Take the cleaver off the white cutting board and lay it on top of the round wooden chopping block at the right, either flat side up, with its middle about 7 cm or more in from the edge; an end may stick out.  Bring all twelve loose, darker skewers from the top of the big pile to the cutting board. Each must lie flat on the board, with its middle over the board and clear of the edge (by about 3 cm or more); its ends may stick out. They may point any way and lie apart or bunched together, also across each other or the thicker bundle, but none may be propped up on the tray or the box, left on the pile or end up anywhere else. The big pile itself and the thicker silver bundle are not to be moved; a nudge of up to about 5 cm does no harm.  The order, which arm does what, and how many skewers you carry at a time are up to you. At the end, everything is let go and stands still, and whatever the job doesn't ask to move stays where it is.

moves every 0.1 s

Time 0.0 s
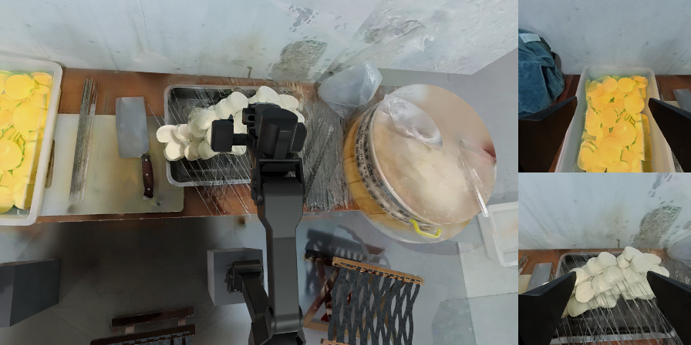C573 R533661315496565576600501505086 L377660308495563577600502505086

R496502500
R485508501497499502500
R472516502493498504500
R458523501490498504500
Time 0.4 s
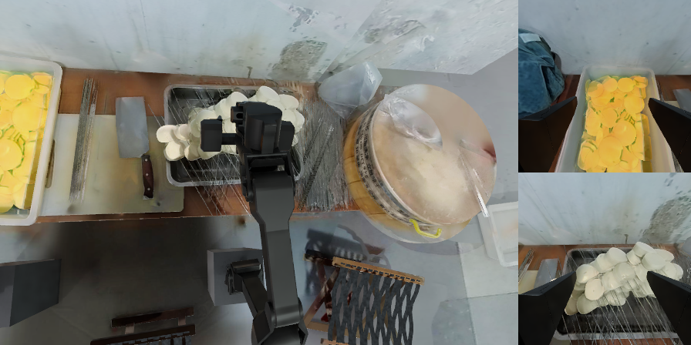C573 R528665315493569572600503507086 L377660308495563577600502505086

R446528497489497504500
R438533491488497503500
R433535484487497501500
R432537476487497499500
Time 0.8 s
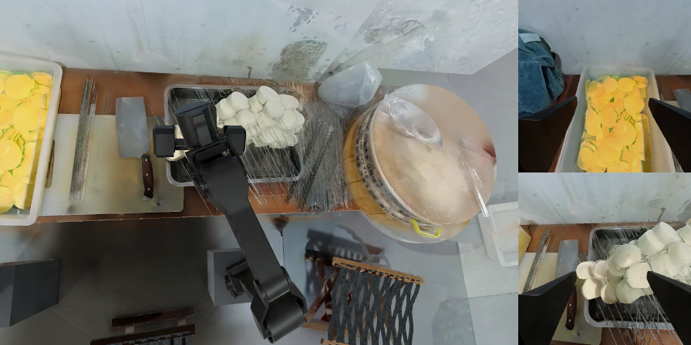C573 R501679311488581558599507510086 L377660308495563577600502505086

R434535469489497497500
R437534463492497496500
R444530461494497495500
R454527461496497495500
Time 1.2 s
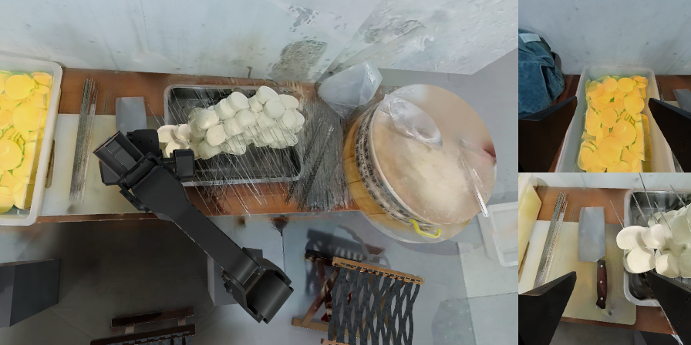C573 R479691298490587549599503514086 L377660308495563577600502505086

R464521466498498495500
R475516473499498496500
R485509483
R495504493
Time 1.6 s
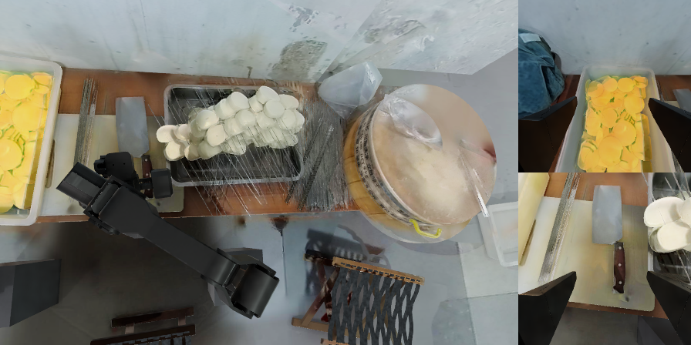C573 R468698287494588547599498517086 L377660308495563577600502505086

hold
hold
hold
hold
R501504502500500500460
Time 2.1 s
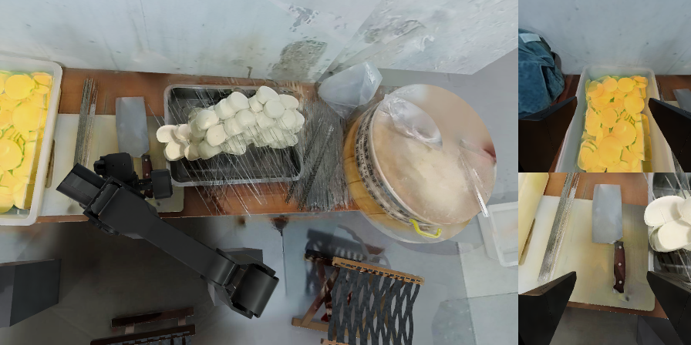C573 R468698287494588547599498517079 L377660308495563577600502505086

R502510504500500500460
R503510504500501500475
R503511503
R503512503500500500509
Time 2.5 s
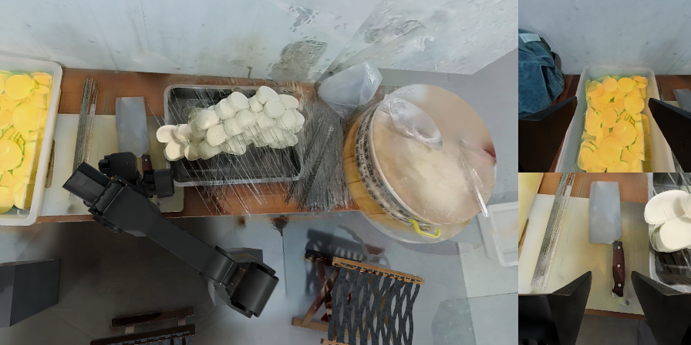C573 R469702288494588547599498515047 L377660308495563577600502505086

R503511503
R503510504
R503512504
R502510503
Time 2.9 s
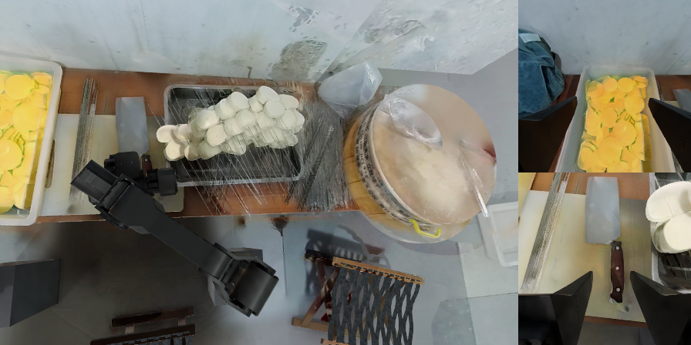C573 R470706290494588547599498515045 L377660308495563577600502505086

R503511503
R503512504
R503511503
R502510503500501499500
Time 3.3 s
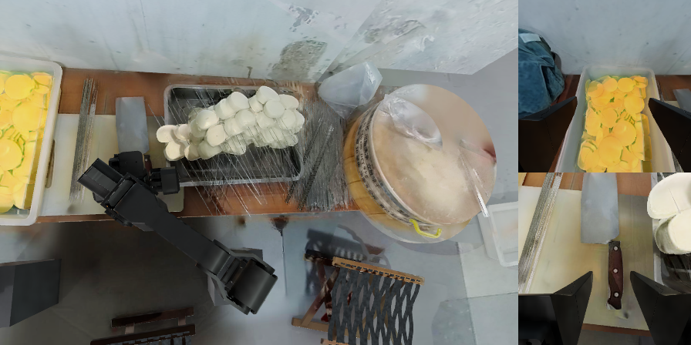C573 R471710291494588547599498515045 L377660308495563577600502505086

R503512504
R503510503
R503511503
R502511504
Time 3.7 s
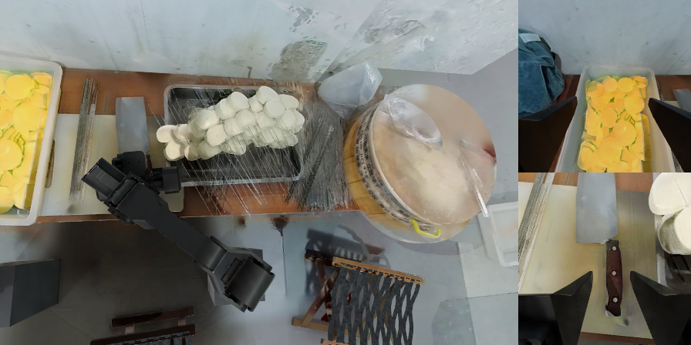C573 R472715293495588547599498514045 L377660308495563577600502505086

R502511504
R502509504
R501509503
R501509503
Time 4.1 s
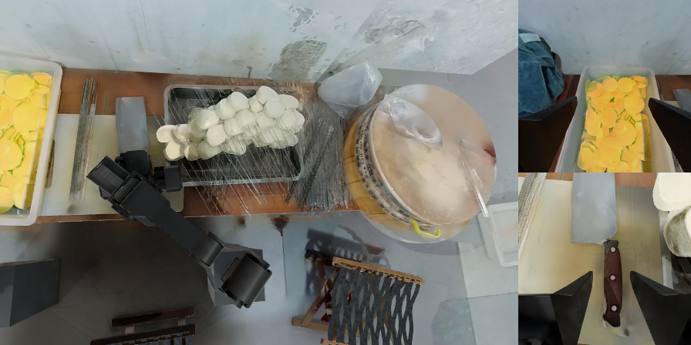C573 R473718294495588547599498514045 L377660308495563577600502505086

R501508503
R500507503
R500506503
R500505503
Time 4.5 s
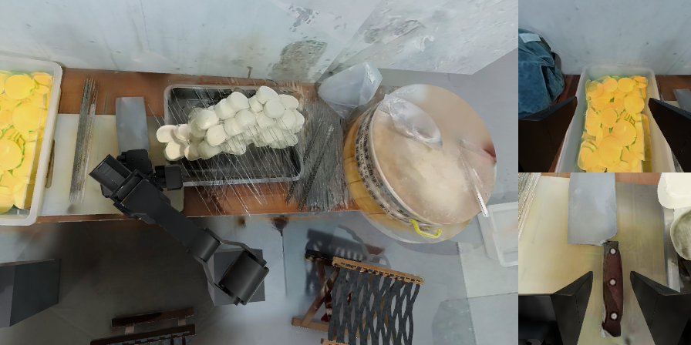C573 R473721295495588547599498514045 L377660308495563577600502505086

R500505503
R500505502
R499504502
R500503502
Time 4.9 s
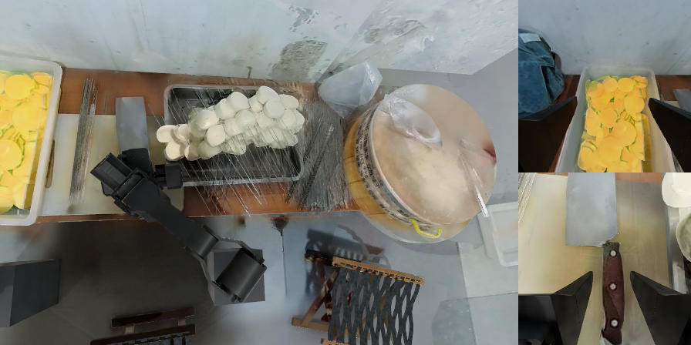C573 R473722296495588547599498514045 L377660308495563577600502505086

R500504502
R500505502
R500505502
R500504502
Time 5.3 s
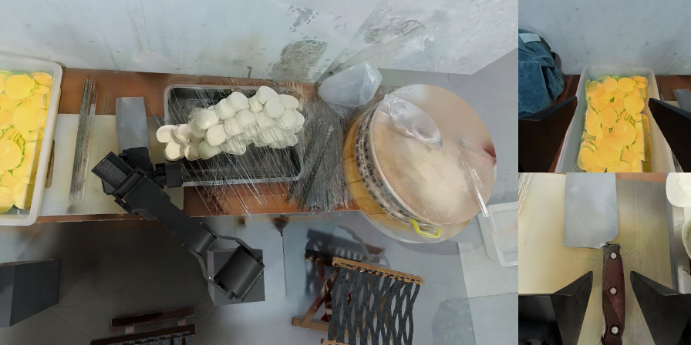C573 R473724297495588547599498514045 L377660308495563577600502505086

R500504502
R500504503
R500504503
R500503502
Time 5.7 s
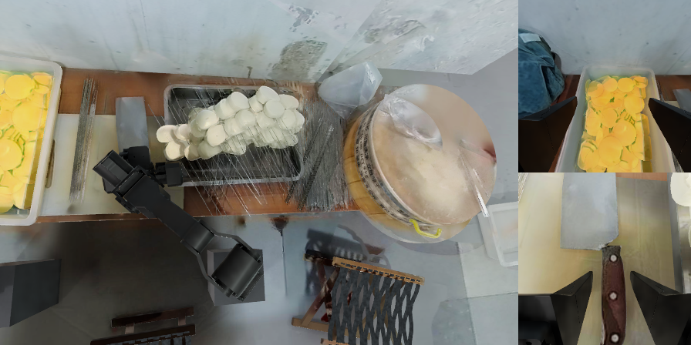C573 R473725298495588547599498514045 L377660308495563577600502505086

R499502500499500500460
R499501500499500500460
R499500500500500501470
R500500500500500500480
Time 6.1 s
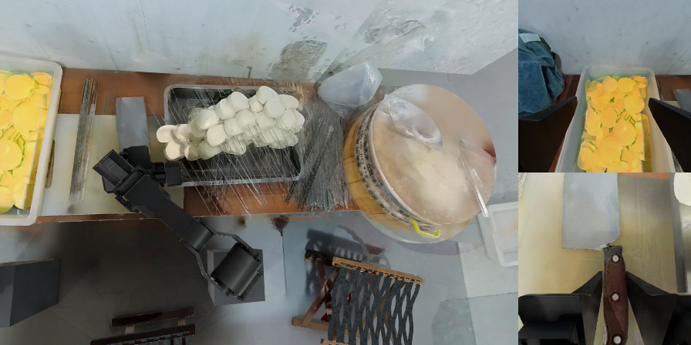C573 R473725299495588547599498515021 L377660308495563577600502505086

R500501500500500500480
R500500500500500500480
hold
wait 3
R500488499
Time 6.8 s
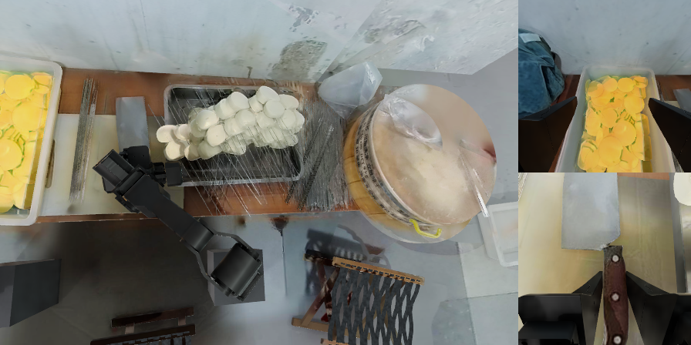C573 R473725298495588547599498514021 L377660308495563577600502505086

R501476498
R500456494
R499445490
R502439491
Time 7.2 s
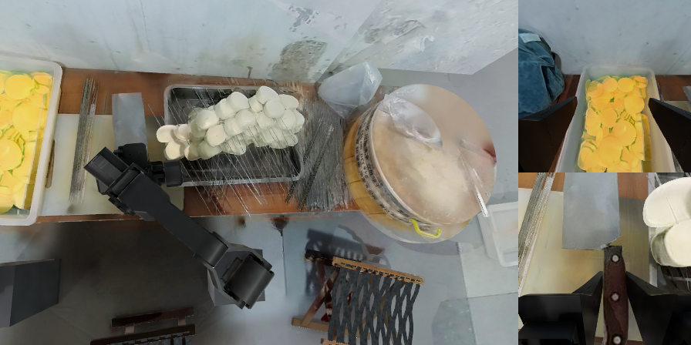C573 R473709295496589546599497515021 L377660308495563577600502505086

R504439494
R515444489501502501490
R525448482502504501490
R532453477502505500490
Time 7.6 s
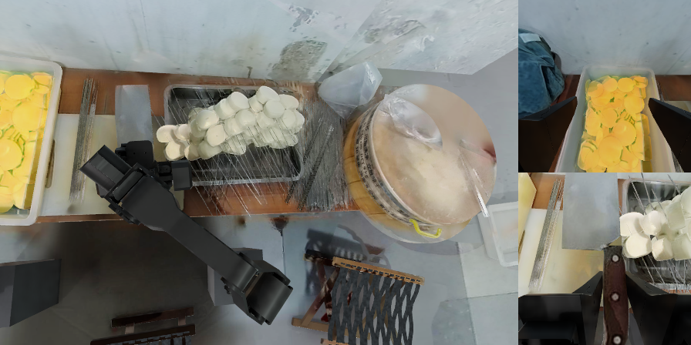C573 R479690291496589546599497513021 L377660308495563577600502505086

R532455476502505501490
R533457476501505501490
R533457476501506501490
R521473486502504500490
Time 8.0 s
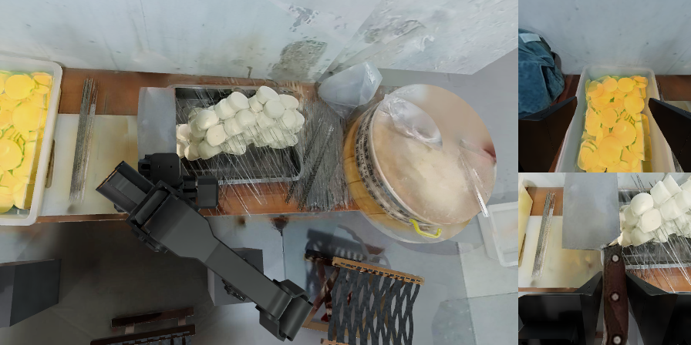C573 R493671280500588548600497504021 L377660308495563577600502505086

R507490495
hold
hold
R500498501
R500498501
R500498501
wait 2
R500499501
R502499504500501501490
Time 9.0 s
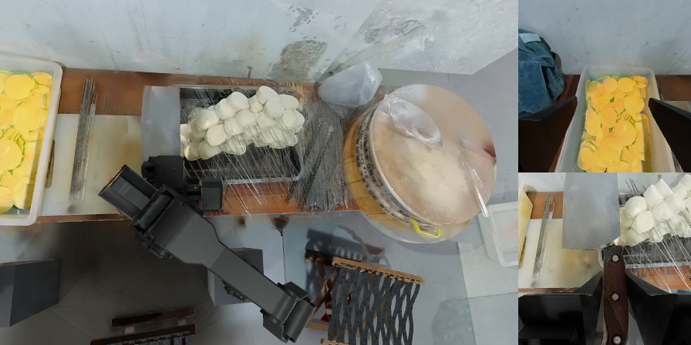C573 R494670280500587549600498503021 L377660308495563577600502505086

R506500510499503501490
R510501515499504500490
R514502519499506500490
R518502523499507501490
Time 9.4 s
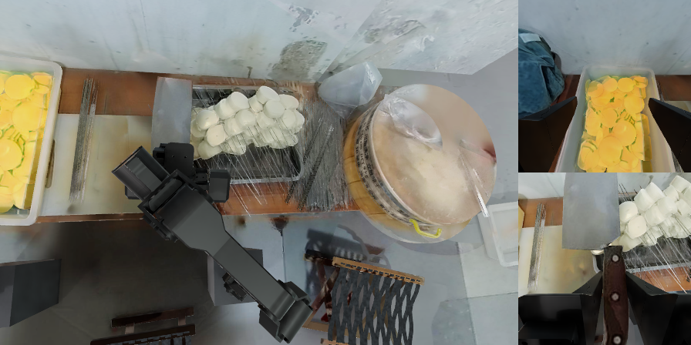C573 R498670285503588548600498498021 L377660308495563577600502505086

R522503526499509501490
R527503529499510501490
R533502532499510501490
R540502533499511501490
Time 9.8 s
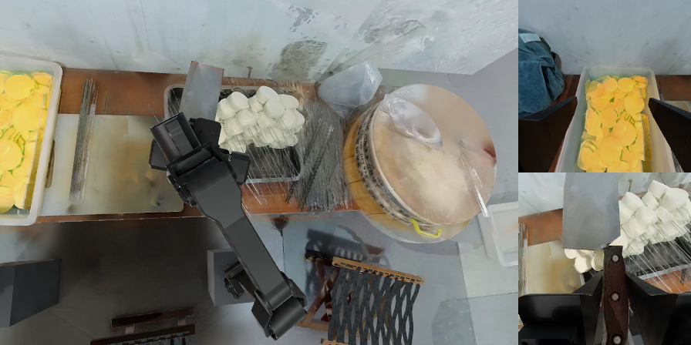C573 R510671298508588546598500483021 L377660308495563577600502505086

R546502533500512501490
R551503531501513501490
R558503529501513501490
R564502526501513501490
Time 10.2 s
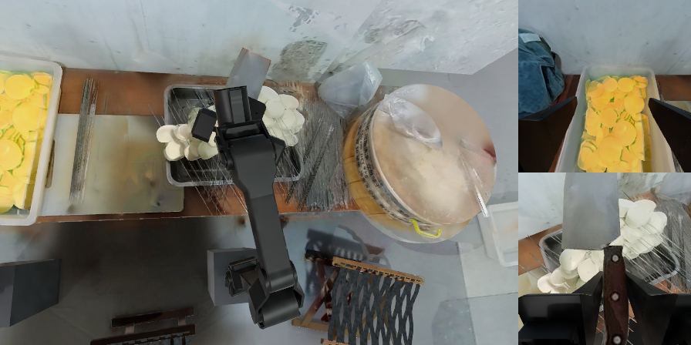C573 R532672310515588545594502465021 L377660308495563577600502505086

R570502521501514501490
R575502515502514500490
R579502509502514500490
R582501502502514499490
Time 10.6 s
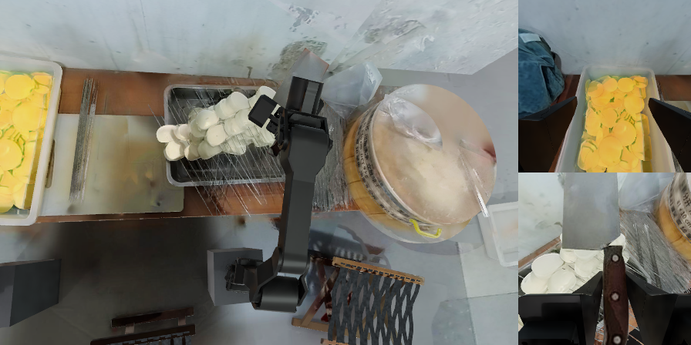C573 R562673315524587543585503447021 L377660308495563577600502505086

R583501494502514499490
R584502486502514498490
R582501479503513498490
R578501472503512498490
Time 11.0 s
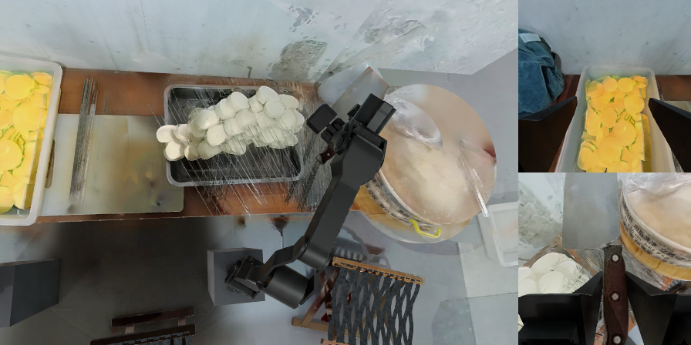C573 R595674309534585540573503431021 L377660308495563577600502505086

R575501466502512498490
R570501461502512497490
R564500458501511496490
R557501456501510497490
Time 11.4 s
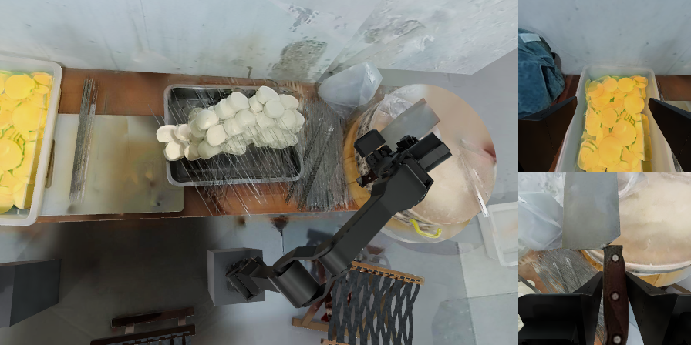C573 R620674295543583536562502421021 L377660308495563577600502505086

R551500456501509497490
R543500457501509497490
R536500460500508497490
R529500465500506498490
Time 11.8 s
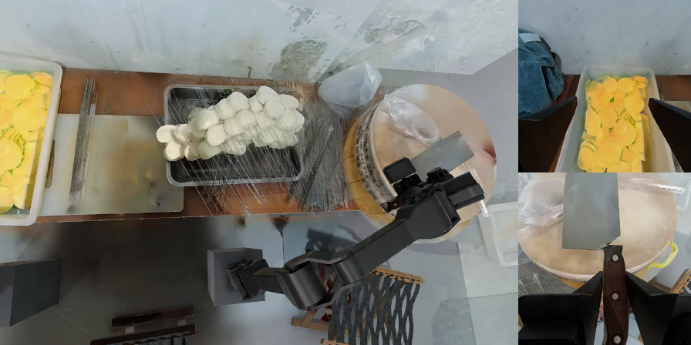C573 R638674278551581530551500414021 L377660308495563577600502505086

R522500471500504498490
R515500479501503498490
R508501489
R503501496
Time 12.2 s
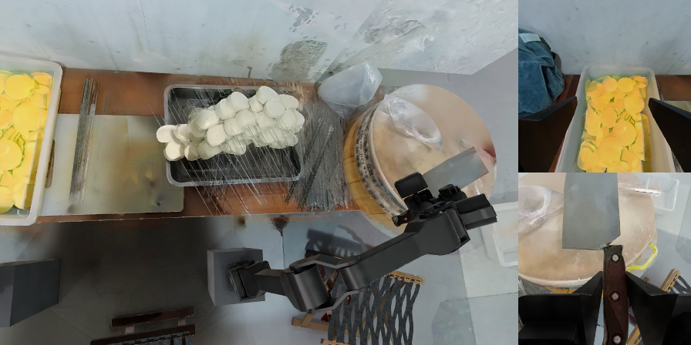C573 R645674269554579528547499412021 L377660308495563577600502505086

hold
hold
hold
hold
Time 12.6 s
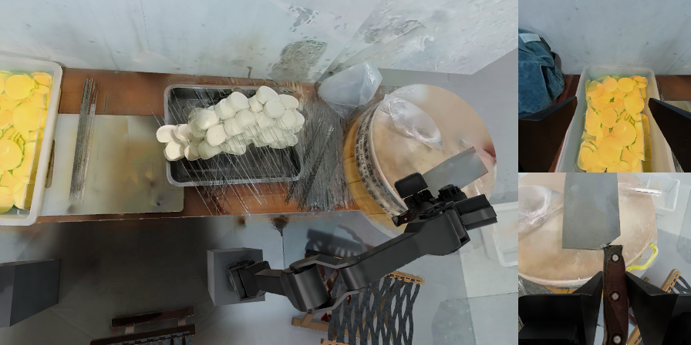C573 R645674269554579529547500412021 L377660308495563577600502505086

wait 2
R502505502499500502490
R505511503498500504490
R504511503498500503490
R505510503498500503490
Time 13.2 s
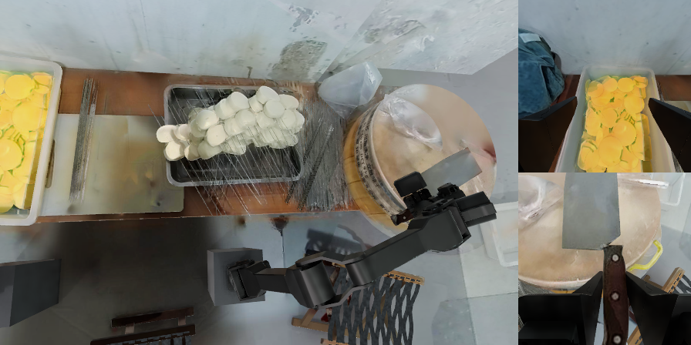C573 R646678270551582527547500412021 L377660308495563577600502505086

R505510503498500503490
R504510502498500503490
R504509502498501503490
R504508502
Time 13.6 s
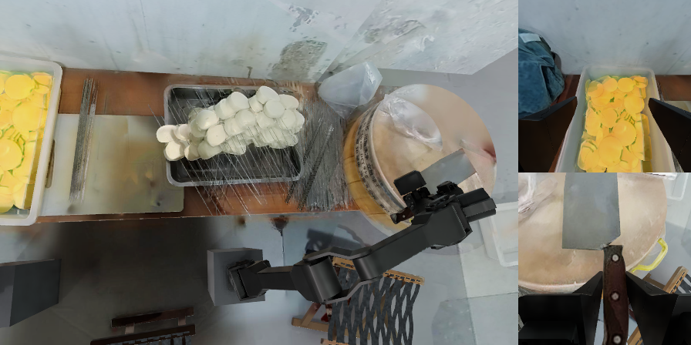C573 R648681271548584525548499412021 L377660308495563577600502505086

R504509503499500502490
R503508502499500502490
R503506502499500502490
R502505501499500502490
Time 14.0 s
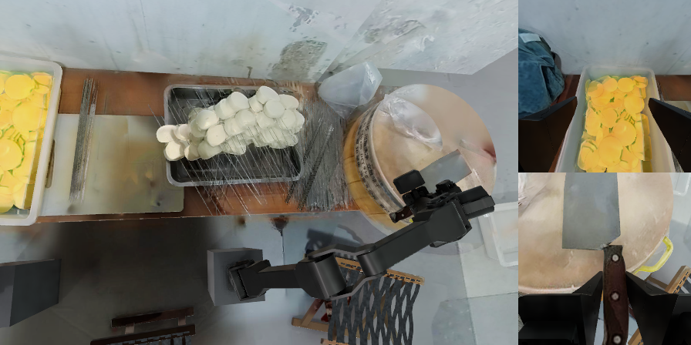C573 R649685272545586524547500412020 L377660308495563577600502505086

R502505501
R502506502499500502490
R502505502
R502504501499500501490
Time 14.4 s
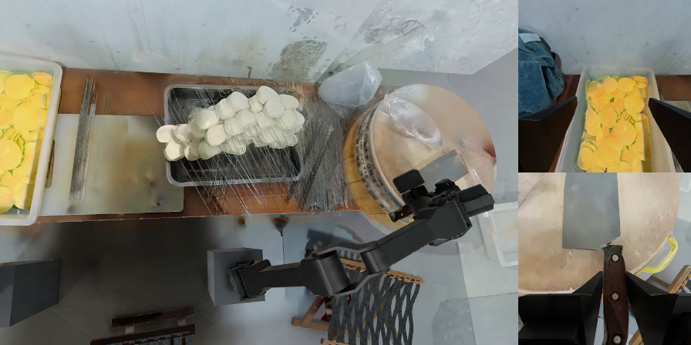C573 R650687272543587523548500412020 L377660308495563577600502505086

R501503500
R501503501
R500504501
R500505500
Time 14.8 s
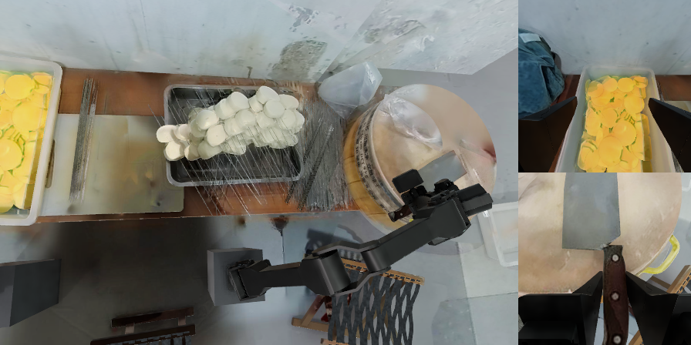C573 R650688272543587523547499412020 L377660308495563577600502505086

R501505500
R501504500
R501505500499500501490
R500505499
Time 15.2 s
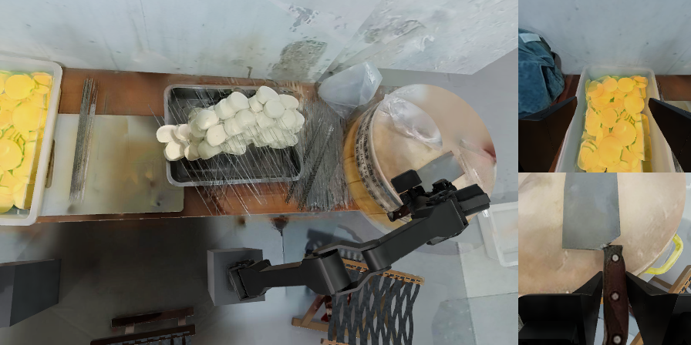C573 R651690273543588522548499412020 L377660308495563577600502505086

R500504500
R500502500
hold
hold
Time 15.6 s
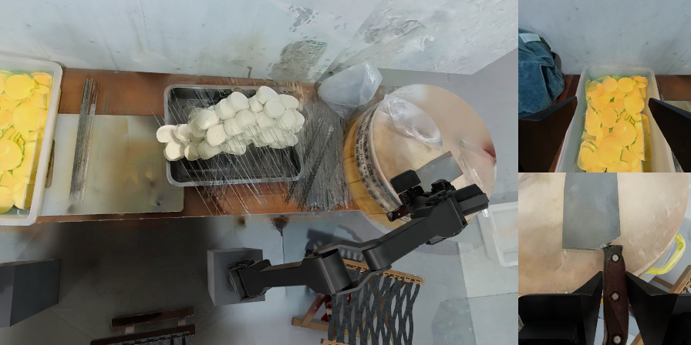C573 R651691273542588522548499412020 L377660308495563577600502505086

hold
R500500500500500500523
R500500500500500500523
R500500500500500500522
hold
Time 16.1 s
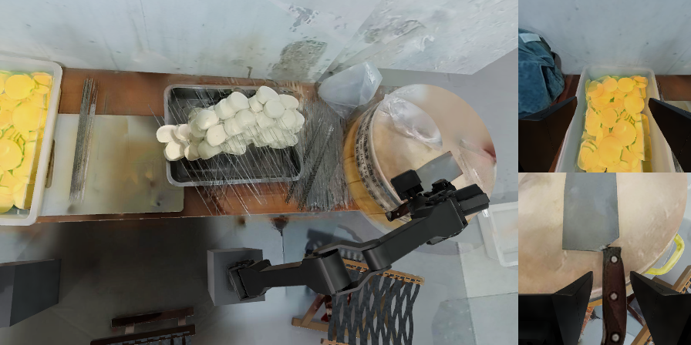C573 R651690273543588522548499412044 L377660308495563577600502505086

hold
hold
hold
hold
R498485500500500500540
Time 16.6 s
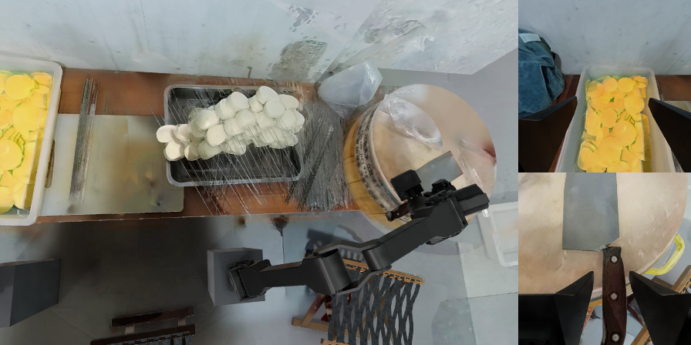C573 R651691273543588522548499412043 L377660308495563577600502505086

R497470501500500500540
R489466505500493500529
R480472509500486500507
R474478510500482500500
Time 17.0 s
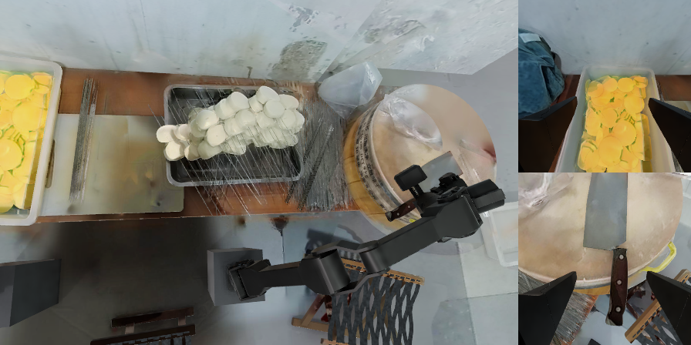C573 R645678275539588527558499418086 L377660308495563577600502505086

R472477511501482500500
R472478511501482500500
R471479512500482500500
R471479512500482500500
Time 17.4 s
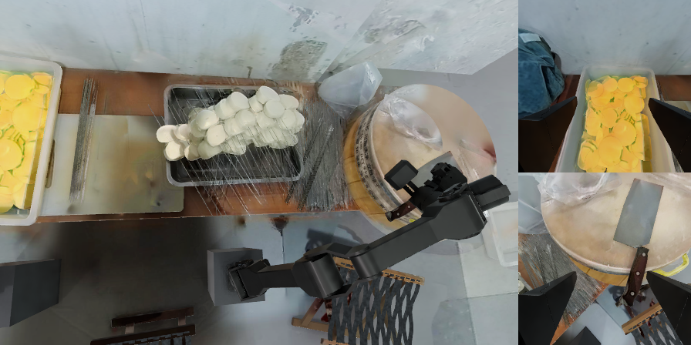C573 R634670280531588537576500435086 L377660308495563577600502505086

R471479511500482500500
R471479511500482500500
R471479511500482499500
R483487507500489499500
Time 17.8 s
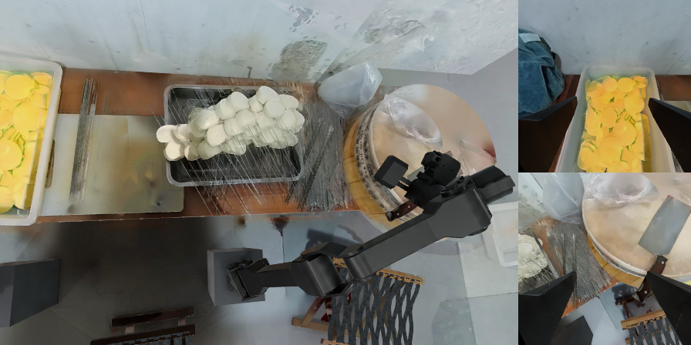C573 R624662284522588543588500453086 L377660308495563577600502505086

R494496502500496500500
hold
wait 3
R500501501
R499503501
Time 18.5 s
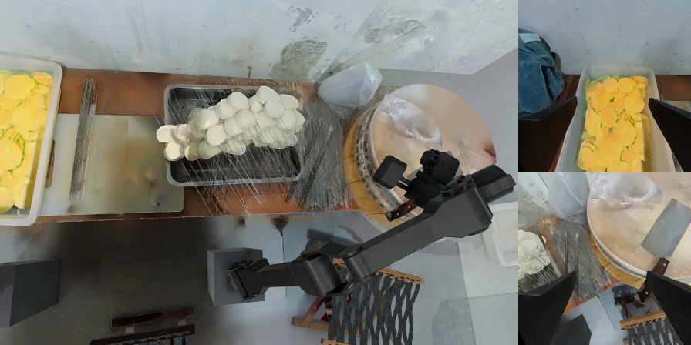C573 R623662284521588543590500457086 L377660308495563577600502505086

R497509502
R495513502499500501500
R493518502
R490522501498499501500
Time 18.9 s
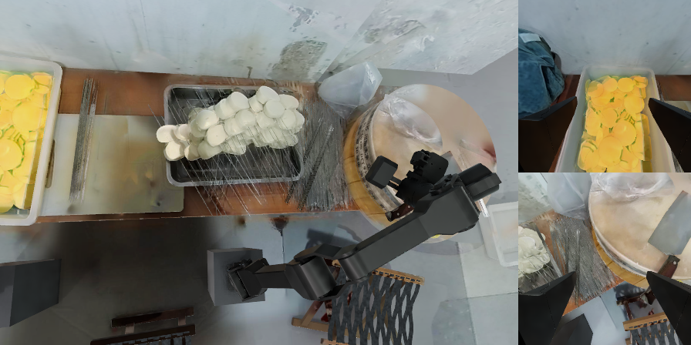C573 R620667285520588542590501457086 L377660308495563577600502505086

R488526501
R485529500497499501500
R484533499497499501500
R481535497497499501500
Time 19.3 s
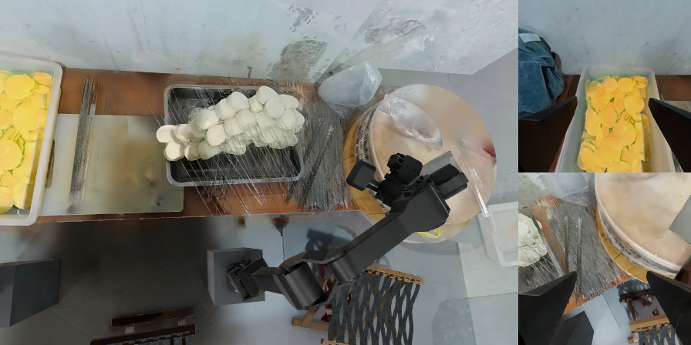C573 R614679285518590539591500459086 L377660308495563577600502505086

R479537496498499501500
R477538494498500501500
R475540492497500501500
R475539491497499501500
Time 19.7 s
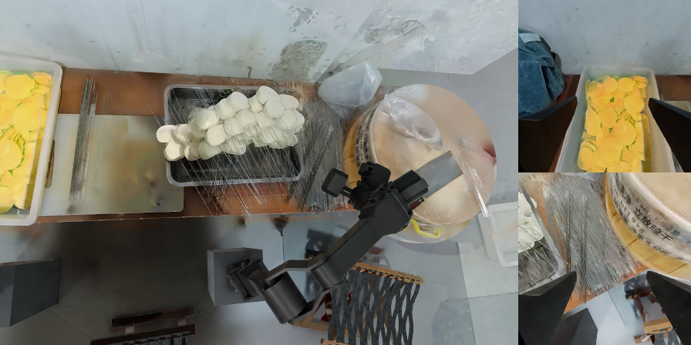C573 R605695282516592536591500459086 L377660308495563577600502505086

R475537490497499501500
R476535489
R478531489498500500500
R480527490
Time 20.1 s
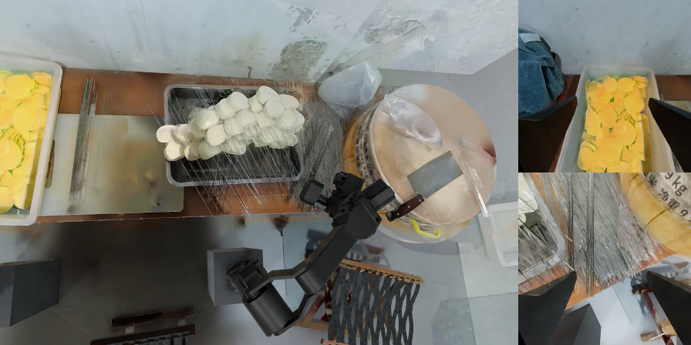C573 R596707278515593534592500460086 L377660308495563577600502505086

R484522492498499500500
R487516494
R493509496
R497504498
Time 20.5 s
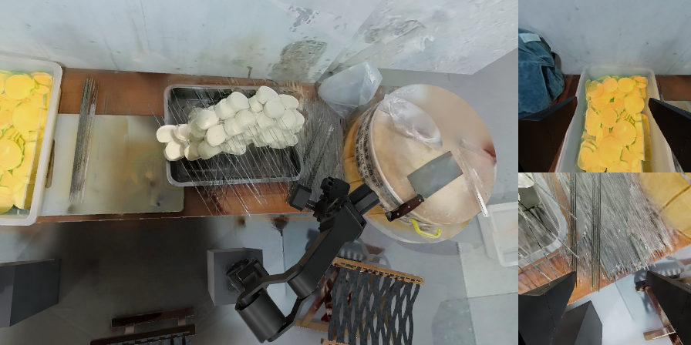C573 R591713276515593533592499461086 L377660308495563577600502505086

hold
hold
hold
hold
R495503501500500500460
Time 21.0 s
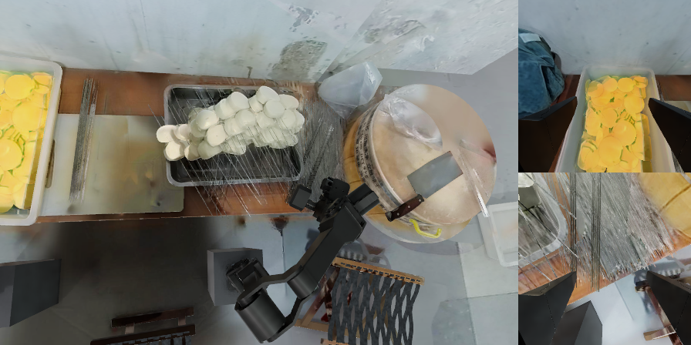C573 R591713276515593533592499461078 L377660308495563577600502505086

R491507502500500500460
R493506502500500500460
R495506501500501500479
R494507501
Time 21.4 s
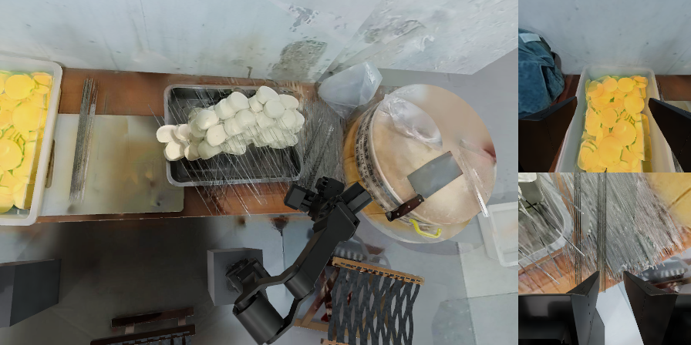C573 R588716276515593533592499461029 L377660308495563577600502505086

R493508502
R495507502
R496508500
R497507500
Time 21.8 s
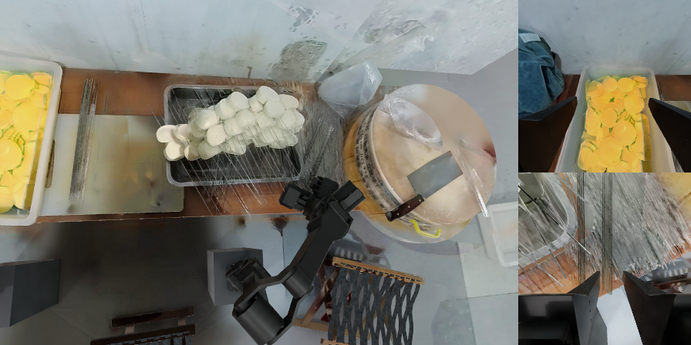C573 R586719277516593533592499460027 L377660308495563577600502505086

R497506500
R498506500
R498506500
R499506500
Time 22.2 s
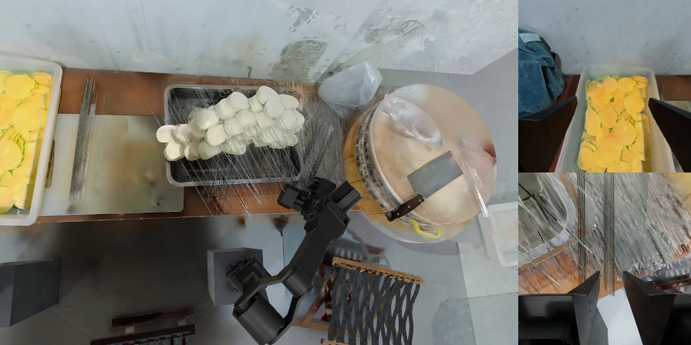C573 R586720277516593533592499460027 L377660308495563577600502505086

R499506500
R499506500
R499505500
R499505499
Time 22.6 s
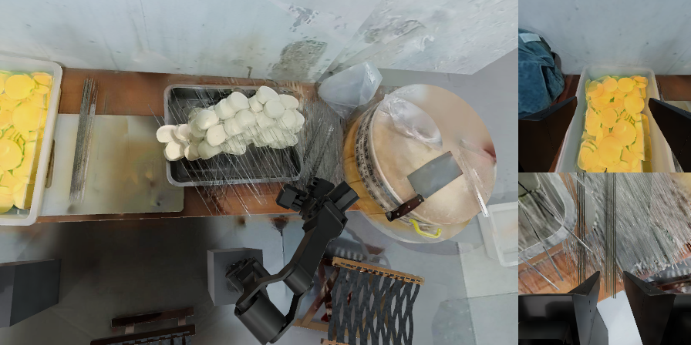C573 R585722277516593533592499460027 L377660308495563577600502505086

R500505499
R500506500
R500506500
R499505500
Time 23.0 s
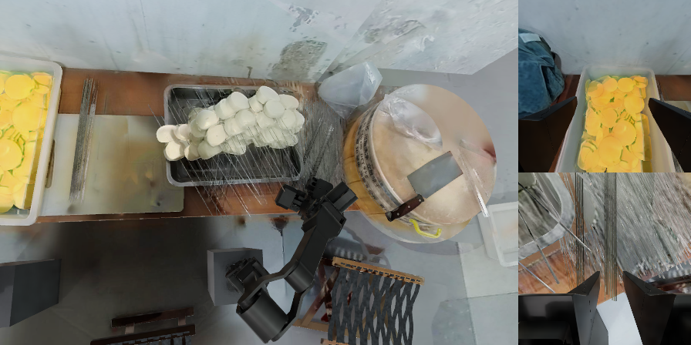C573 R585724277516593533592499460027 L377660308495563577600502505086

R499505499
R500504500
R500503499
R499502499
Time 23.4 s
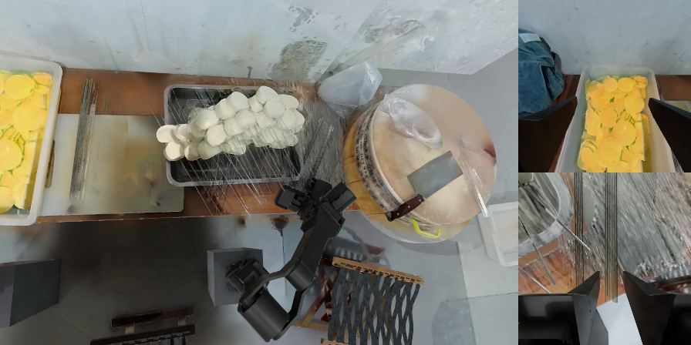C573 R585726277516593533592499460027 L377660308495563577600502505086

hold
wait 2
R500501500500500500494
R500502500500500500494
R500502500500500500494
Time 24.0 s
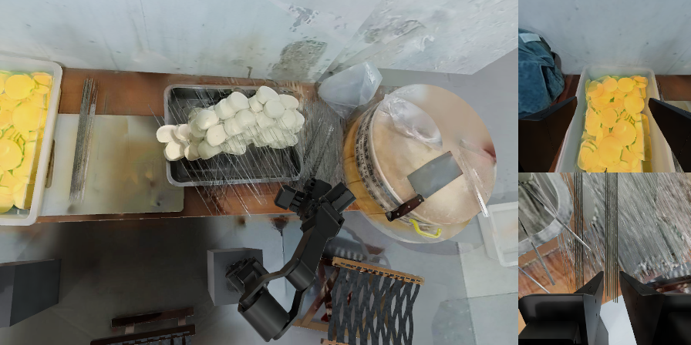C573 R585726277516593533592499460018 L377660308495563577600502505086

R500502500
R500502500500500500493
hold
hold
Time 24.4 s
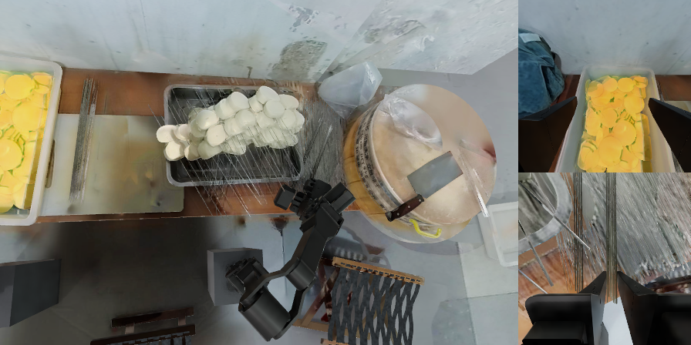C573 R585726277516593533592499460012 L377660308495563577600502505086

hold
hold
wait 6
R500499500500500500495
R500499500500500500495
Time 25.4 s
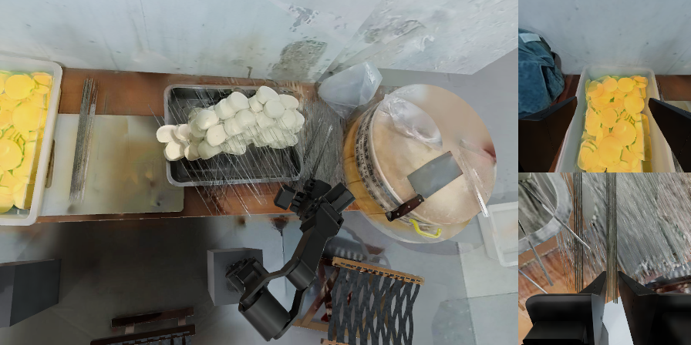C573 R585727277516593533592499460012 L377660308495563577600502505086

hold
hold
hold
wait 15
R502486499
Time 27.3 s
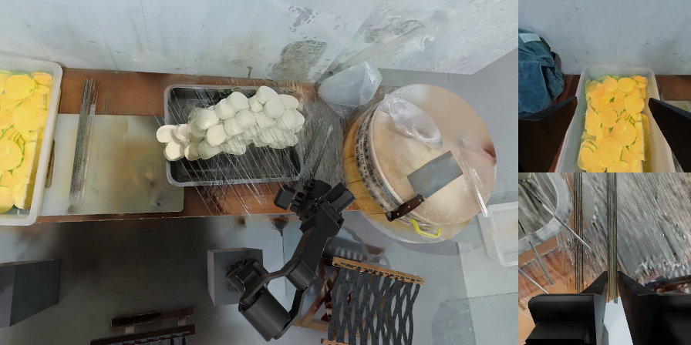C573 R585726277516593533592499460009 L377660308495563577600502505086

R505470498501500501500
R507453499502498500500
R506445499503496500500
R496442499504491499500
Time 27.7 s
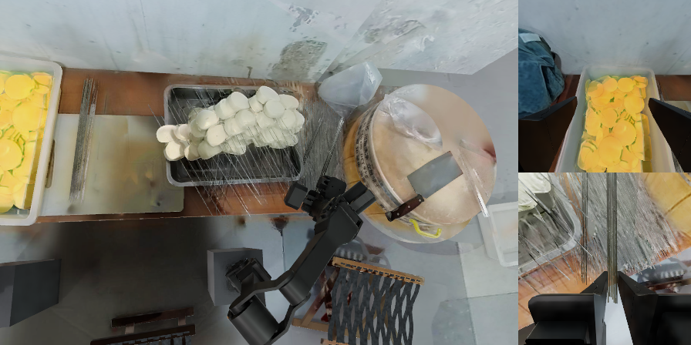C573 R587710277514593535592500462009 L377660308495563577600502505086

R487444500504488499500
R476448500504486499500
R470449500503486499500
R466451499503485499500
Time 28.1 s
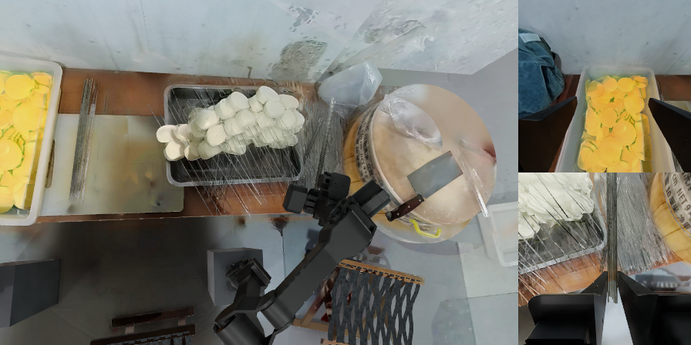C573 R578687277507590542598501481009 L377660308495563577600502505086

R466452499503485499500
R466453499503485500500
R465452499503485500500
R479471499502491500500
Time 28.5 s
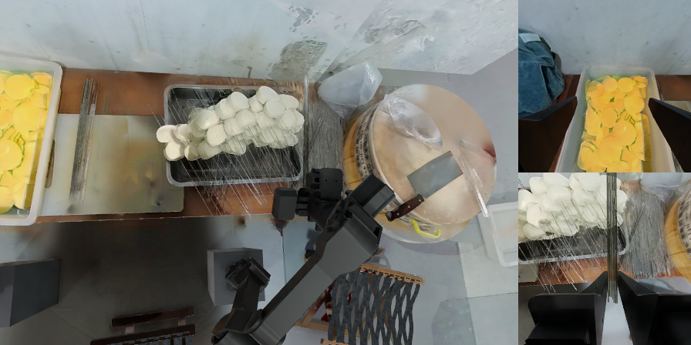C573 R564669276499589546600501501009 L377660308495563577600502505086

R493490500
hold
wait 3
R500500501
R498502503
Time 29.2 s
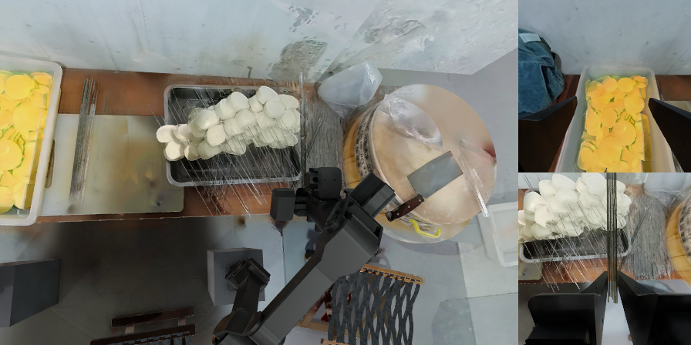C573 R564667277498588547600500503009 L377660308495563577600502505086

R495503507499499501500
R492505510498499501500
R488506514497498501500
R485508516496498501500
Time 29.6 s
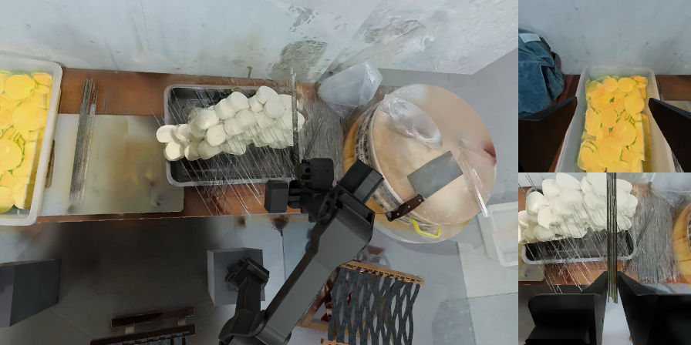C573 R560669281496590544600502505009 L377660308495563577600502505086

R482509519496497501500
R477510520496497501500
R473512522496497500500
R468513522495497499500
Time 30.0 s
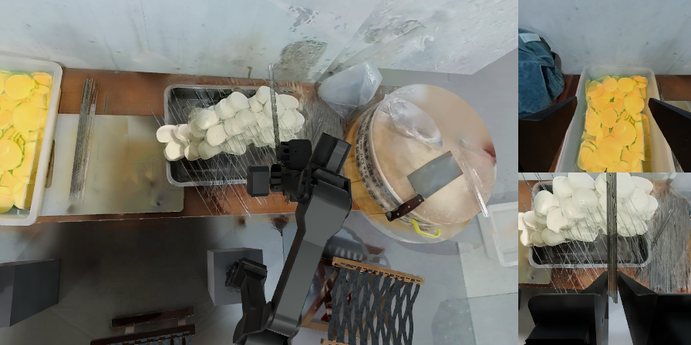C573 R550674289494592538600502509009 L377660308495563577600502505086

R463513522496497499500
R457512520497497499500
R453513518498497499500
R449514515498497498500
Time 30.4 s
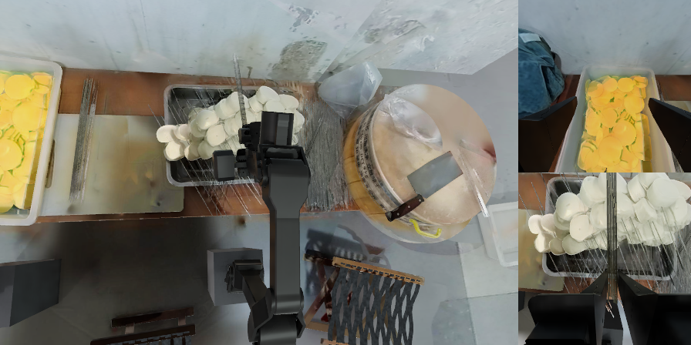C573 R532679297494594534599501514009 L377660308495563577600502505086

R446514511499496497500
R442514507500496498500
R439514502501497498500
R438514496502497498500
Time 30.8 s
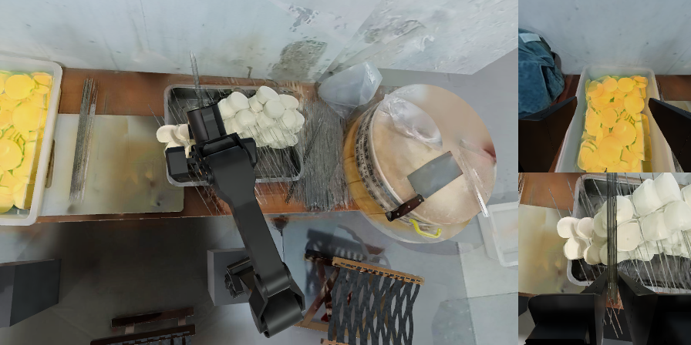C573 R509684299496594534598497519009 L377660308495563577600502505086

R439513491503496499500
R441512486504496500500
R442512481504497501500
R445510477504497501500
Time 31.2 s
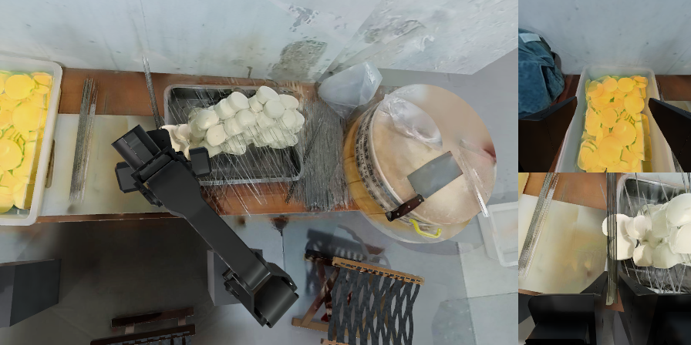C573 R485689293494592539597496525009 L377660308495563577600502505086

R449510474504497501500
R455509473505497502500
R460508473504497502500
R467507474503497502500
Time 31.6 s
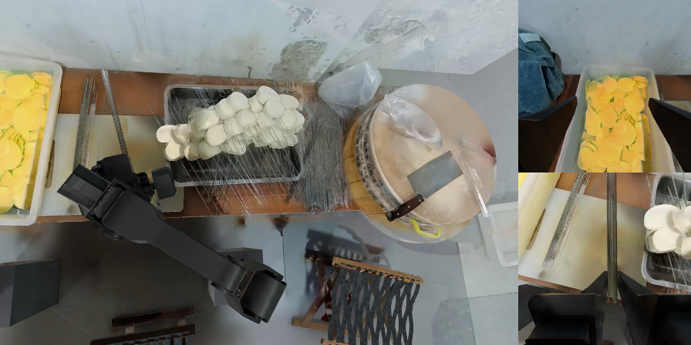C573 R468692282491589544596496529009 L377660308495563577600502505086

R472506476503498503500
R478505480503498503500
R485504485
R492502492
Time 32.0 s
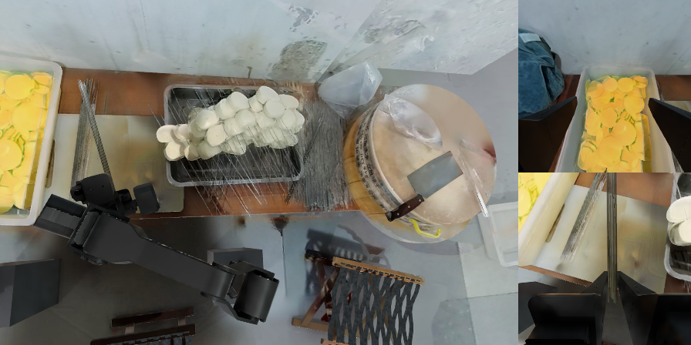C573 R460694275487588547595498531009 L377660308495563577600502505086

R497500497
hold
hold
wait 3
R502510504499502500500
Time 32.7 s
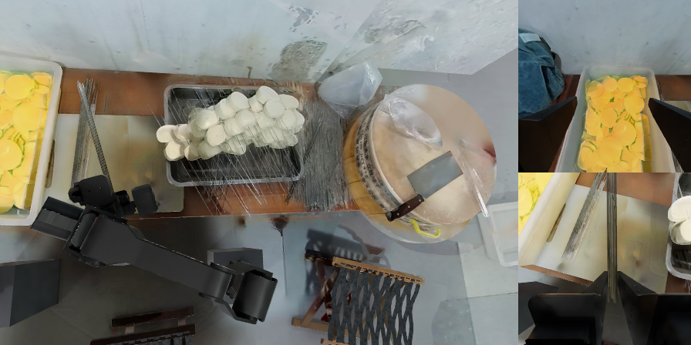C573 R459695275487588547595498531009 L377660308495563577600502505086

R504534512496506500500
R510560520492511499500
R518574522490513498500
R522568518491513499500
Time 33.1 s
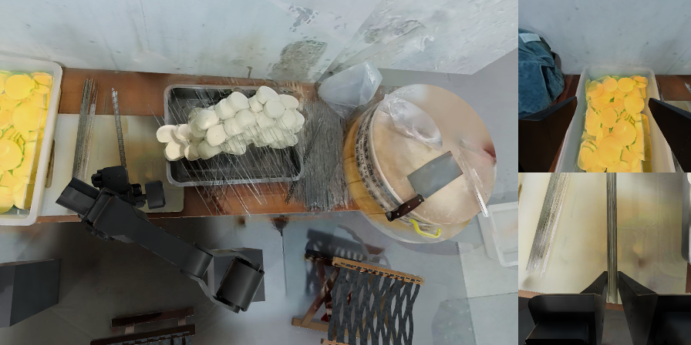C573 R465717282495592539599498517009 L377660308495563577600502505086

R518547511493509500500
R508520504497504500500
R502504500
hold
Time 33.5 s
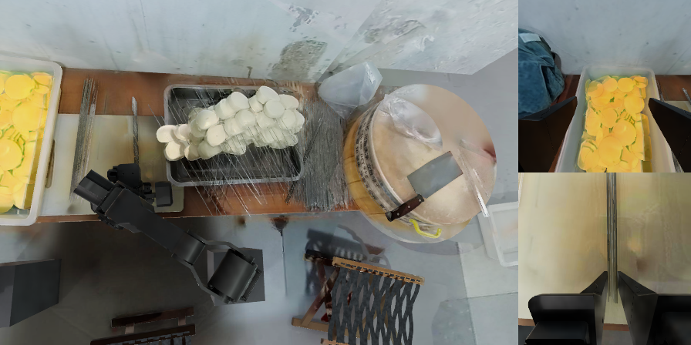C573 R468726283497593535599499511009 L377660308495563577600502505086

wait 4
R500501500
R499502500500500500504
R500501500
hold
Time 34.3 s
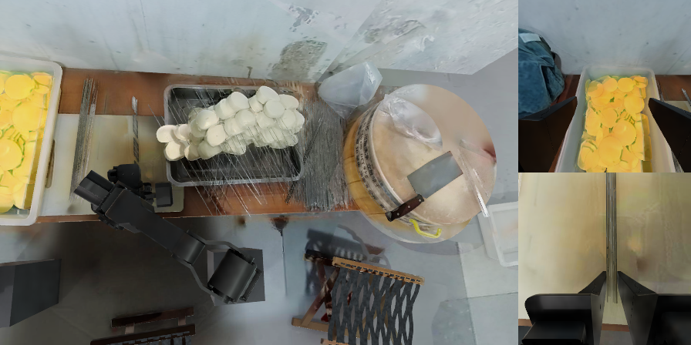C573 R468726283497593535599499511012 L377660308495563577600502505086

hold
hold
hold
R500500500500500500510
R500500500500500500510
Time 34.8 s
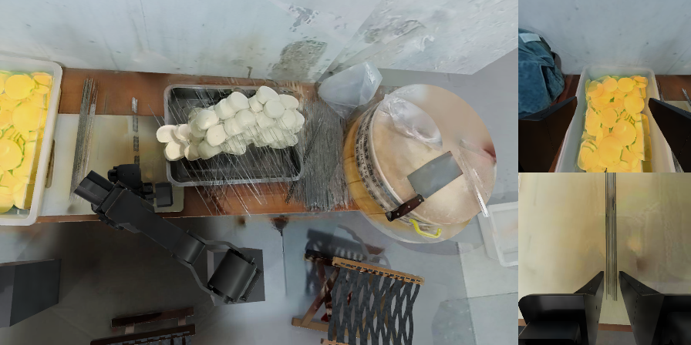C573 R468726283497593535599499511018 L377660308495563577600502505086

R500500500500500500505
hold
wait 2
R501482498
R502464496
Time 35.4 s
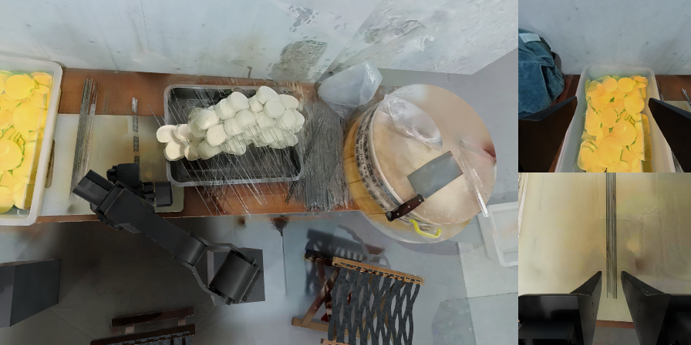C573 R468724283497593536599499511023 L377660308495563577600502505086

R509451489503500500500
R518449482505500499500
R528450483505502500500
R537454486504503500500
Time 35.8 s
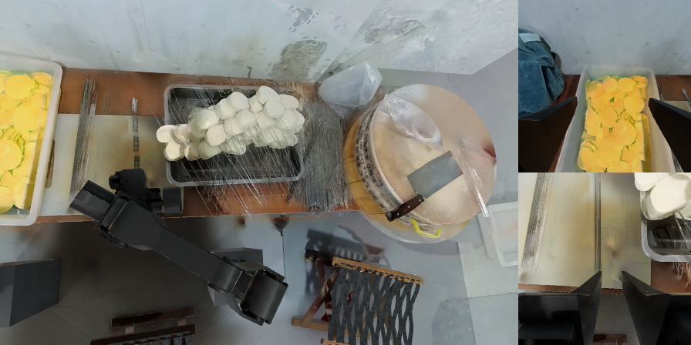C573 R474704278498592540599498510023 L377660308495563577600502505086

R544460490503504500500
R547463491503504500500
R549464492503504500500
R548463492504503500500
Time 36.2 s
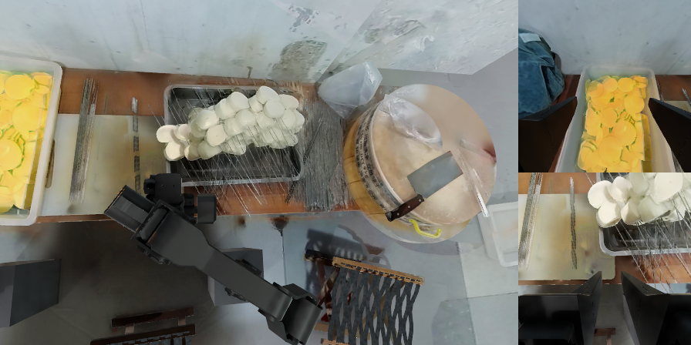C573 R493688274500590544600498504023 L377660308495563577600502505086

R547462492504503500500
R548463492504504500500
R548463492503504500500
R548463491503504500500
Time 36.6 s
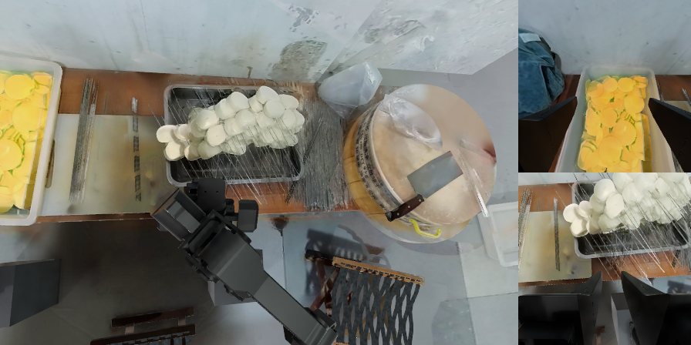C573 R514671271503587549600498498023 L377660308495563577600502505086

R529477494502502501500
R509493498
hold
hold
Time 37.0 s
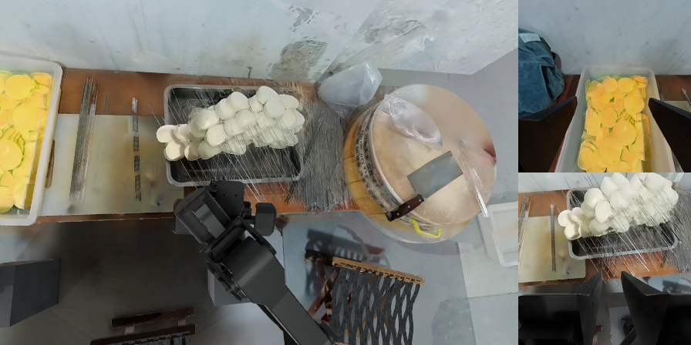C573 R519668270503586550600498497023 L377660308495563577600502505086

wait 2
R501501500
R503504502500501499500
R507507504499502500500
R511510506498503500500
R514514507498504500500
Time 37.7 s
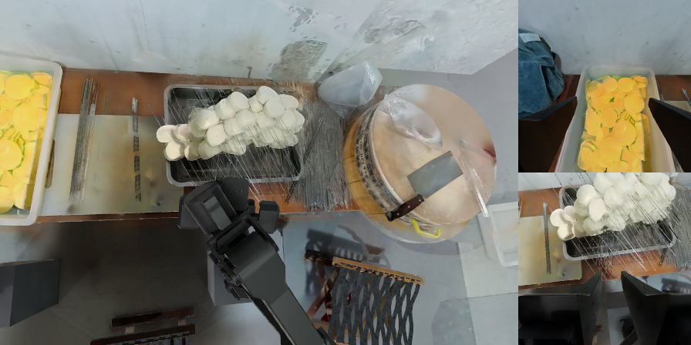C573 R522670271504587549600498494023 L377660308495563577600502505086

R517517508498504500500
R521519509498505501500
R524521509497505501500
R527522508498506501500
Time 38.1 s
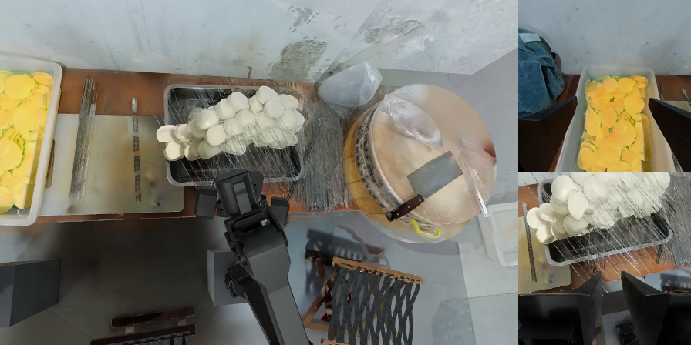C573 R529678275507589545599499487023 L377660308495563577600502505086

R530524507499506501500
R532524505500506501500
R534525503501506501500
R534525500501506501500
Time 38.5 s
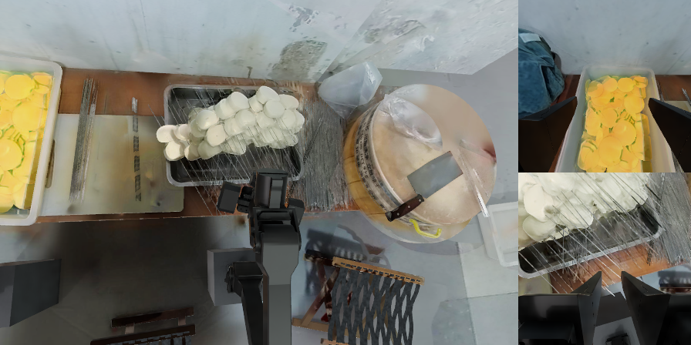C573 R544689277510589544597500477023 L377660308495563577600502505086

R535525498502506500500
R534524495503506500500
R533522493503506499500
R531521490503505499500
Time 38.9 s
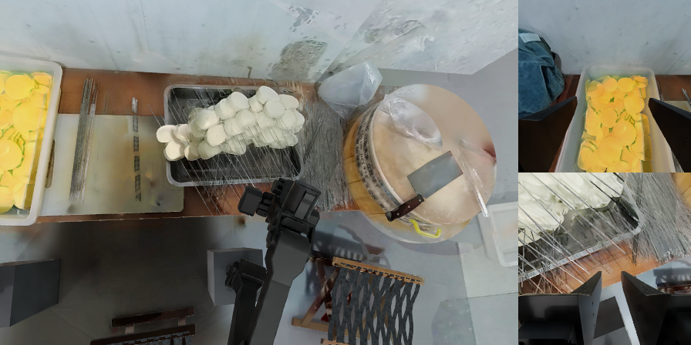C573 R557699274514588545595501469023 L377660308495563577600502505086

R528520489504505498500
R525518488504504497500
R522515489503504497500
R518512490503504497500
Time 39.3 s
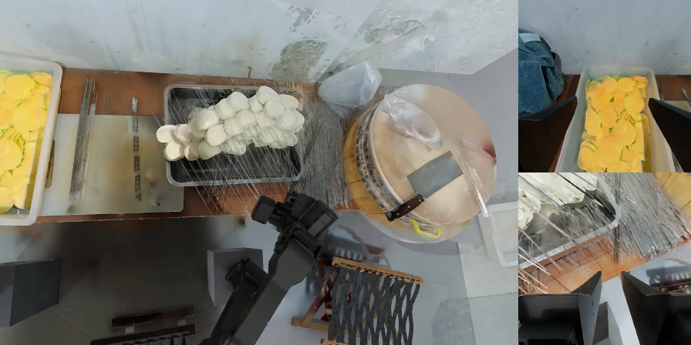C573 R567706270520585549593500463023 L377660308495563577600502505086

R514510491503503498500
R510507493502502498500
R506504496
R502501499
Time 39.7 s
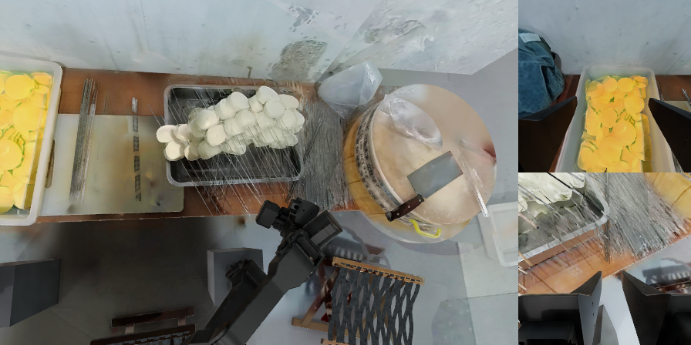C573 R570708268522584550592499461023 L377660308495563577600502505086

hold
hold
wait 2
R501504503
R502509507
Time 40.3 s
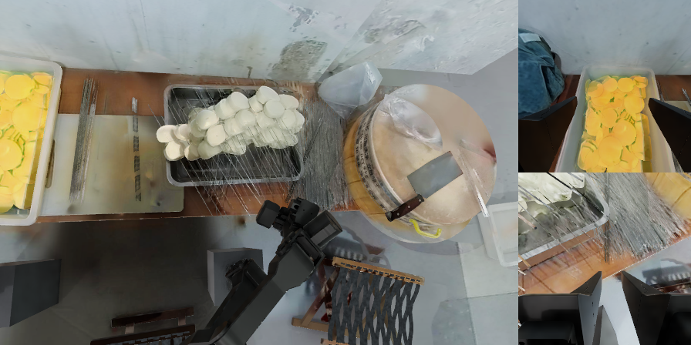C573 R571709268522583550592499461023 L377660308495563577600502505086

R503511507
R503511506500500501500
R503512507
R502510507
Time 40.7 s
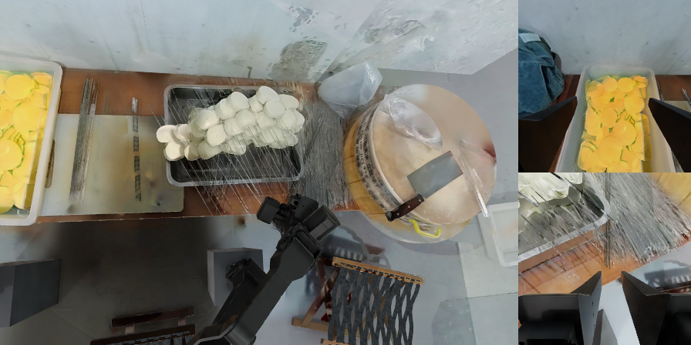C573 R572713271522584550592499461023 L377660308495563577600502505086

R502510506500501501500
R502511507
R501511507
R502510507
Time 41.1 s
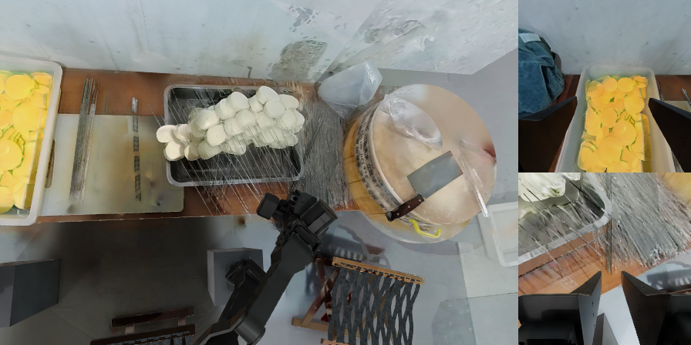C573 R573717274522584550592500461023 L377660308495563577600502505086

R503511506500500501500
R502511506
R502510505
R502509506
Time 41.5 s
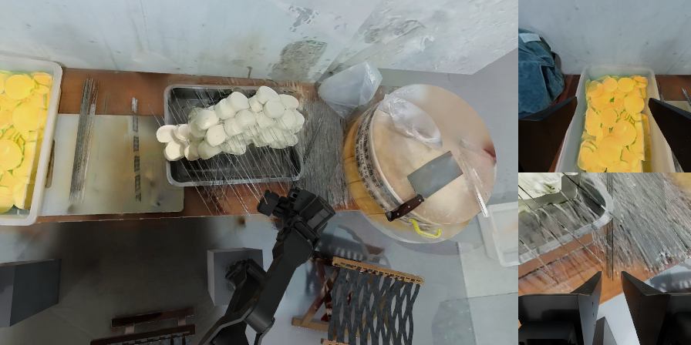C573 R574721277521584551592501461023 L377660308495563577600502505086

R502508505
R501507505
R501504503
R501504502
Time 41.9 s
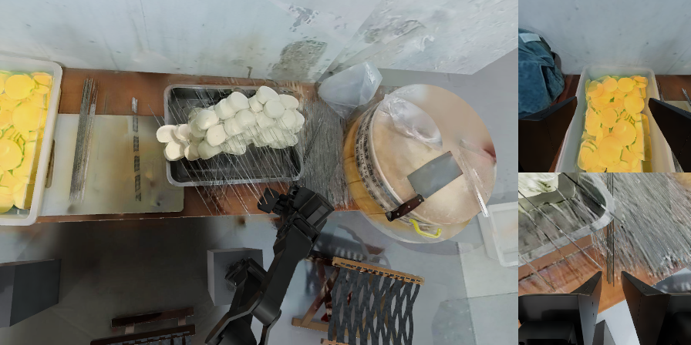C573 R574723278521584551592501461023 L377660308495563577600502505086

R501506502
R501506503
R501505503
R501505502
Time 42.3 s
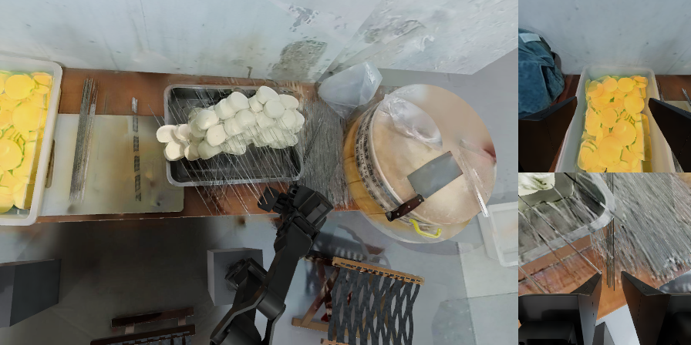C573 R575725279521584551592501461023 L377660308495563577600502505086

R501505502
R501504502
R501505501
R501505501
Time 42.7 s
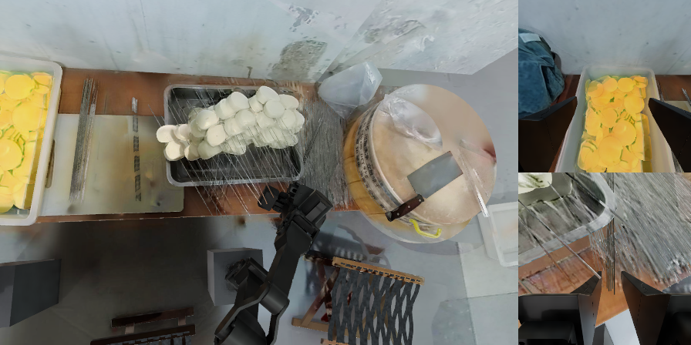C573 R575726280521584551592501461023 L377660308495563577600502505086

R500505501
R500505501
R500505500
R500505500
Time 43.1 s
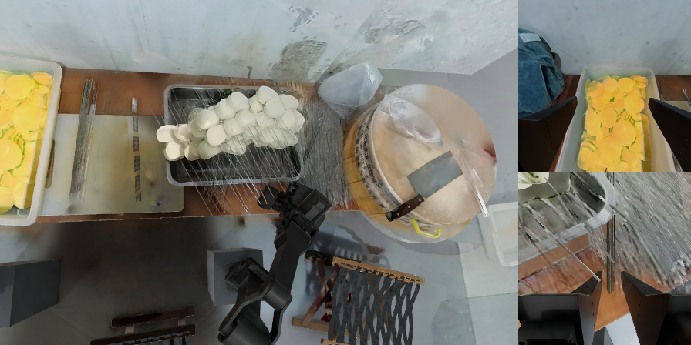C573 R575728281521584551592500461023 L377660308495563577600502505086

R500505501
R500505500
R500500500500500500500
R500500500
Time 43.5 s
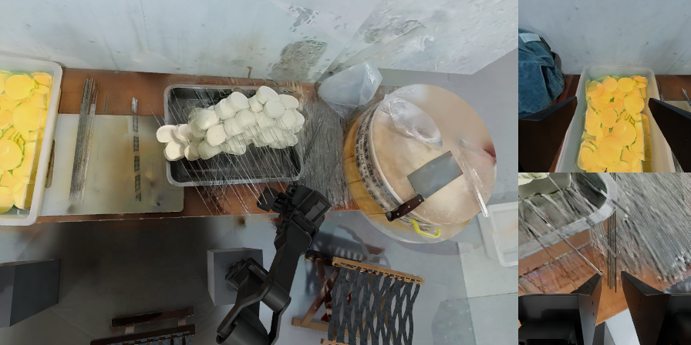C573 R575728280520585549592501461023 L377660308495563577600502505086

R500499499
R503492503
R503493502
R500498500
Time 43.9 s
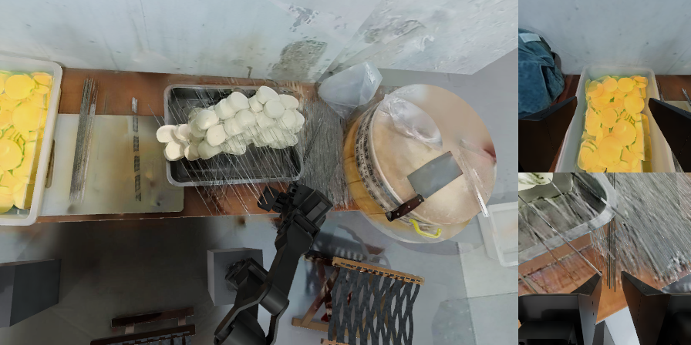C573 R575726280520585549592500461023 L377660308495563577600502505086

hold
hold
hold
hold
R500498499
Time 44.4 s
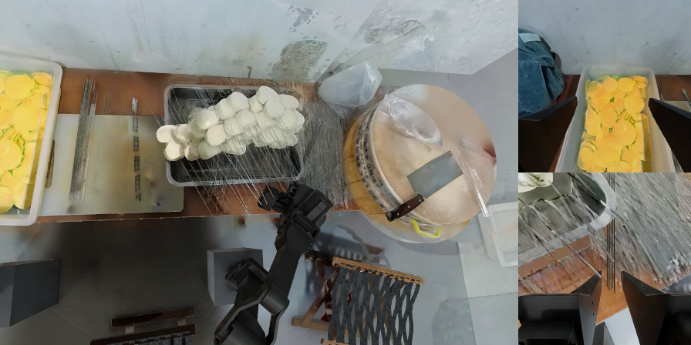C573 R575726280520584550592500461023 L377660308495563577600502505086

R499497498
R500497500
R502498503502500499500
R504498505
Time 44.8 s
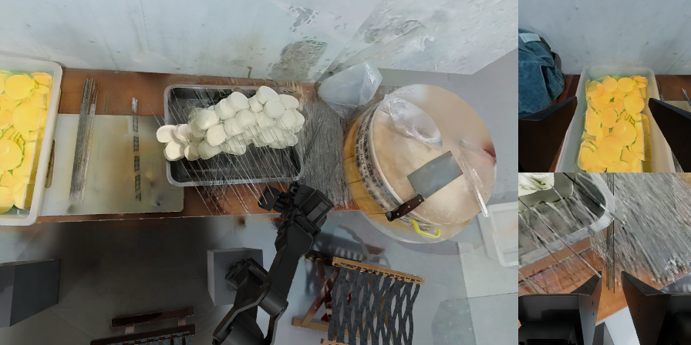C573 R575725280521584551592500461023 L377660308495563577600502505086

R503500504502501500500
R503500504
R503500504501501500500
R502499502
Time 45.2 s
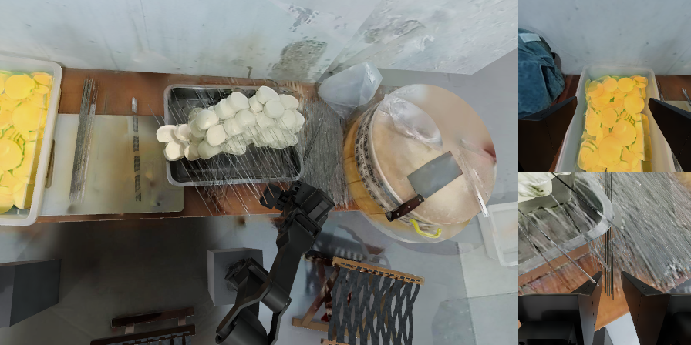C573 R576725282521583552592501460023 L377660308495563577600502505086

hold
R500501500
R500502500
R500503500
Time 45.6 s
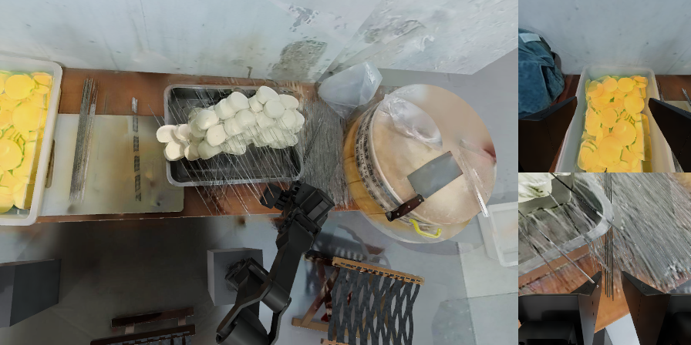C573 R576725282522583552592501460023 L377660308495563577600502505086

R500503500
R500502500
hold
hold
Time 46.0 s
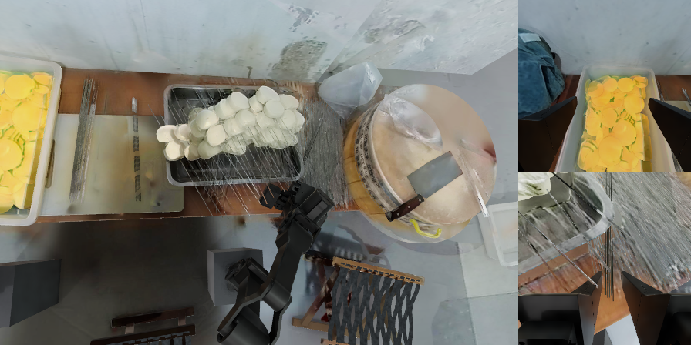C573 R576726282522583552592501460023 L377660308495563577600502505086

hold
R499502499
R499503498498499500500
R499503498
R500502500
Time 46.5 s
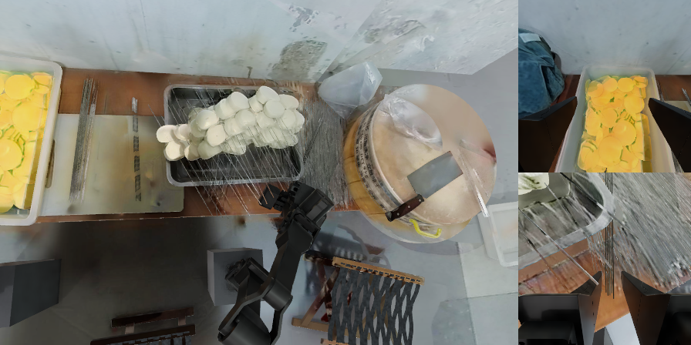C573 R576727281521584551592501460023 L377660308495563577600502505086

R500502501
R500503500
R500503499
hold
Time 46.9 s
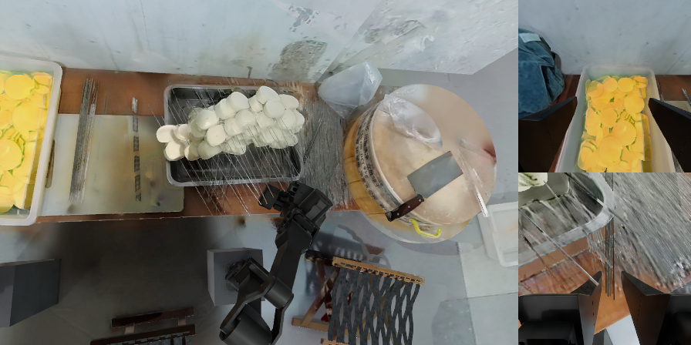C573 R576728281521584551592501461023 L377660308495563577600502505086

hold
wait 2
R500502500
R500503500
R500502500
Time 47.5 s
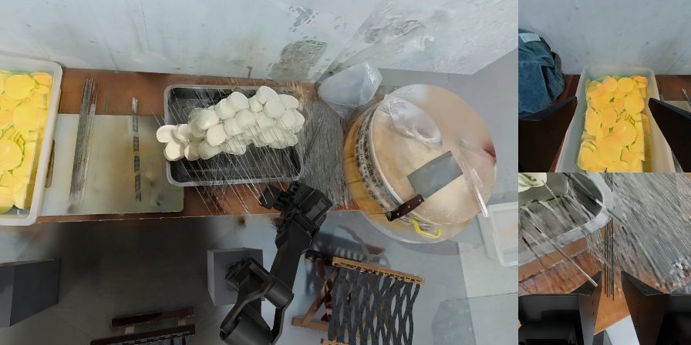C573 R576728281521583551592501460023 L377660308495563577600502505086

R500500500
hold
R503495504
R504495504
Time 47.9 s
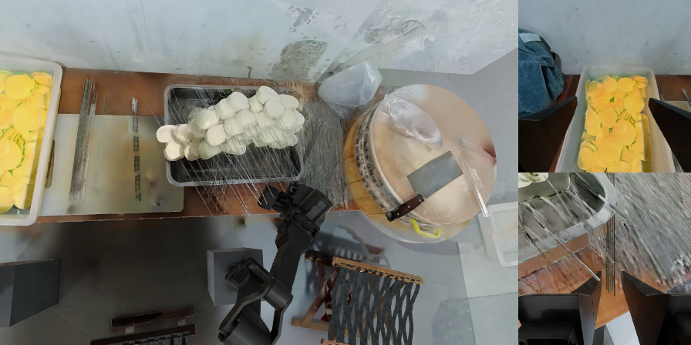C573 R575728281520585549592501461023 L377660308495563577600502505086

R503497502
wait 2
R499500501
R498501502499500499500
R499502501499500499494
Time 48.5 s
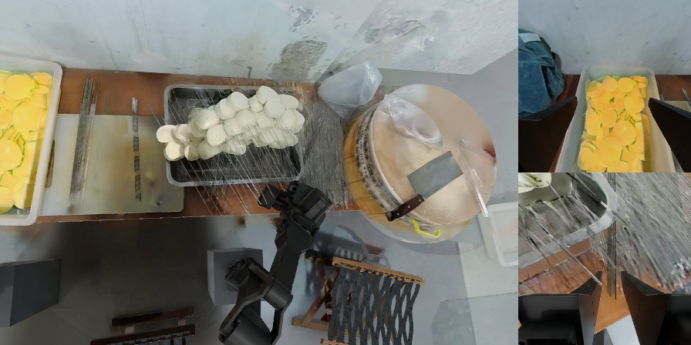C573 R575727282521584550592500461020 L377660308495563577600502505086

R500502500499500499494
hold
R499502500
hold
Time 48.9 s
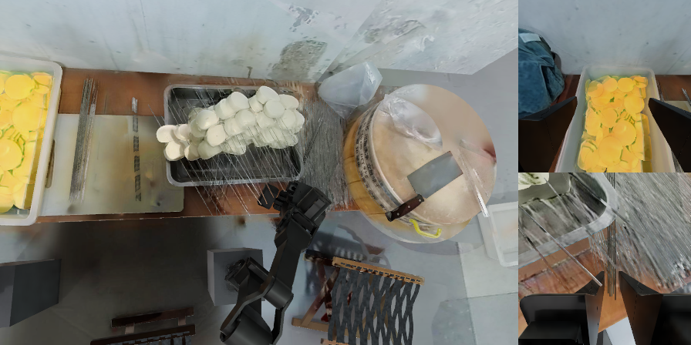C573 R576728282522584550592499461017 L377660308495563577600502505086

hold
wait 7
R500501500
hold
hold
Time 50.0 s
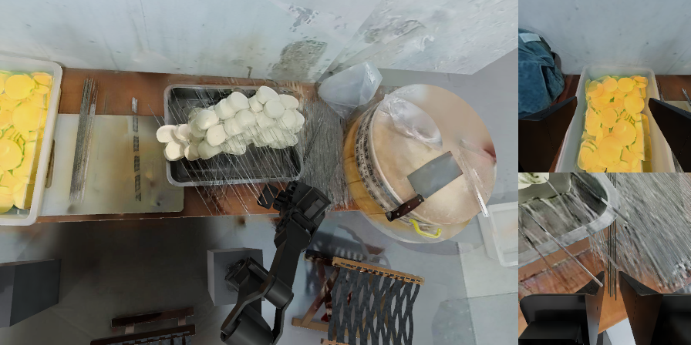C573 R575728282522584550592499461017 L377660308495563577600502505086

hold
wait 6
R501500499500501500493
R500500500500500500493
hold
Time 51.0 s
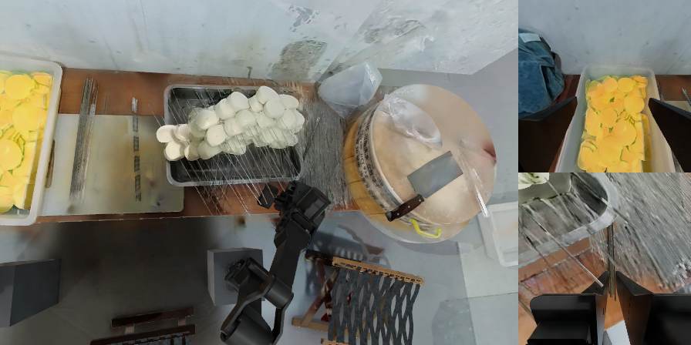C573 R575728282522584550592499461008 L377660308495563577600502505086

hold
hold
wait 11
R500500500500500500491
R500500500500500500491
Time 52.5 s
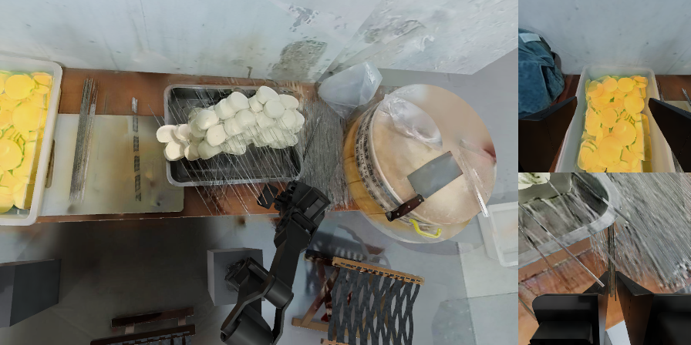C573 R575728282522584550592499461006 L377660308495563577600502505086

R500500499500501500494
R500500499500501500495
R501500500500500500495
hold
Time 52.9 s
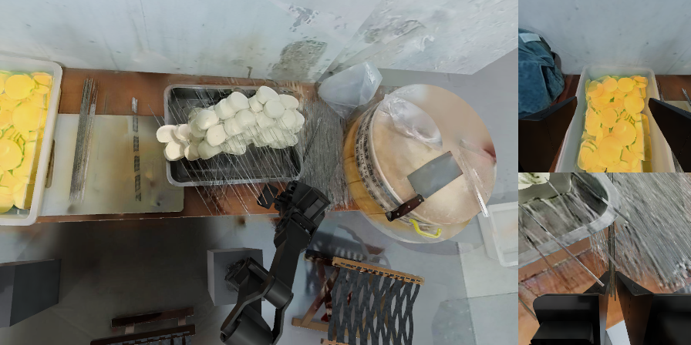C573 R575728282522584550592499461005 L377660308495563577600502505086

hold
hold
hold
R504495495
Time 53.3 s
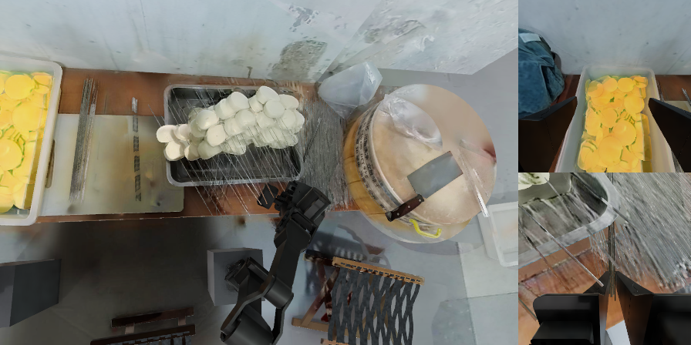C573 R576728281522584550592499461005 L377660308495563577600502505086

R508490491
R516479486
R522469485501498500496
R522461485500497501496
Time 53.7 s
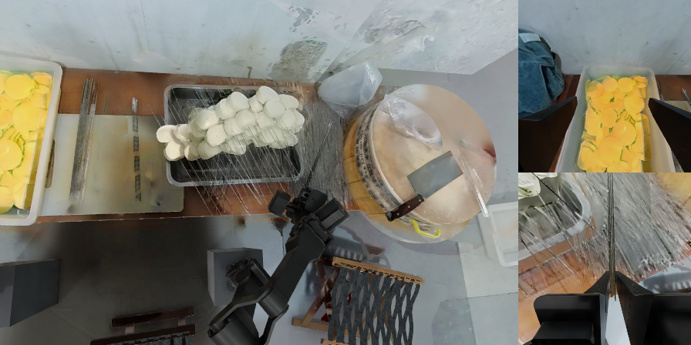C573 R582719275521584549592500461005 L377660308495563577600502505086

R518459487499496501496
R510474493
R503491499
hold
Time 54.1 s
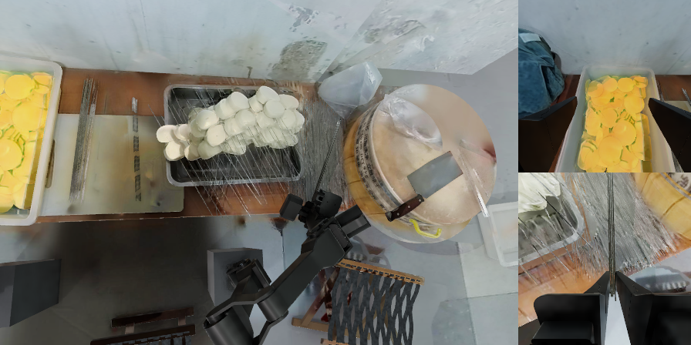C573 R586711273519585549593500464005 L377660308495563577600502505086

hold
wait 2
R500482500500499500496
R500465500501497500496
R492451501501494499496
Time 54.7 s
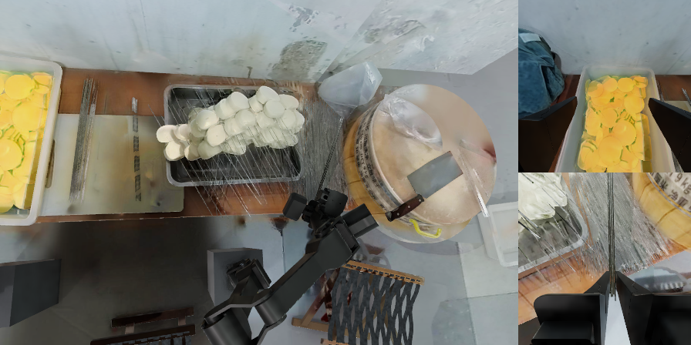C573 R586702273517585550594501466005 L377660308495563577600502505086

R484448501500492500496
R472450501500489500496
R464455501500487500496
R459459501500485500496
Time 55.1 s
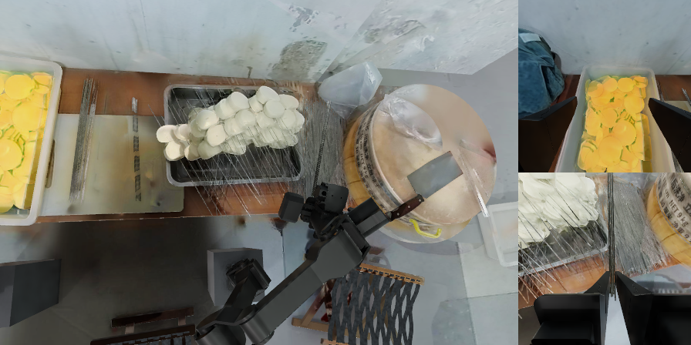C573 R574683274509585552598501481005 L377660308495563577600502505086

R459459501499486500496
R458459501499486500496
R459459501500486500496
R475476500500491500496
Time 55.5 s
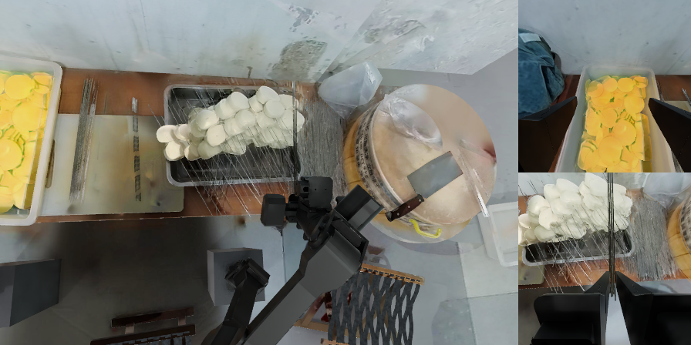C573 R559668274499585552600500501005 L377660308495563577600502505086

R492492500
hold
hold
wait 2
R499500501
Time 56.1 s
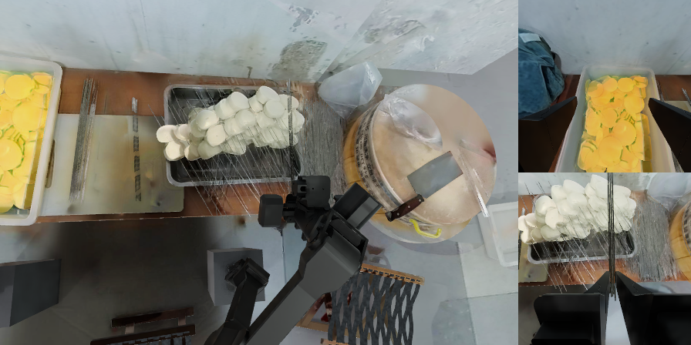C573 R558667274499585552600500502005 L377660308495563577600502505086

R498501503
R496502507499498501496
R493504511498497501496
R489505515497497501496
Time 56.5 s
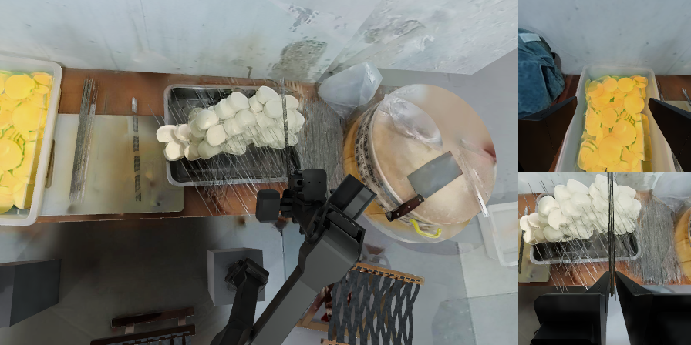C573 R556668278496586550600501505005 L377660308495563577600502505086

R486505519496497501496
R482506522496496501496
R477507523496495500496
R472508525496495500496
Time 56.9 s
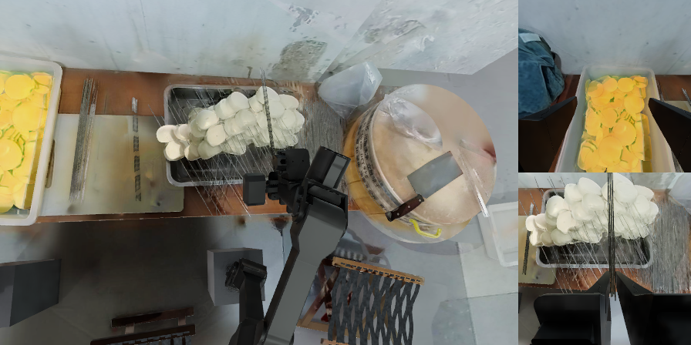C573 R548671286493589545599502511005 L377660308495563577600502505086

R467509525496495500496
R461510525497494500496
R455511524497494499496
R449510521498495498496
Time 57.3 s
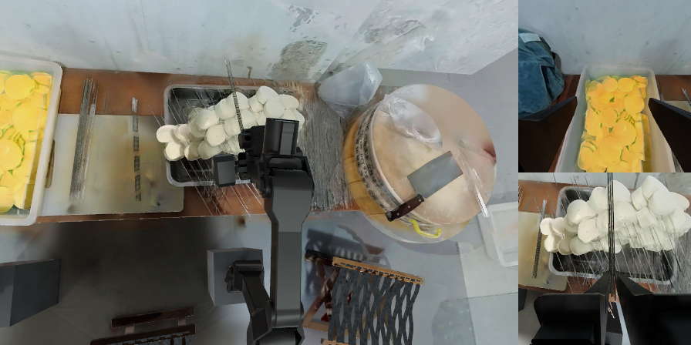C573 R534674295490591540598502518005 L377660308495563577600502505086

R443511517499495498496
R439512512500494498496
R435511507500494499496
R434511501501494499496
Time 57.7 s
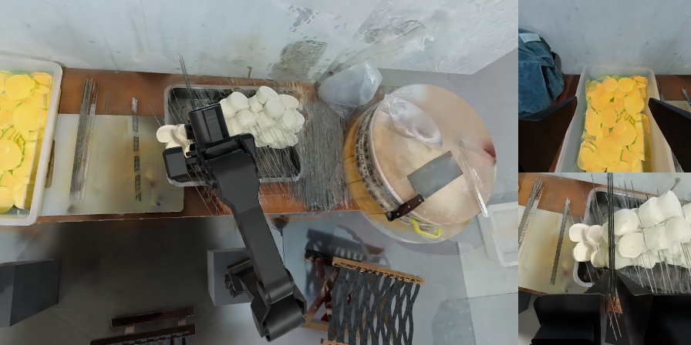C573 R510679300490592538596500526005 L377660308495563577600502505086

R433512494502494499496
R434512488503495500496
R436511483503495500496
R440510478503495501496
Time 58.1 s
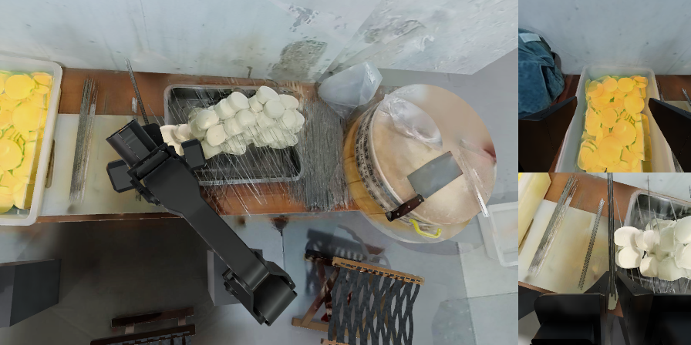C573 R483684296488591540594498534005 L377660308495563577600502505086

R445510475503495501496
R451509473503496502496
R457508474503496502496
R464507475503497502496
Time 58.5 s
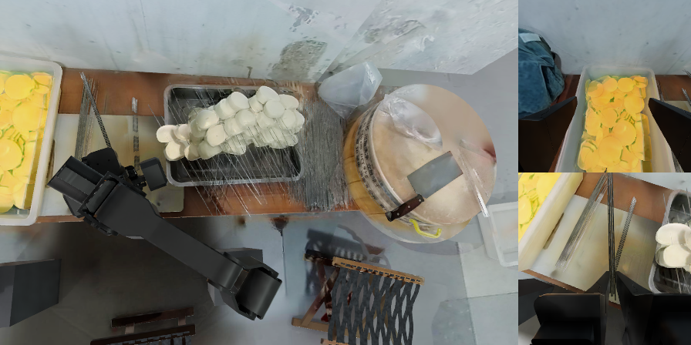C573 R463688285484589543592498540005 L377660308495563577600502505086

R472505479502497502496
R481503484
R489502490
R496500496
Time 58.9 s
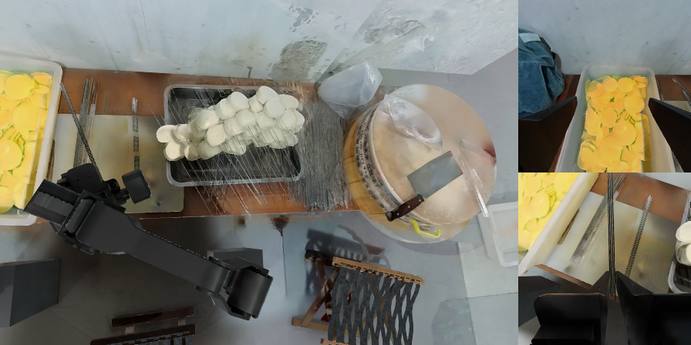C573 R455690279481588544590498543005 L377660308495563577600502505086

hold
hold
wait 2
R499508502501501500496
R496528507501505500496
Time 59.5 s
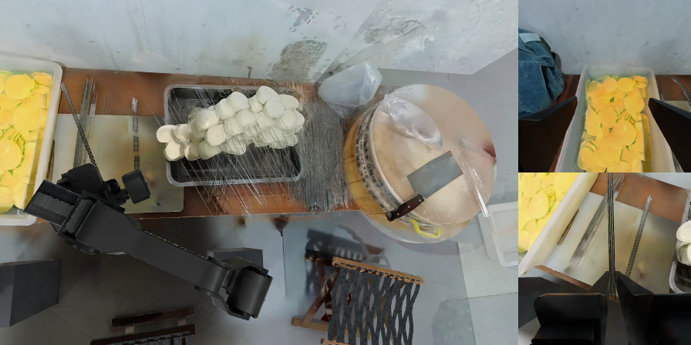C573 R455691279481588545591498542005 L377660308495563577600502505086

R497553513500509501496
R502569514500512501496
R509572512500513501496
R512561508501511501496
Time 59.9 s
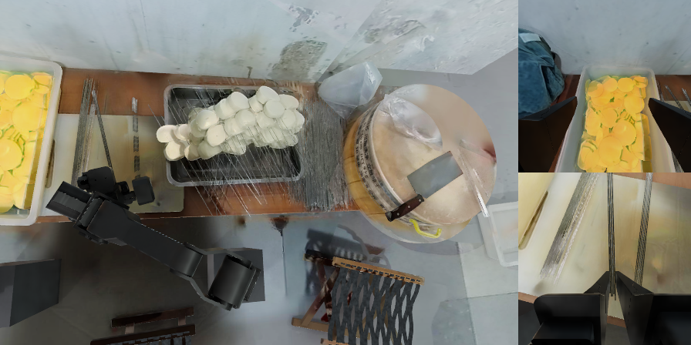C573 R455715283487587547596499528005 L377660308495563577600502505086

R511539504501507501496
R505515502500503500496
R501503500
hold
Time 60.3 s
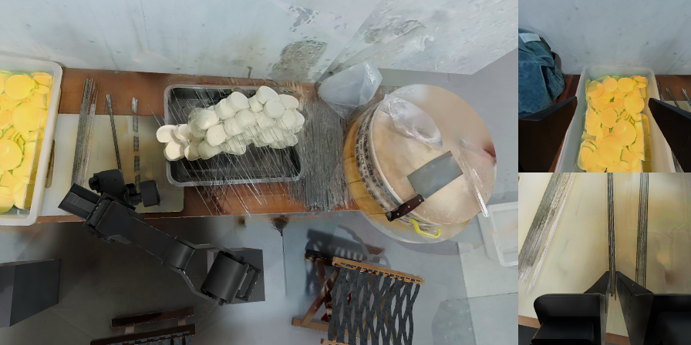C573 R458725284490587548598499522005 L377660308495563577600502505086

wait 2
R500501500
hold
R500501500500500500514
R501501500500500500505
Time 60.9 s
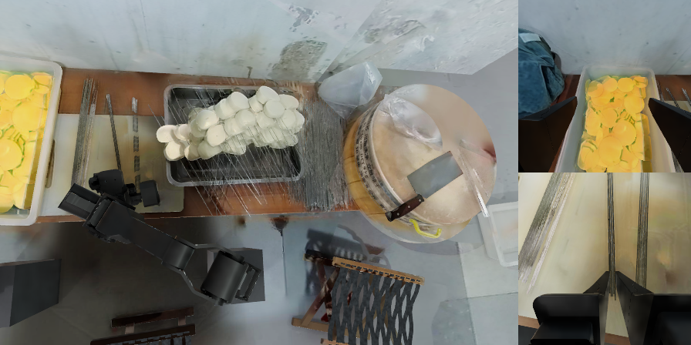C573 R458725284490587549598499522010 L377660308495563577600502505086

hold
R500501500500500500494
R500500499500500500507
hold
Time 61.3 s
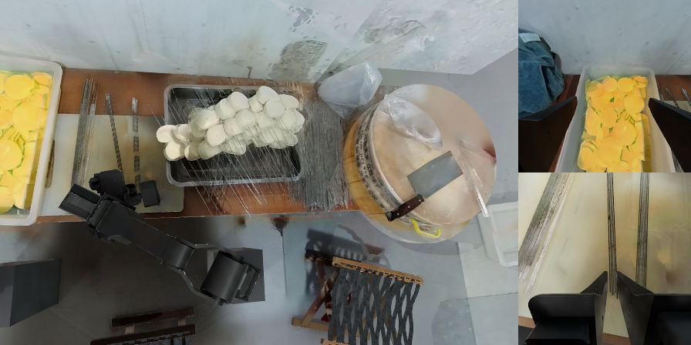C573 R458725284490587548598499522009 L377660308495563577600502505086

hold
hold
R499500500500500500513
R500500500500500500513
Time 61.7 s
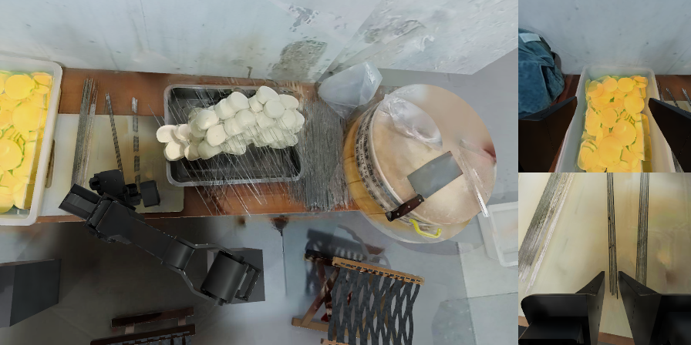C573 R458725284490587548598499522020 L377660308495563577600502505086

R500500501500500500506
hold
hold
hold
hold
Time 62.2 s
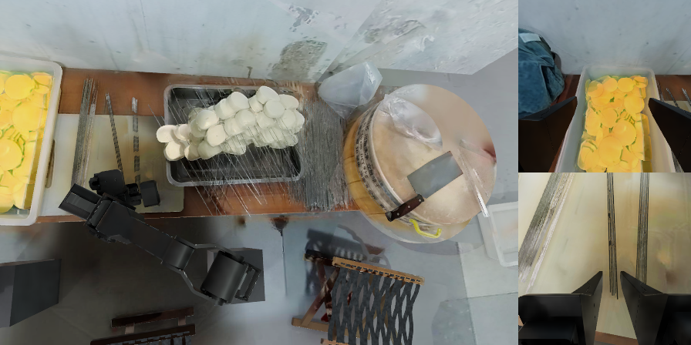C573 R458725284490587548598499522021 L377660308495563577600502505086

R500487497500500500531
R501474494500501500531
R502461487498500500517
R504457481496500498500
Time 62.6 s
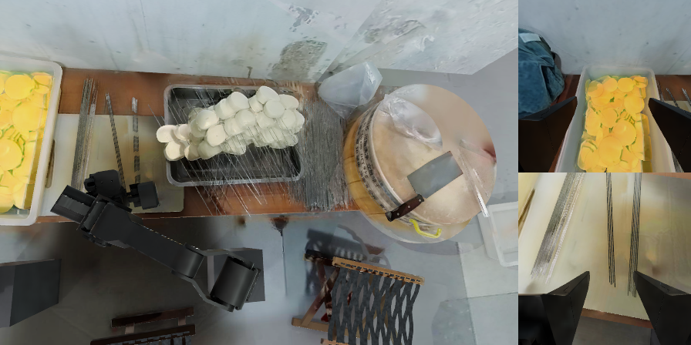C573 R458717282491587548598499522053 L377660308495563577600502505086

R505456479495500498500
R505459479495500498500
R503476488497500499500
R501492495
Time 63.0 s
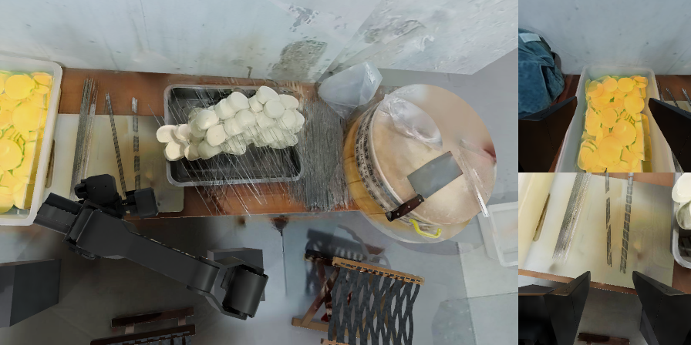C573 R460701274493590542598498522051 L377660308495563577600502505086

hold
hold
hold
hold
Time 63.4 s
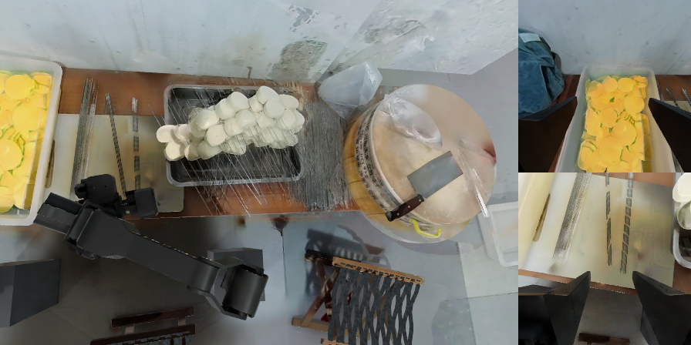C573 R460702275493590542598498522051 L377660308495563577600502505086

hold
hold
hold
hold
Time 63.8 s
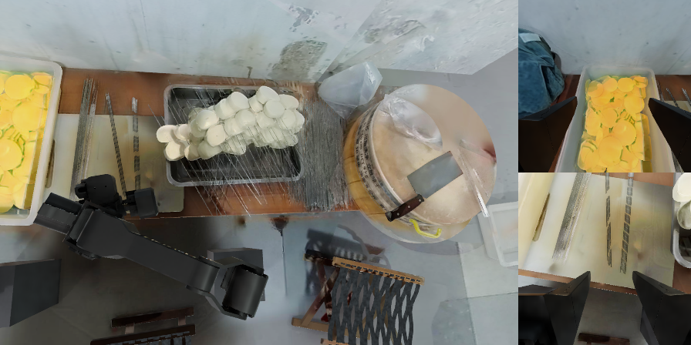C573 R460702274493590542598498522051 L377660308495563577600502505086

hold
hold
hold
hold
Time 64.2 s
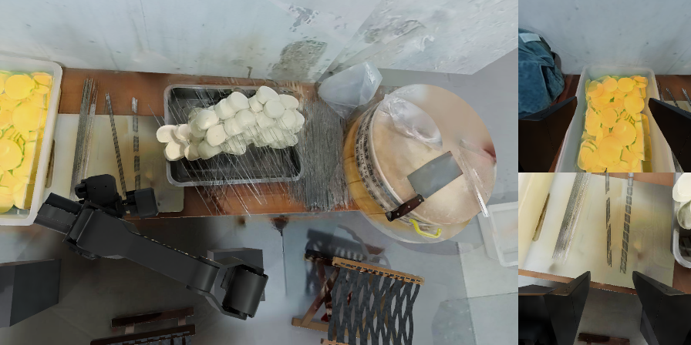C573 R460702274493590542598498522051 L377660308495563577600502505086

done
